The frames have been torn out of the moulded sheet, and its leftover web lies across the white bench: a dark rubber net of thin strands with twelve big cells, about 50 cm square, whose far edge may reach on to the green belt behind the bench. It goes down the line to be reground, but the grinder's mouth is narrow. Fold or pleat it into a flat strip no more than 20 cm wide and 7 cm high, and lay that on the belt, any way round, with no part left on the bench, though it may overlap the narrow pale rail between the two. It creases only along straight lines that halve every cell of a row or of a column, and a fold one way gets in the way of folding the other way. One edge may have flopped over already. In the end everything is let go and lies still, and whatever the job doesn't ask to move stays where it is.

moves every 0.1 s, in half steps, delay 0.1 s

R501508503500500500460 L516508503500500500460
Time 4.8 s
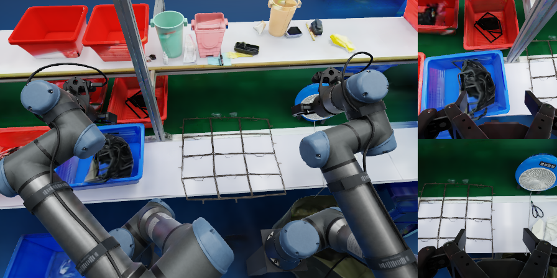C556 R586665386496588548600501507088 L406669377499589546600500502087

R500516506500500500460 L532514506500500500460
R501528511498502499460 L559526514500500500460
R501536515498502499460 L572532518500500500460
R501548522498502499473 L597544526498500499469
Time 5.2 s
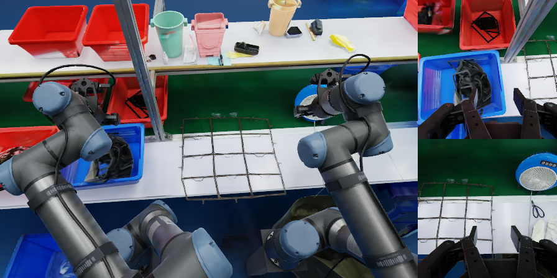C556 R586670387496588547600501506047 L414673379499589546600500502047

R502556526498502499481 L608550530498500499481
R501564530498502499494 L621558537498500499489
R504566533496502499500 L622562539
R502570539 L622564545497498501500
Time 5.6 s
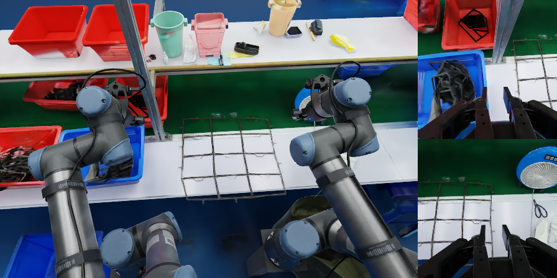C556 R587680392497589546600500505028 L435682385499589545600500502027

R500570542496502501500 L619568547
R501576547 L613570553
R502578551498504499500 L610576556
R501586559 L598582567
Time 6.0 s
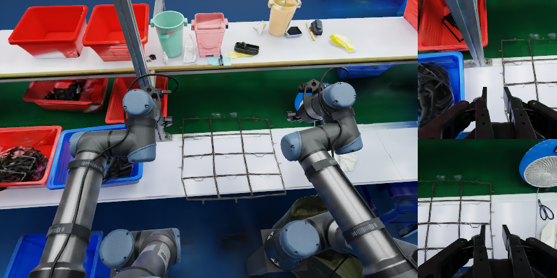C556 R587696401498590545600501504028 L458696396498589545600500503027

R498590567498502499500 L588588570
R498594573 L559592575
R498594575 L538590576
R496592585 L510590588
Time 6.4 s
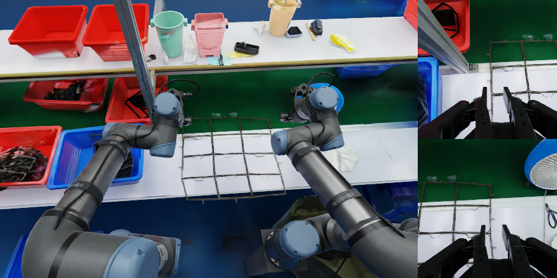C556 R587712415498590544600501503028 L468712409498590544600500503027

R497592596 L501590597
R494588610 L494588610
R494584616 L493586614
R494584618 L494586616
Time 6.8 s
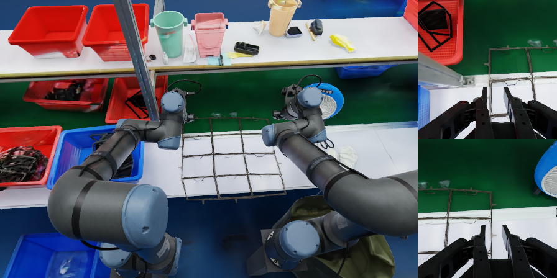C556 R586726431498590544600500503028 L468726426498590544600500503027

R494586616 L493586614
R495590602 L495590602
R495592589 L493594589
R497598571 L493602570
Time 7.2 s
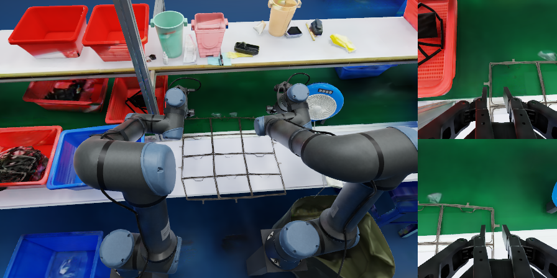C556 R585742450498590544600500503028 L467742444498590544600500503027

R498602563 L494604561
R498596544 L493598544
R499586534 L495586534
R498564518 L494566517
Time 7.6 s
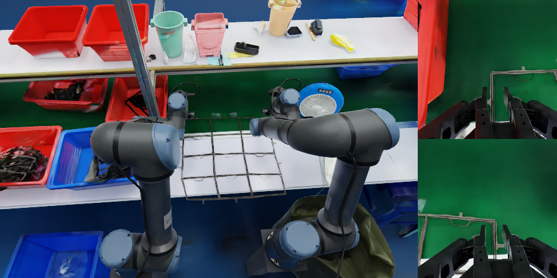C556 R584759459498590544600500503028 L466759453498590544600500503027

R500548513 L496550511
R499524504 L498526506
R499510502 L499514502
hold
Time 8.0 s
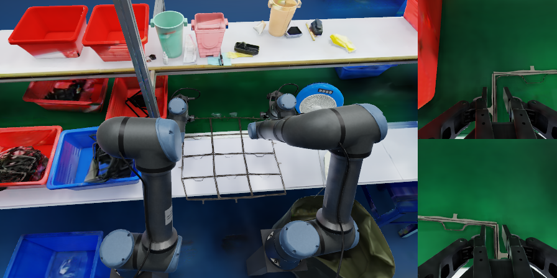C556 R584765460498590544600500503028 L465765454498590544600500503027

hold
hold
R504508501500500500489 L498508499498500499489
R506516500500500500489 L496516499498502499489
R509520499500500500489 L496520499498502499489
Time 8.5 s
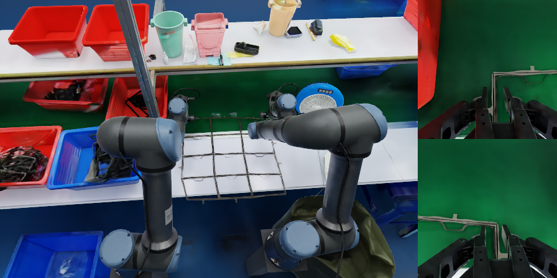C556 R585766460498590544600500503018 L465767454499590544600500503017

R509520499 L496520501
R507512498 L498512499
R503508499 L498506499
hold
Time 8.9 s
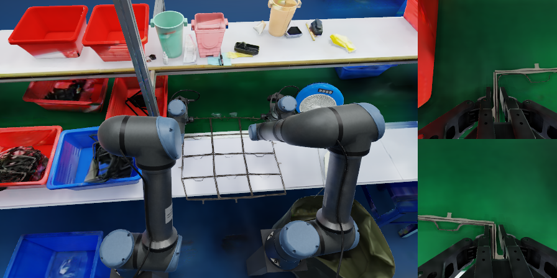C556 R586769460498590544600500503017 L465769454499590544600500502016

hold
hold
L500502500
R500504500
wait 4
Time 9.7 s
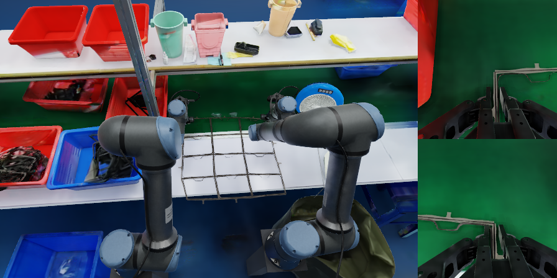C556 R586769460498590544600500503017 L465769454499590544600500502016

L500504500
R500502500 L500504500
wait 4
R500502500 L500502500
R500504500 L500504500
hold
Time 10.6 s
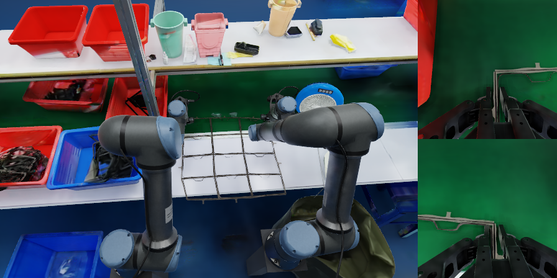C556 R586770460498590544600500503017 L465770454499590544600500502016

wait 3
R500502500
R500504500 L500502500
hold
hold
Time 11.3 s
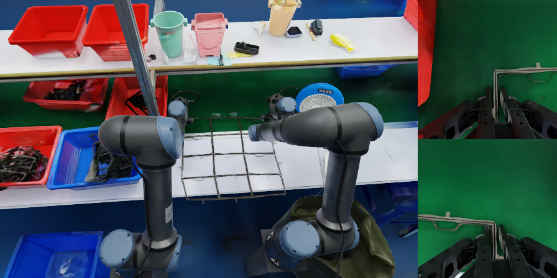C556 R586770460498590544600500503017 L465770454499590544600500502016

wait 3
R500504500
hold
hold
R501504498
R501504498
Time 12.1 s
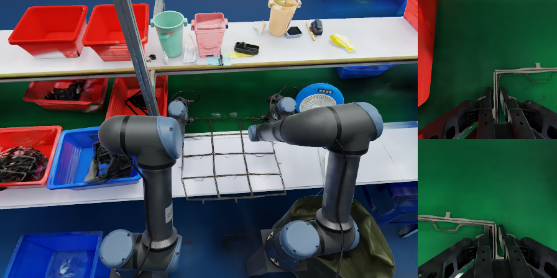C556 R586770460498590544600501503017 L465770454499590544600500502016

hold
hold
hold
hold
R501502498
R501500498 L498500499
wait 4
R501498498498498499483 L501500498500500500483
R501498498498498499483 L501500498500500500483
R501498498500498500483 L501500498500500500483
L498498499
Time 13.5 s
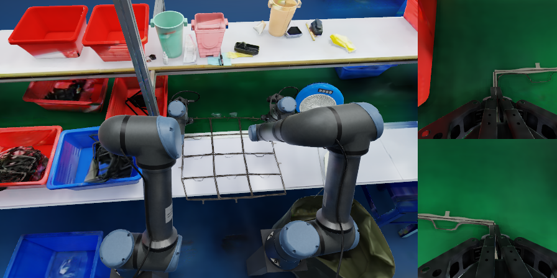C556 R586771460498590543600500504002 L465770454499590544600500502002

hold
hold
hold
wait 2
R500498500500500500514
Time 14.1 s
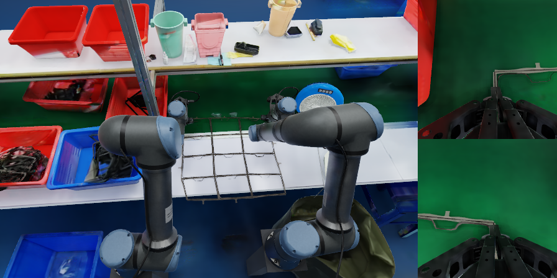C556 R586770460498590544600500504002 L465770454499590544600500502002

R500498500500502500511
R501500496500502500511
R500500494
R498502493
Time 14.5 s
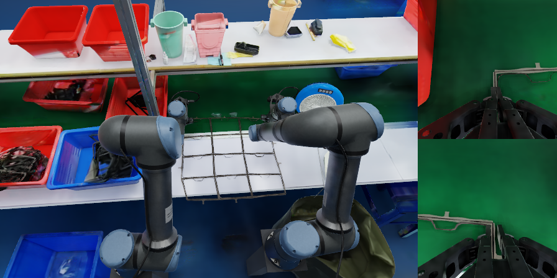C556 R586770459498590544600500503013 L465770454499590544600500502002

R497504495
R499504497
R499504497
R498504499
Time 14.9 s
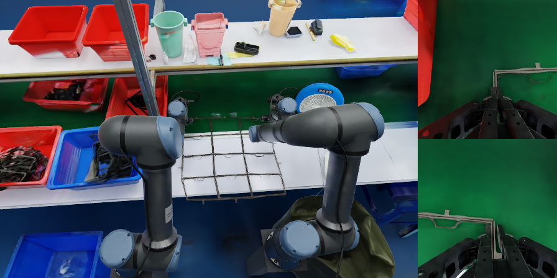C556 R586770459498590544600500503013 L465770454499590544600500502002

R498504499
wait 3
R498502499500498500487
R498502499500498500487
R498502499500500500488
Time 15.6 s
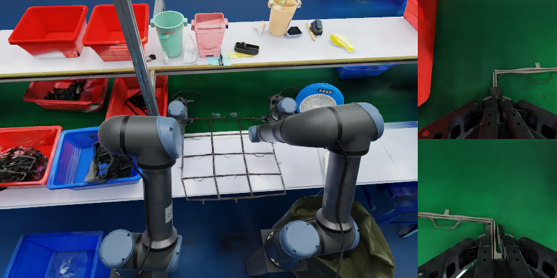C556 R586770459498590544600501504002 L464770454499590544600500502002

R503500499
hold
hold
hold
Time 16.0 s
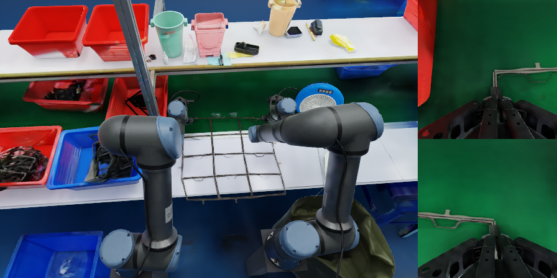C556 R586770459498590544600501503002 L464770454499590544600500502002

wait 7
R503494499 L500494500
R503486499 L500488500
R503486499 L500490500
R502490501 L500496500
R502496501
R502496501
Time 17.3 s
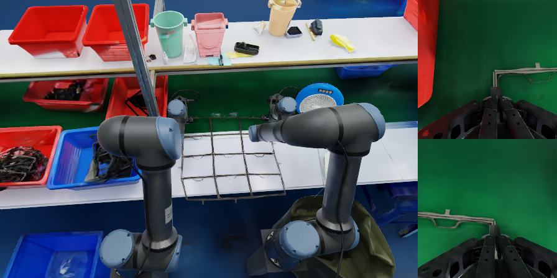C556 R586769459498590544600501503002 L464768454499590544600500502002

R502496501
R502496501
R502496501
R502496501
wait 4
R501482498 L500484500
R501466498 L501466498
R500442494 L502442494
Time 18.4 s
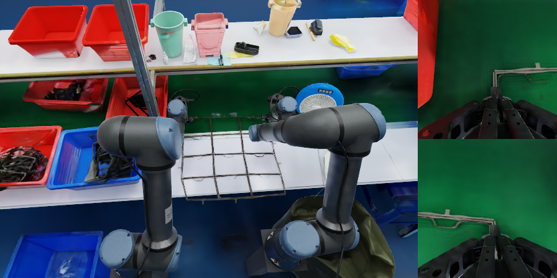C556 R586765458498590544600500503002 L465765454499590544600500502002

R501432492503498499498 L503432491504500501498
R502416488508498501498 L504418487510500501498
R505412485515498501498 L506414481515500501498
R506402483516500501498 L508402482517500499498
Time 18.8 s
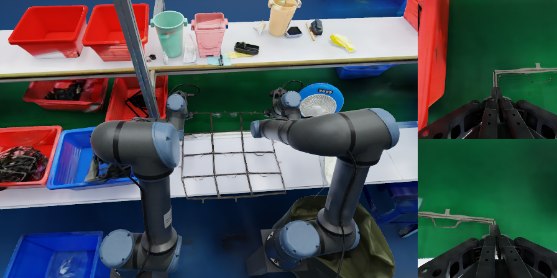C556 R586753456498588547600500504002 L465753452499588548600501502002

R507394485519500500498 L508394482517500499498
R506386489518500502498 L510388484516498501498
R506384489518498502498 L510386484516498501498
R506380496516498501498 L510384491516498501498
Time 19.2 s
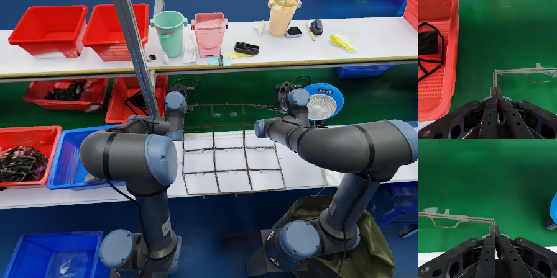C556 R588733454497582557600501504002 L466733449497582557600501503002

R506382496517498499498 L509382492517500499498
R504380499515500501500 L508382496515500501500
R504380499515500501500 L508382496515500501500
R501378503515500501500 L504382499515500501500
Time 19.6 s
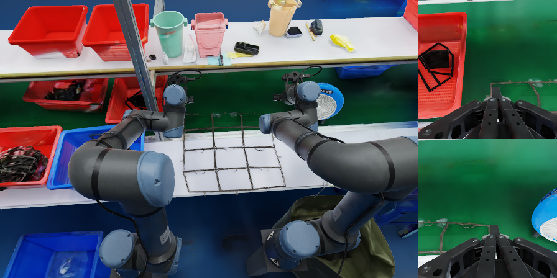C556 R589712454497577564600501504000 L467712448497576565600501503000

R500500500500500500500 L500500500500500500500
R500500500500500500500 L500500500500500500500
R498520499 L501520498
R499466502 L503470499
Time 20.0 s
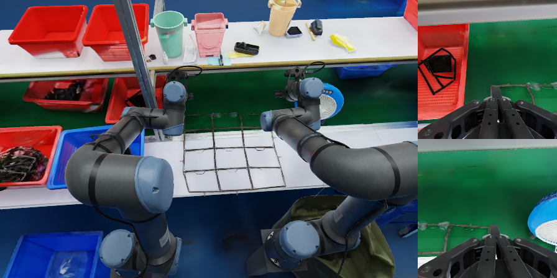C556 R589707454497575566600500504000 L467706448497574567600501504000

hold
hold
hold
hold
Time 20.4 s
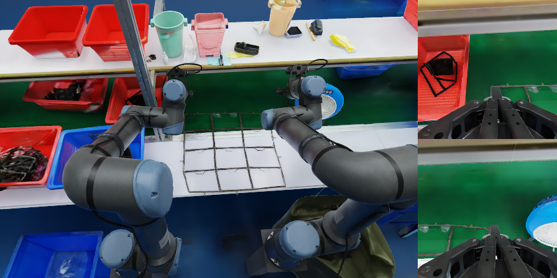C556 R589707454497575566600500504000 L467706448497574567600501504000

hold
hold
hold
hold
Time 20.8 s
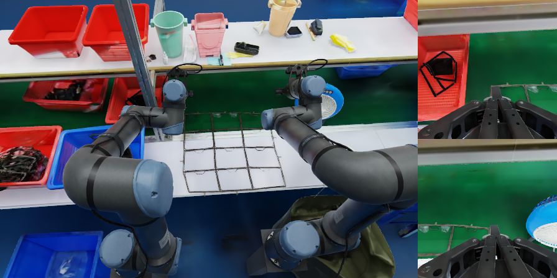C556 R589707454497575566600500504000 L468706448497575567600501504000

R499514502496500499528 L499516504498500499528
R498530506494500500528 L500530506498500499528
R497554509487500500527 L498556512496500499528
R494568511485500499515 L496568513494500500516
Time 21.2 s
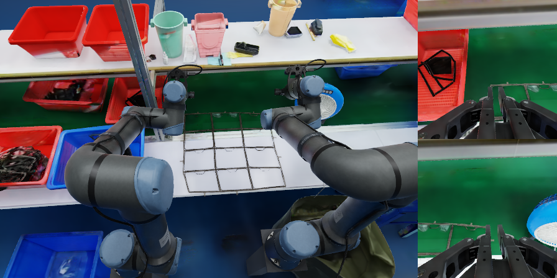C556 R589712455497577564600500504026 L468711449497575566600501503023

R495588515484500499500 L494590519492502499500
R494600519482500498500 L494600523492502499500
R494612525481502500500 L495614528492502499500
R494614525481502500500 L495616528490500499500
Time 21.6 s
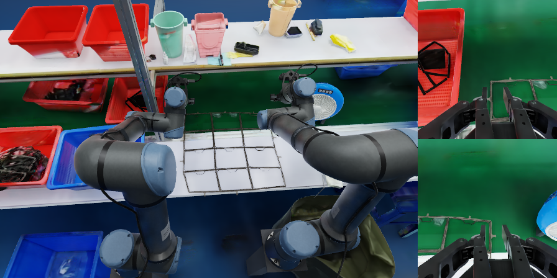C556 R588728458498584555600500504028 L467728453498578562600500502027

R495618526483502501500 L496616530490500499500
R497614528485500499500 L495614532492500499500
R499610529490500499500 L497610533494500500500
R499604529492500499500 L496604530494500500500
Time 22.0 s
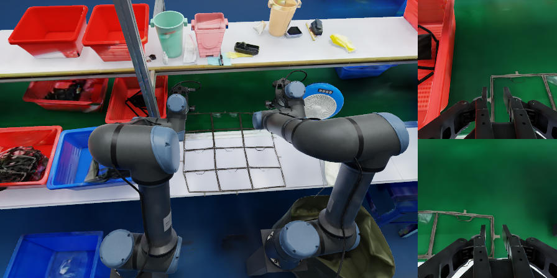C556 R587749463498588547600500504028 L467749458499582557600500502027

R500590525494500500500 L497588528494500500500
R501576523 L496574524
R501554517 L498552518496500501500
R502542513 L497540514
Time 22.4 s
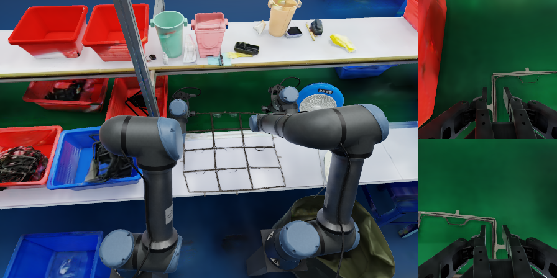C556 R586763467498590544600500504028 L466764462499584555600500502027

R502520507 L499518510
R501510503 L498508506
hold
hold
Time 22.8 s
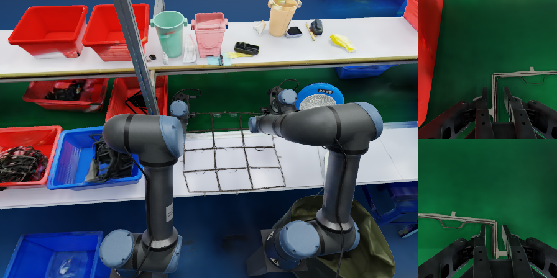C556 R587766468498590544600500504028 L466766463499584554600500502027

hold
R503510499498500499487 L498508499500500500487
R504520499498500499487 L499518497500500500487
R504526499498500499487 L499524497500502500488
R504526499 L499524497
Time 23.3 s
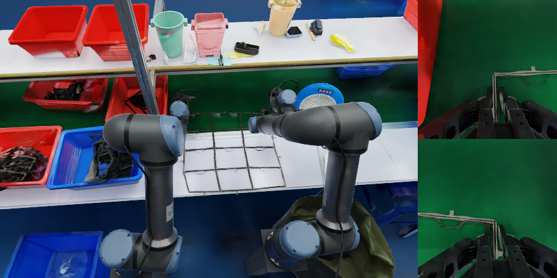C556 R587769468498590543600500504015 L466768463499584554600500502014

R503516499 L499516497
R503508499 L501508498
hold
hold
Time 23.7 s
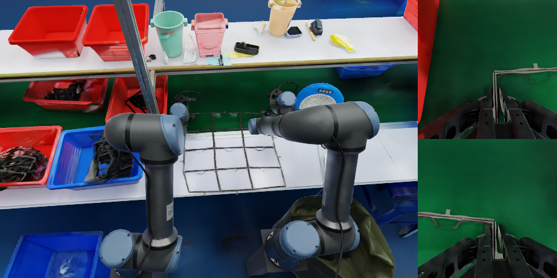C556 R587770468498590544600500504015 L466770463499584554600500501015

hold
R500502500
R500504500
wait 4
R501502498500502500485 L501502498500500500485
R501502498500502500485 L501502498500500500485
R500502500500502500485 L501502498500500500485
hold
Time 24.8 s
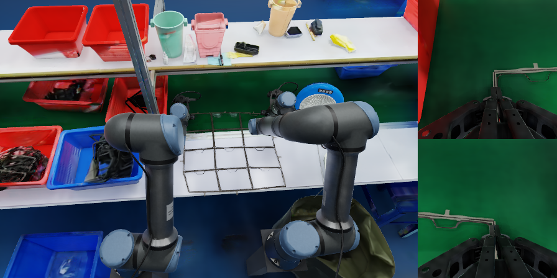C556 R588770468498590544600500503002 L466770463499584554600500501002

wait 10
R499484497 L500484500
R499466497 L500468500
R498452499 L500454500
R499454502 L499452502
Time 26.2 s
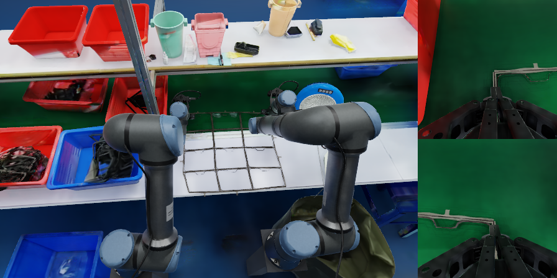C556 R587767468499590543600500503002 L466767463499584554600500501002

R499470502 L499468502
R499484502 L501482503
R499494502 L501494503
R499494502 L501494503
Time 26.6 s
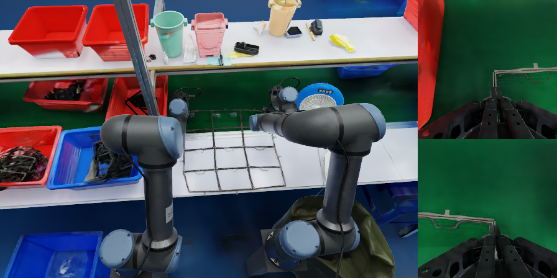C556 R587763468499590543600500503002 L466763463499584554600500501002

R500496500 L499494502
R500496500 L499494502
L499496502
hold
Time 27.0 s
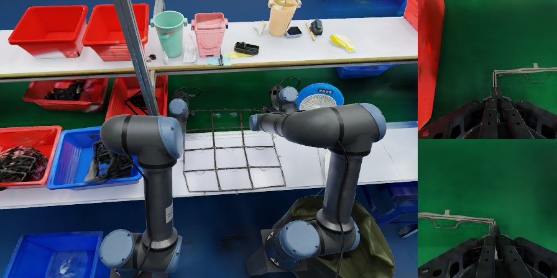C556 R587763468499590544600500503002 L466763463499584554600500501002

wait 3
R500484494502500501498 L500482494502500501498
R500468487504500501498 L500466487504500499498
R501440477508498501498 L499440477508500501498
R503428472511500499498 L501428471510500501498
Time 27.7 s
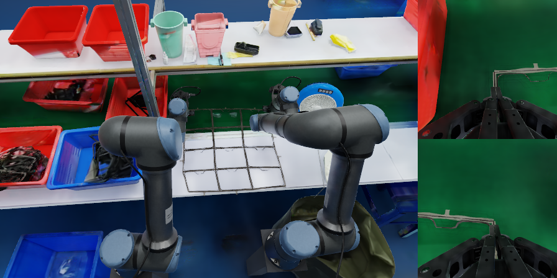C556 R587758466498589545600501503002 L466758461499583556600500501002

R503414465513500500498 L502414463512500502498
R502412463513500500498 L503412461513500500498
R503408459515500501498 L501410458513500500498
R503406459515500501498 L501410458515500501498
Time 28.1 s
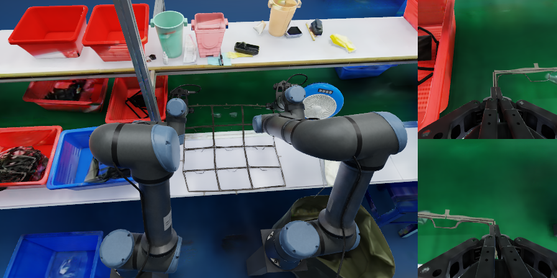C556 R588742459498585553600500503002 L466742455499578563600500501002

R503404467516500501498 L501406465516500501498
R502400475516500501498 L501402473516500501498
R501400484517500499498 L501398484516500501498
R502396488515500499498 L503398486515500501498
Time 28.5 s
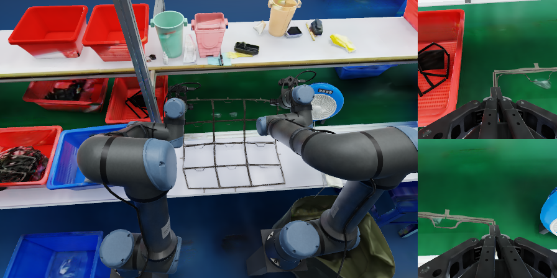C556 R588724454497579561600501503002 L467724450499571570600501501002

R502398494513500500498 L501400492513500500498
R501396496510500501498 L500396494511500499498
R501396498510500501498 L501396498511500499498
R501394498510500501498 L501396498510500501498
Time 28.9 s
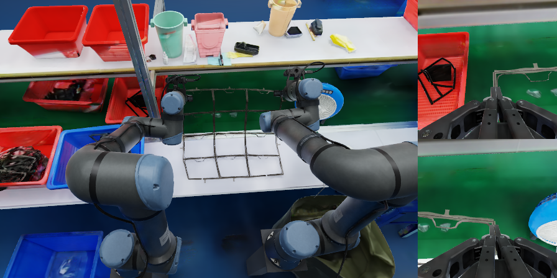C556 R588706453497574567600501504002 L467705448499566576600501501002

R500396500511500499498 L500398500510500501498
R501396503511500499498 L500398500510500501498
R501400503508500501498 L499402502506500500498
R501402504 L501404503
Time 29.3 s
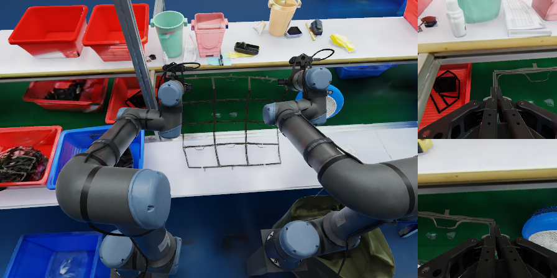C556 R588688453497570571600501504002 L467687448498561579600501501002

R502410507 L500410506
R501416511 L501418509
R501434517 L499434516
R501446523 L499446523
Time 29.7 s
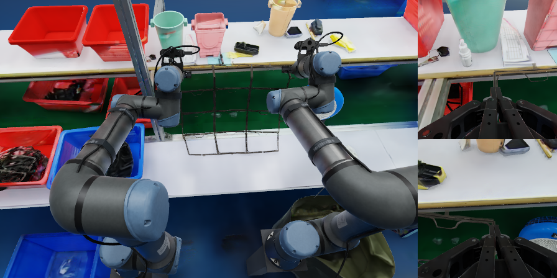C556 R588672455497570572600501504002 L467671450498561579600501501002

R499464534 L497464533
R499474540 L499476542
R500496538 L497500539
R502512532 L499516534
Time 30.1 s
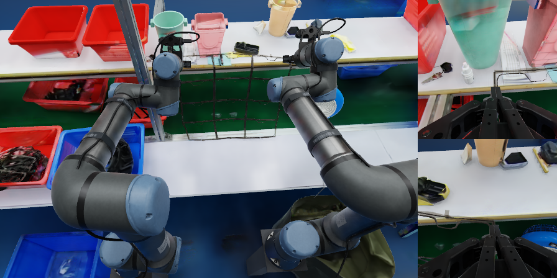C556 R587666461496569572600501504002 L466666456498560580600501501002

R502526513 L500530513
R500526500 L500528500
R502522475 L500524475
R502516463 L503518461
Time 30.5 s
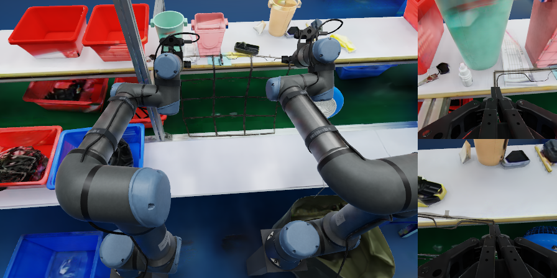C556 R588671462496570572600501504002 L466670457498561579600501501002

R503512446 L504514444
R503514440 L504516438
R503516427 L503518427
R505518422 L504520421
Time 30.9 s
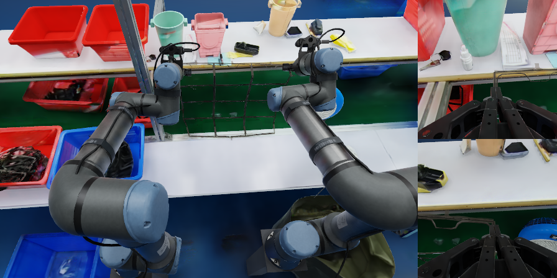C556 R588673451496570572600501504002 L467673446498561579600501501002

R506526413 L504528413
R507532411 L504534408
R507548411 L503548410
R505556415 L504558415
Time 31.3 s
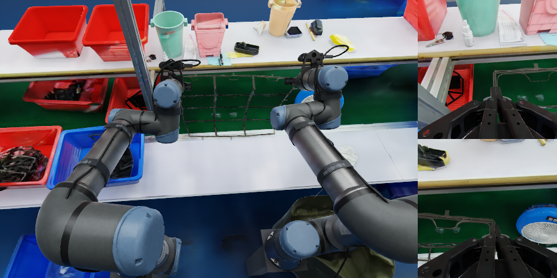C556 R589679435496570572600501504002 L467678430499561579600501501002

R504564438 L502566437
R503562459 L502566456
R502568482 L501568479
R501572490 L502574488
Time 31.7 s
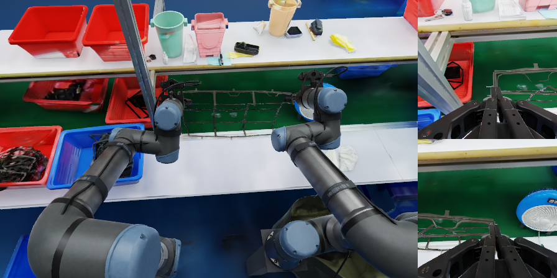C556 R589690426496569572600501504002 L468689421498560580600501501002

R501562498 L501564496
R500550500 L501554498
R500526500 L500528500
R500514500 L500516500
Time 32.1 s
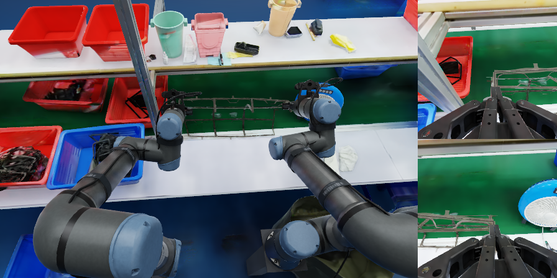C556 R589700426496569572600501504002 L468699421498560580600501501002

L500504500
L500504500
hold
hold
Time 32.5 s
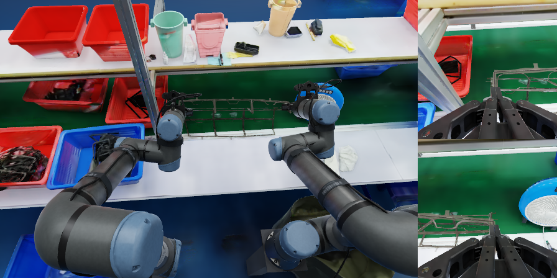C556 R589700426496570572600501504002 L468699421498561580600501501002

hold
hold
hold
hold
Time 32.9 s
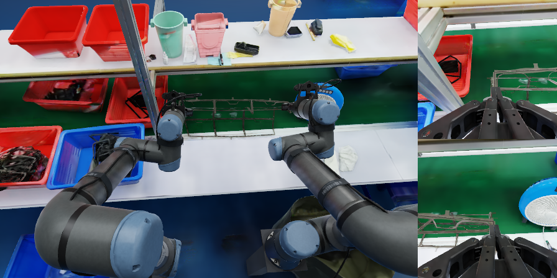C556 R589700426496570572600501504002 L468699421498561579600501501002

hold
hold
hold
hold
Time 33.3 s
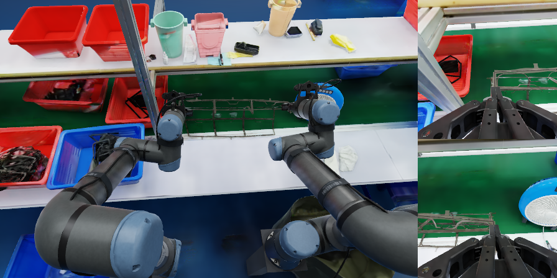C556 R589700426497570572600501504002 L468699421498561579600501501002

hold
R501502484 L501502484502500501498
R501506465503500499498 L501506465504500499498
R503512440 L502512439
R503518429 L503516429
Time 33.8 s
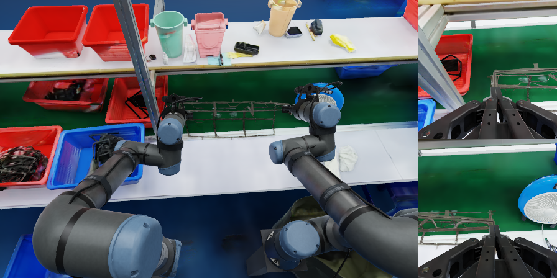C556 R590701421497569572600501504002 L468701416498560580600501501002

R504524421 L504522421
R502528418498500499498 L504526419497500501498
R502536418492500499498 L504532419492500499498
R504540419487500500498 L504538419487500500498
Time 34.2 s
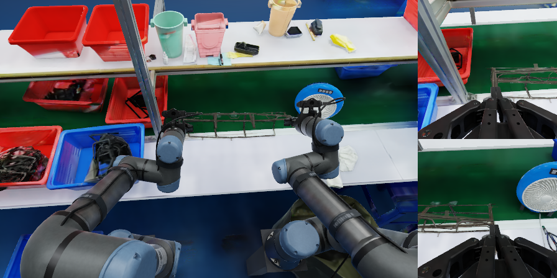C556 R591706406497570571600500503002 L469705401498561579600501501002

R504546419483500501498 L504546419484500499498
R502550418483500501498 L502550418483500501498
R502554420481500500498 L504552421481500500498
R503556423482500498498 L502554425482500498498
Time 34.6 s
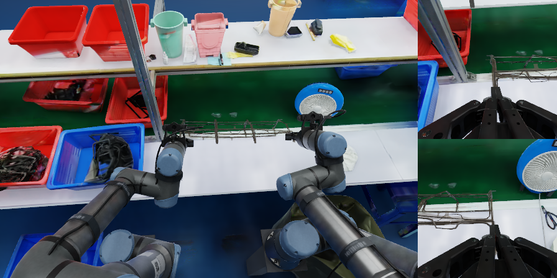C556 R591715392497577563600501503002 L469714387498569572600501501002

R504554432484500499498 L502552431484500499498
R502552437484500499498 L502552437484498499498
R503542454487500500498 L501540454487498500498
R501534465490500499498 L499532466489498501498
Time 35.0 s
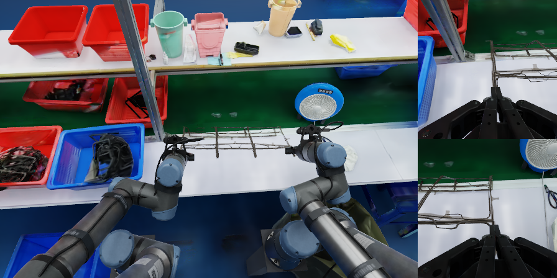C556 R592724381498584555600500503002 L470724376499577564600500502002

R502518482 L498516482
R501508490 L499508491
hold
hold
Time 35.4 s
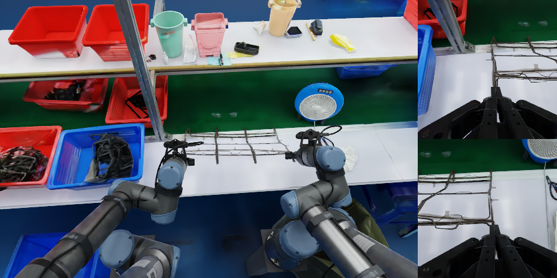C556 R592726378498585553600500503002 L470726373498578563600501502002

hold
hold
hold
hold
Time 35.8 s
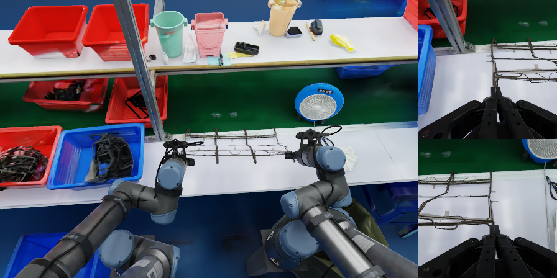C556 R592726378498585553600500503002 L470726373498578563600501502002

hold
hold
hold
hold
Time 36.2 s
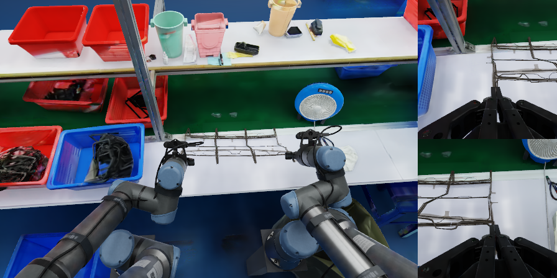C556 R592726378498585553600500503002 L470726373498578563600501502002

hold
hold
hold
hold
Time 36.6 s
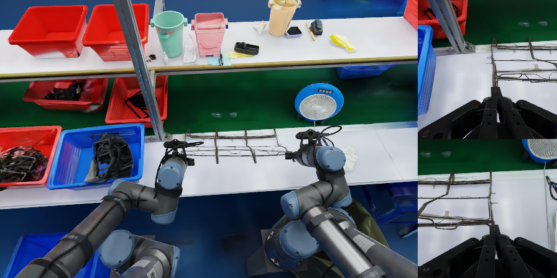C556 R592726378498585553600500503002 L470726373498578563600501502002

hold
hold
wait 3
R499488515502500501498 L500488513503500499498
R499476527504500501498 L500476525506500500498
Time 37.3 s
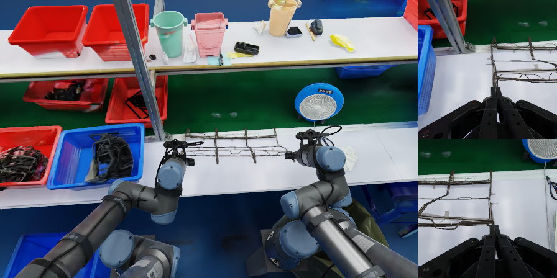C556 R592726378498585553600500503002 L470726373498578563600501502002

R498456550510500501498 L498456550511500499498
R497446560513500500498 L496446562512500502498
R495440577516500501498 L495440577515500501498
R497442583516500501498 L497442583515500501498
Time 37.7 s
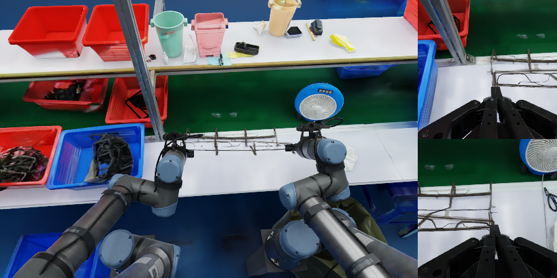C556 R591718388498581559600501503002 L470717383498573568600501502002

R496448592516500501498 L496450592516500501498
R496450594515500499498 L496452594516500501498
R495462597515500499498 L495466595516502501498
R496472598515500501498 L495472597513500500498
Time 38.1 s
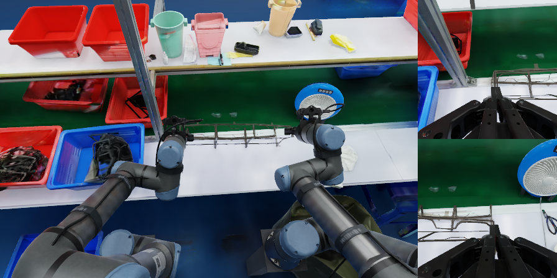C556 R590709405497574567600501503002 L469708400498566576600501502002

R496486592512500502498 L496486594510500501498
R496488585508500501498 L496488585508500501498
R497494564506498500498 L497496564506500500498
R498494550 L498496550
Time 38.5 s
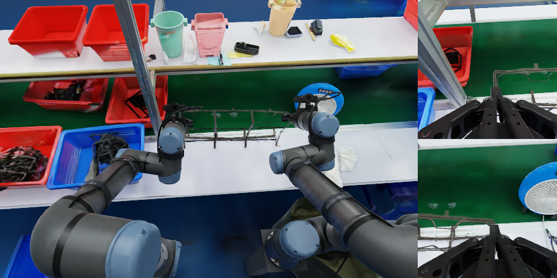C556 R590707420497570571600501503002 L468706415498561579600501502002

R500498525 L500500525
R498498512 L498500512
hold
hold
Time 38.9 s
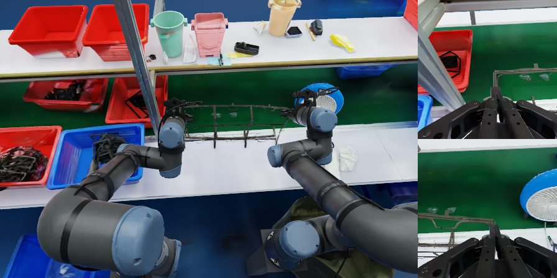C556 R590707423497570571600501504002 L468706418498561579600501502002

hold
hold
R499500502 L499502502
R500504500 L499504502
R500506500 L500506500
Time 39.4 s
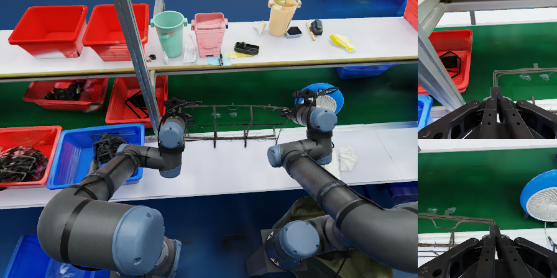C556 R589707423496570572600501504002 L468706418498561579600501502002

R500506500 L500506500
R501506503 L500506500
R502506501 L500506500
R500506500 L500506500
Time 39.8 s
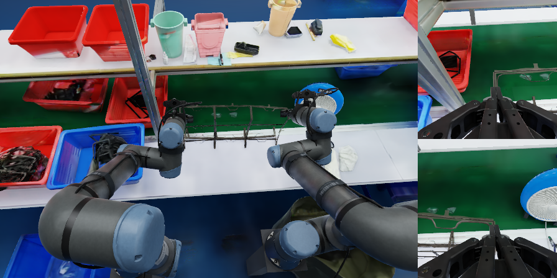C556 R590708424496570572600501504002 L468707418498561579600501502002

R500506500 L500506500
R500506500 L500506500
R500506500 L500506500
R500506500 L500506500
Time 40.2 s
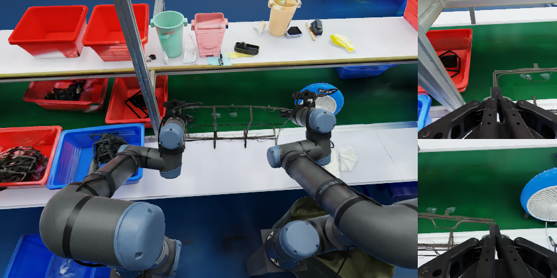C556 R590708424497570572600501504002 L468708418498561579600501502002

R500506500 L500506500
R500508500 L500508500
R500506500 L500506500
R500506500 L500506500
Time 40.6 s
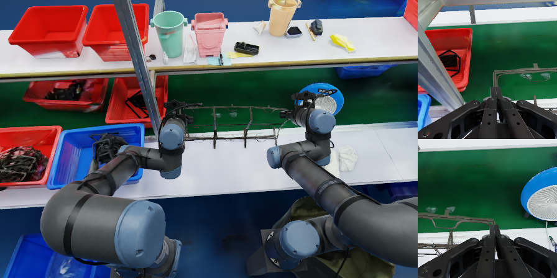C556 R590710424497570572600501504002 L468709419498561579600501502002

R500504500 L500504500
R500506500 L502506501
R500506500 L502506501
R500508500 L502508501
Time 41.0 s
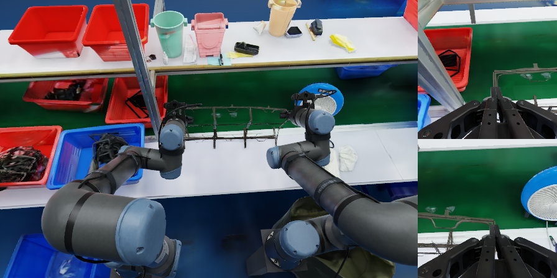C556 R590710424497570572600501504002 L468710419498561579600501502002

R500508500 L500506500
R500508500 L500506500
R500506500 L501506498
R500506500 L502506501
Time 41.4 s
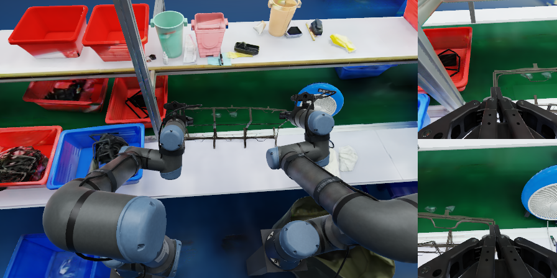C556 R590711424497570572600501504002 L468711419498561579600501502002

R500506500 L502506501
R500506500 L502506501
R500506500 L500504500
R500506500 L501506498
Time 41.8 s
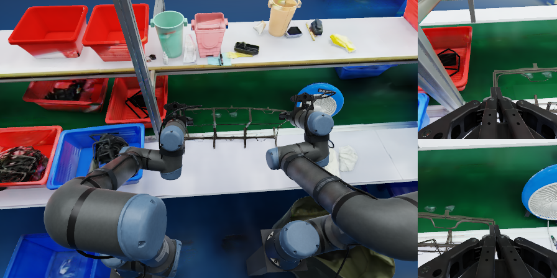C556 R590712424497570572600501504002 L468712419498561579600501502002

R500506500 L500506500
R500506500 L502506501
R500506500 L502506501
R500506500 L502506501
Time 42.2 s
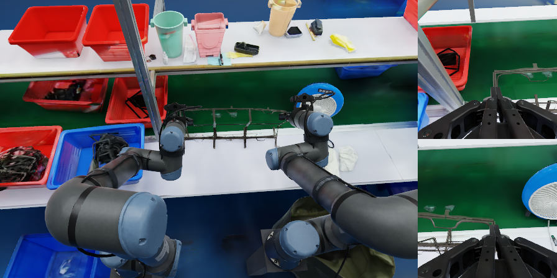C556 R590713424497570572600501504002 L468713419498561579600501502002

R500506500 L500506500
R500504500
hold
hold
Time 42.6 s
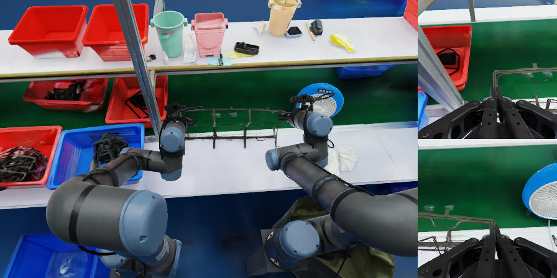C556 R590714424497570572600501504002 L468713419498561579600501502002

hold
R500520500 L501518498
R500538500 L501536498
R500568500 L502566501
R500582500498500499498 L502582501497500501498
R500602500496500499498 L502602501
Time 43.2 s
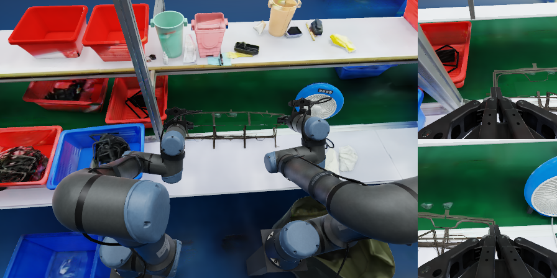C556 R590724424497570572600501504002 L468723419498561579600501502002

R500606500494500500498 L501606498496500501498
R500602500494500500498 L501602498494500498498
R500590500 L501590498494500498498
R500568500496500499498 L500568500
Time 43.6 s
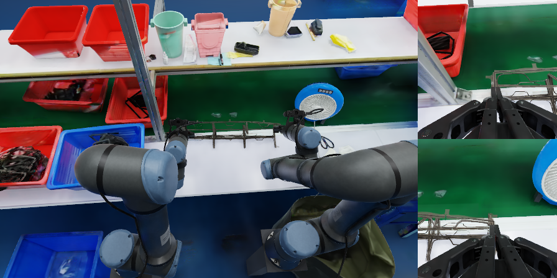C556 R590741424497572569600501504002 L468741419498563577600501502002

R501552498 L500552500497500501498
R501526498 L500524500
R500512500 L498510499
hold
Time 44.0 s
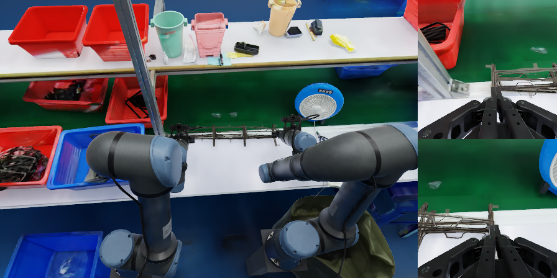C556 R590748424497573568600501504002 L468747419498564577600501502002

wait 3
R500500500 L500500500
R500504500 L500502500
R500506500 L500506500
R500506500 L500508500
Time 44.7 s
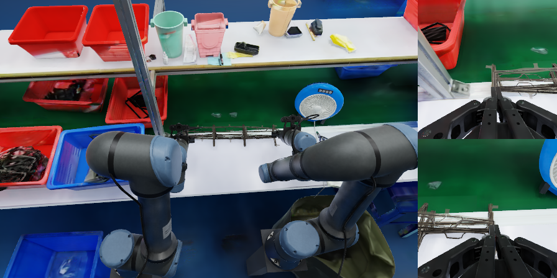C556 R590748424497573568600500504002 L468747419498564577600501502002

R500504500 L500508500
R500506500 L500508500
R500506500 L500508500
R501506498 L502508501
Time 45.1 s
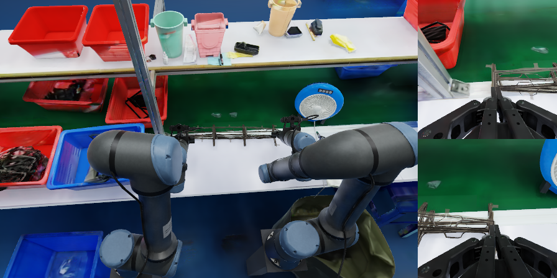C556 R590749424497573568600500504002 L468748419498564577600501502002

R501506498 L502508501
R501506498 L502508501
R500506500 L500508500
R500504500 L500506500
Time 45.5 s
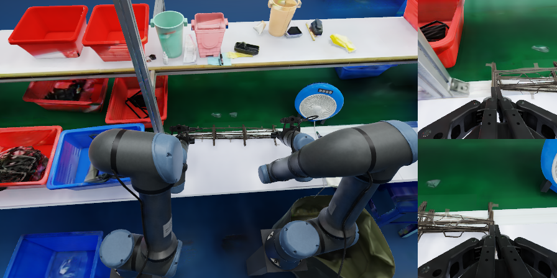C556 R590750424497573568600500504002 L468749419498564577600501502002

R500506500 L502508501
R499506502 L502508501
R499506502 L501508503
R499504502 L501506503
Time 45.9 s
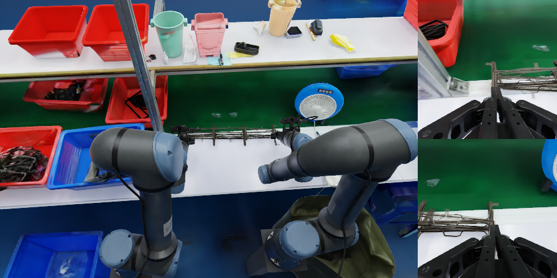C556 R590751424497573568600500504002 L468751419498564577600501502002

L501504503
R499502504 L501504504
R499502504 L501504504
R500504506497500501498 L500506506
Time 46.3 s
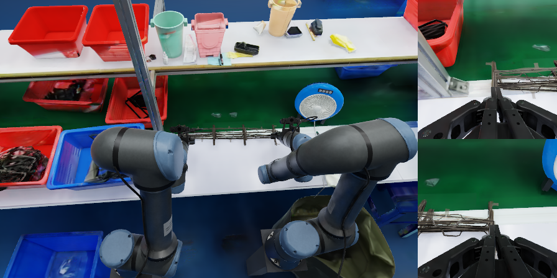C556 R590752425497573568600500504002 L468751420498564577600501502002

R501502504 L501504504
R500502506 L500504506498502499498
R499500504 L500504506
R498502506 L500504506
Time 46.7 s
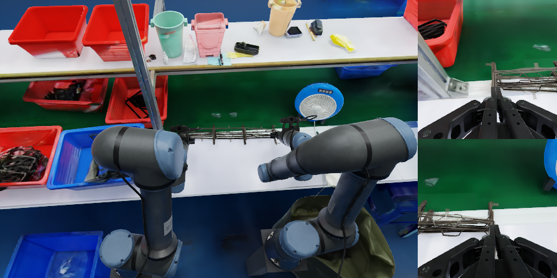C556 R589752426497574567600501504002 L468752420498565576600501501002

R501504504 L501502504
R501502504 L501504504
R501500504 L501504504
R500500506 L502504507
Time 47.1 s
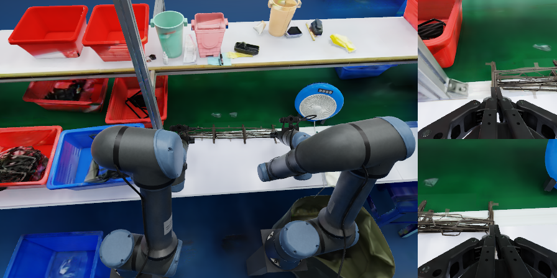C556 R589753426497574567600501504002 L468752421498565576600501501002

R500500506 L500502506
R500502506 L500504506
R499502504 L500504506
R501502504 L502504507
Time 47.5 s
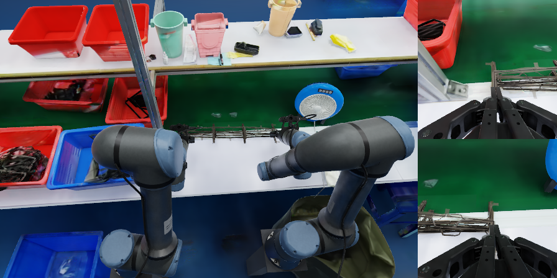C556 R589753428497574567600501504002 L468752422498565576600501501002

R501500504 L502502507
R500500506 L501502504
R500500506 L501502504
R498502506 L501504504498500499498
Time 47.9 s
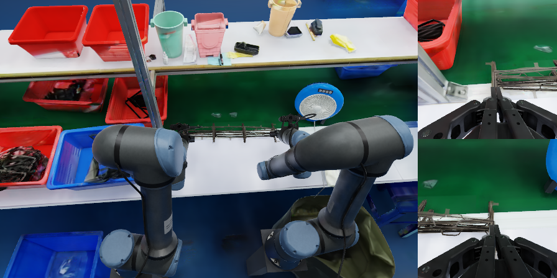C556 R589753428497574567600501504002 L468752423498565576600501501002

R501500504 L500504506
R501502504 L500504506
R500500506 L500502506
R500502506 L500502506
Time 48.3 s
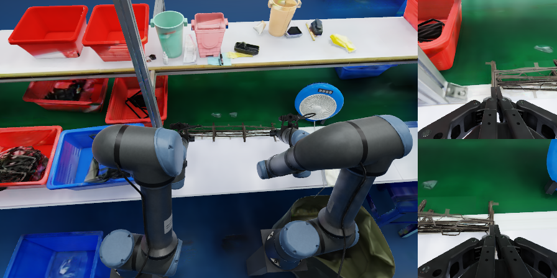C556 R589753429497574567600501504002 L468752424498565576600501501002

R500500506 L500502506
L501502504
R501500503 L501504504
R499500502498500499498 L501504504
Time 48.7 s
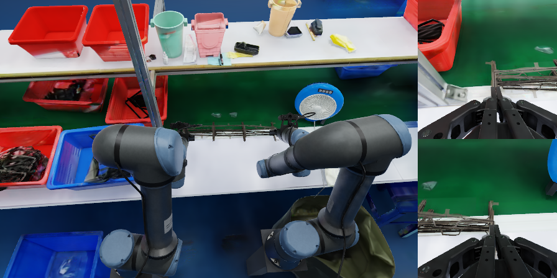C556 R589753430497574568600501504002 L468752425498565576600501501002

R501500504 L502504507
R500500506 L500502506
R500500506 L500502506
R498502506 L500502506
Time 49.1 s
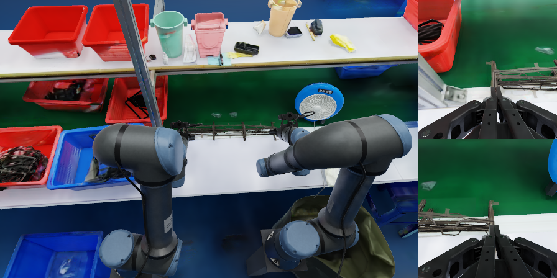C556 R589754431497574567600501504002 L468753426498565576600501501002

R501500504 L500502506
R500500506 L500502506498500499498
L501504504
R501500504 L501502504
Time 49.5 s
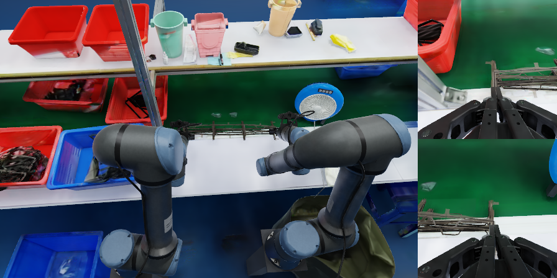C556 R589754432497574567600501504002 L467753427498566575600501501002

R501500504 L501502504
R501500504 L502502507
R501502504 L502502507
R501502504 L500502506
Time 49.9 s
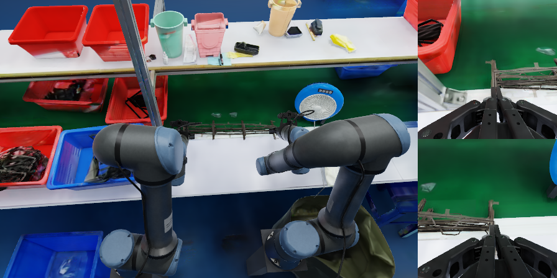C556 R589754433497574567600500504002 L468753428498566575600501501002

R500502506 L501502504
R500500506 L500502506
R500500506 L502502507
R501500504 L500504506
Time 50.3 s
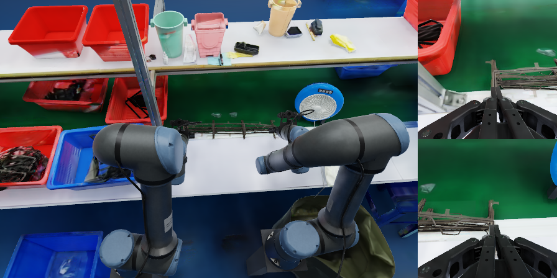C556 R589754434497574567600500504002 L467753429499566575600501501002

R499500504 L500504506
R499500504 L500502506
R500502506 L500502506
R500502506497500501498 L500502506
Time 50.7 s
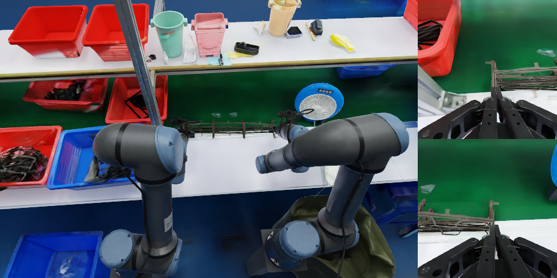C556 R589754435497574567600500504002 L467753430498566575600501501002

R500502506 L500502506
R501500504 L502502507
R501498504 L503502505
R501500504 L503504505497500501498
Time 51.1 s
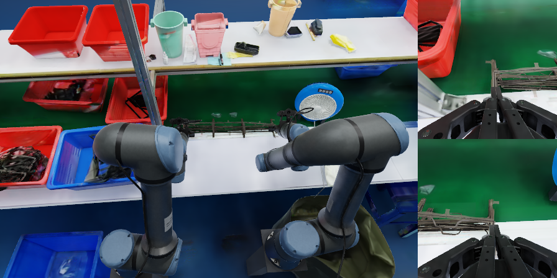C556 R589754436497575566600501504002 L467753431498566575600501501002

R500500506 L501502504
R500502506 L500502506
R500500506 L500500506
R501502504 L502500507
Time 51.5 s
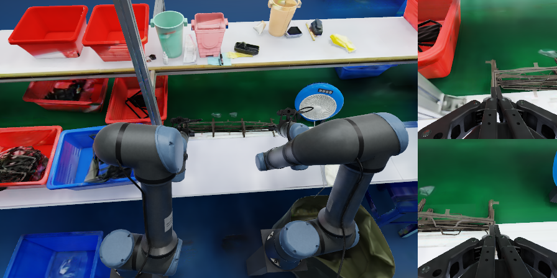C556 R589754437497575566600501504002 L467753432498566575600501501002

R501500504 L500502506
R501502504 L500502506
R500500506 L500502506
R500500506 L500502506
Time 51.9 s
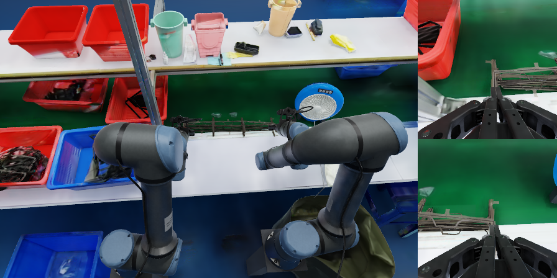C556 R589754438497575566600501504002 L467753433498566575600501501002

R500500506 L500504506
R501500504 L500504506
R501502504 L500504506
R501502504 L500502506
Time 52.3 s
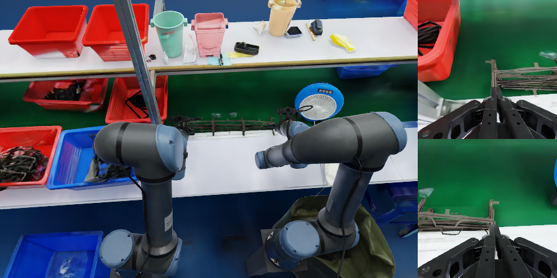C556 R589754439497575566600501504002 L467753434498566575600501501002

R500502506 L500502506
R500500506 L500502506
R501500504 L500502506
L501502504
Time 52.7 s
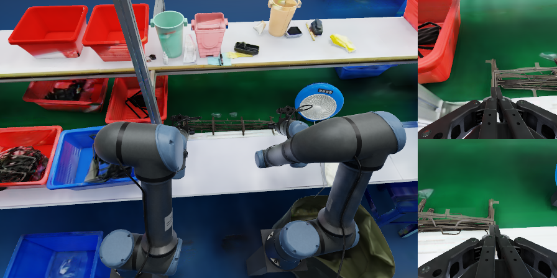C556 R589754440497575566600501504002 L467753435498566575600501501002

R501500503 L501502504
R501502504 L501504504
R500502506 L500504506
R500502506 L500504506
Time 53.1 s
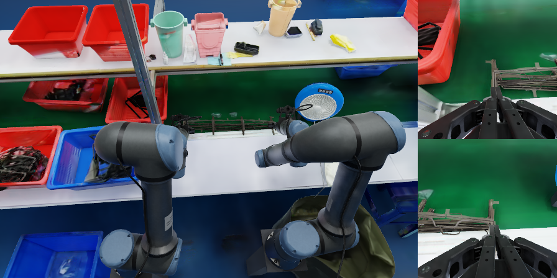C556 R589754441497575566600501504002 L467753435498566575600501501002

R500500506 L500502506
R500500506 L501502504
R498500506498500499498 L501502504
R499500504 L500502506498500499498
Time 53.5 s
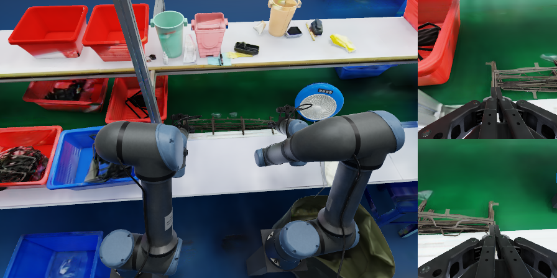C556 R589754442497575566600501504002 L467753436498566575600501502002

R501498504 L502502507
R500496506 L500502506
R499496508 L500500506
R500498506 L500502506
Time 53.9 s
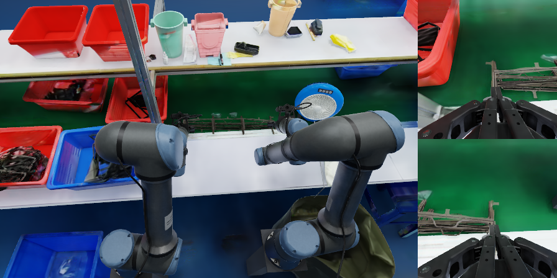C556 R589754443497576565600501504002 L467753437498567575600501502002

R500500506 L502504507
R500500506 L502504507
R498500506 L500502506
R498500506 L501502504
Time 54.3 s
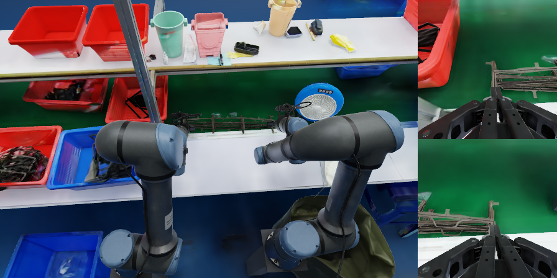C556 R589754444497575566600501504002 L467753438498567575600501502002

R498500506 L501502504
R500500506 L502502507
R500500506 L502504507
R500500506 L500504506
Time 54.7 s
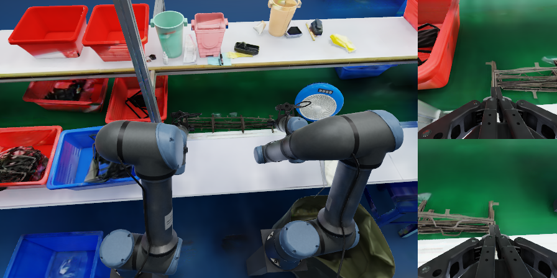C556 R589754445497575566600501504002 L467753439498567575600501502002

R498500506 L501504504
R498500506 L500502506
R501500504 L502502507
R500500506 L502502507498500499498
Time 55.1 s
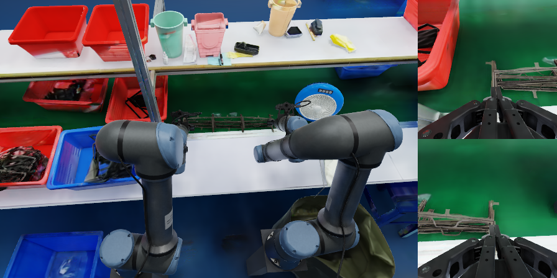C556 R588754446497575566600501504002 L467753440498567575600501502002

L501504504
R499500504 L501504503
R499500504 L501502504
R500500506 L500502506
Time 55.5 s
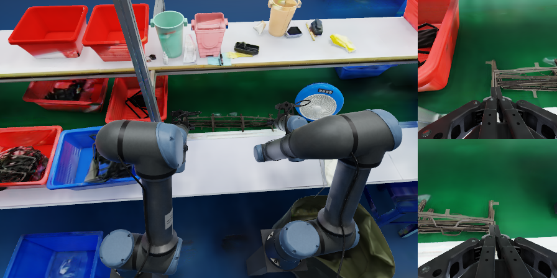C556 R589754446497575566600501504002 L467754441498567574600501502002

R500502506498500499498 L500502506
R500500506 L500502506
R501500504 L500502506
R501500504 L500504506
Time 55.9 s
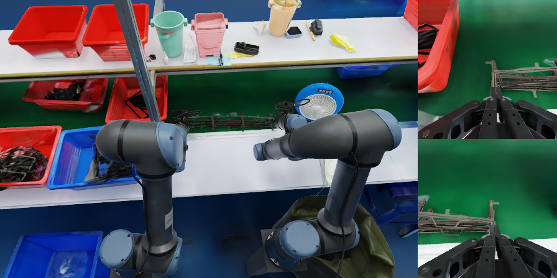C556 R588754447497576565600501504002 L467753442498567574600501502002

R501500504 L501504504
R499500504 L501504504
R501500504 L501502504
R501500504 L501502504498500499498
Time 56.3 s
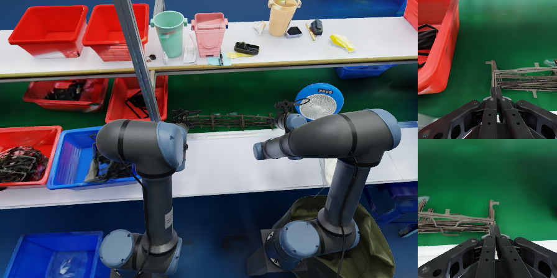C556 R588754448497576565600500504002 L467754443498567574600501502002

R500500506 L500502506
R500500506 L500504506
R500502506 L502502507
R501502504497500501498 L502504507
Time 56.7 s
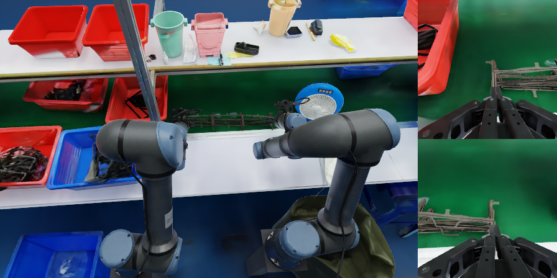C556 R588755449497576565600500504002 L467754444498568574600501502002

R501500504 L502502507
R499500504 L500502506498500499498
R499498504
R499498504 L501502504
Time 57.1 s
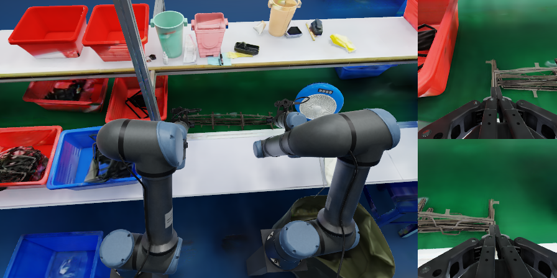C556 R588755450497577564600501504002 L467754445498568573600501502002

R499500504 L501500504
R500500506 L500500506
R500502506 L501502504
R500502506 L502504507497500501498
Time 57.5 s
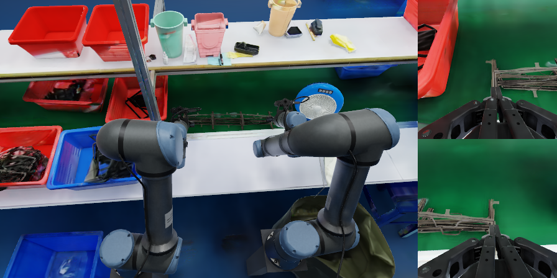C556 R588755451497577564600501504002 L467754446498568573600501502002

R501502504 L503504505
R501500504498500499498 L502504507
R500500506 L501504504
L501504504
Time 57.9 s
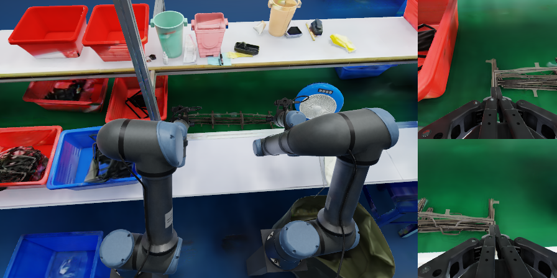C556 R588755452497577563600501504002 L467754447498569573600501502002

hold
hold
hold
hold
R499492496500500500532 L501494496498500499532
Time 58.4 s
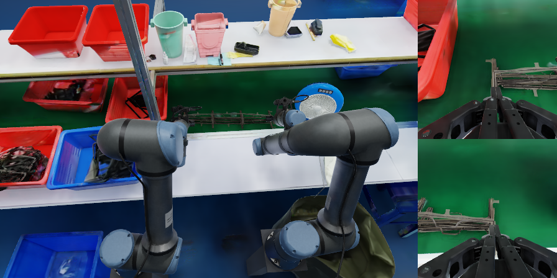C556 R588755452497577563600501504002 L467754447498569573600501502002

R500484494500500500532 L500486494498500499532
R499474489500500500532 L501474490500500500532
R500470487500500500519 L500470487500500500521
R501470485500500500507 L500468487500500500509
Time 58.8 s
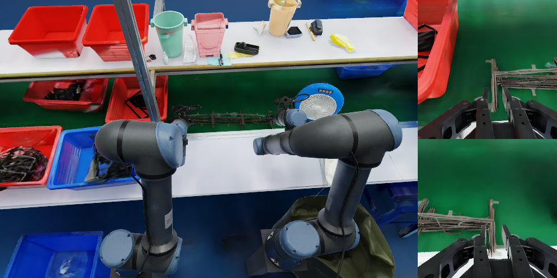C556 R588752451497577563600501504034 L467751445498569572600501502034

R500470487 L502470488
R499482491 L503480492
R499490496 L501490496
hold
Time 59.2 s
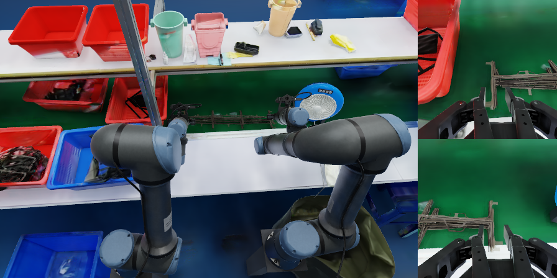C556 R588748449497577563600501504034 L467748444498569572600501502034

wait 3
R499484489 L500484487
R501472477 L502470475
R501448458 L501446458
R503436448 L505434449
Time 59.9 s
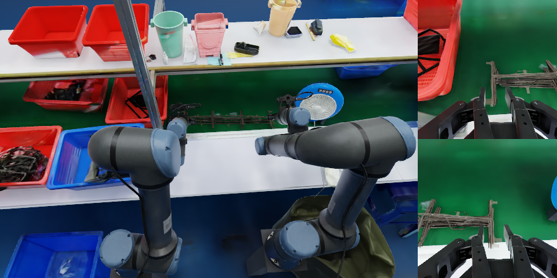C556 R589744446497577563600501504034 L467743440498569572600501502034

R502428444 L502428444
R502432446 L503432446
R500448458 L501448458
R500460468 L503460467
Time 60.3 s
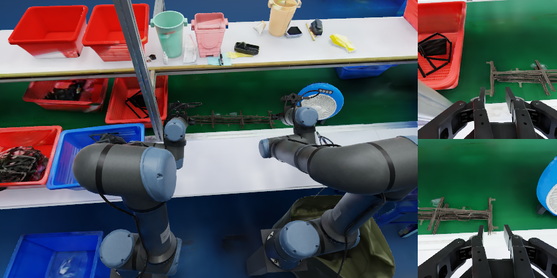C556 R589732436497577563600501504034 L467731431498569572600501502034

R501482485 L501480484
R500492494 L501490492
hold
hold
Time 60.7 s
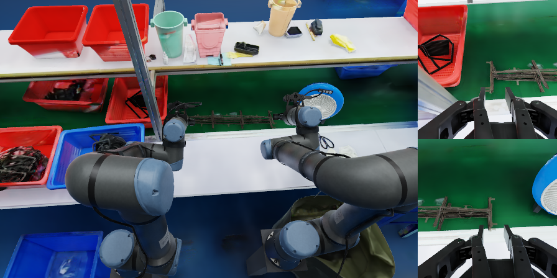C556 R589729434497577563600501504034 L467729429498569572600501502034

hold
hold
hold
hold
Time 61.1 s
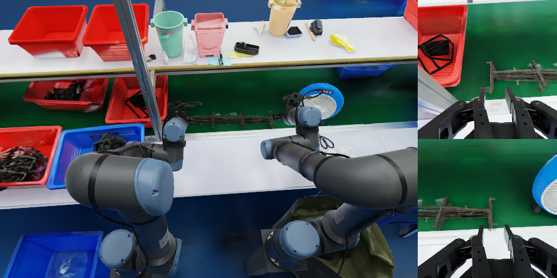C556 R589729434497577563600501504034 L467729429498569572600501502034

hold
hold
hold
hold
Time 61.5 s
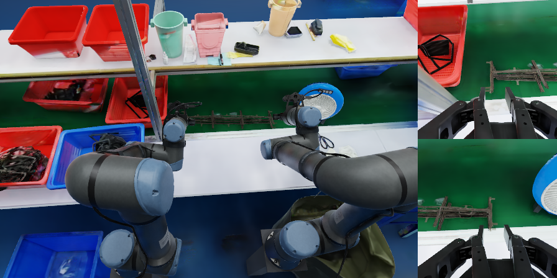C556 R589729434497577563600501504034 L467729429498569572600501502034

hold
hold
hold
hold
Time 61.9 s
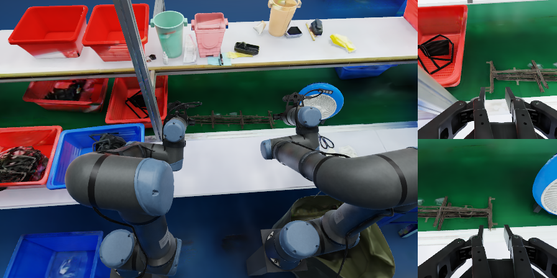C556 R589729434497577563600501504034 L467729429498569572600501502034

done
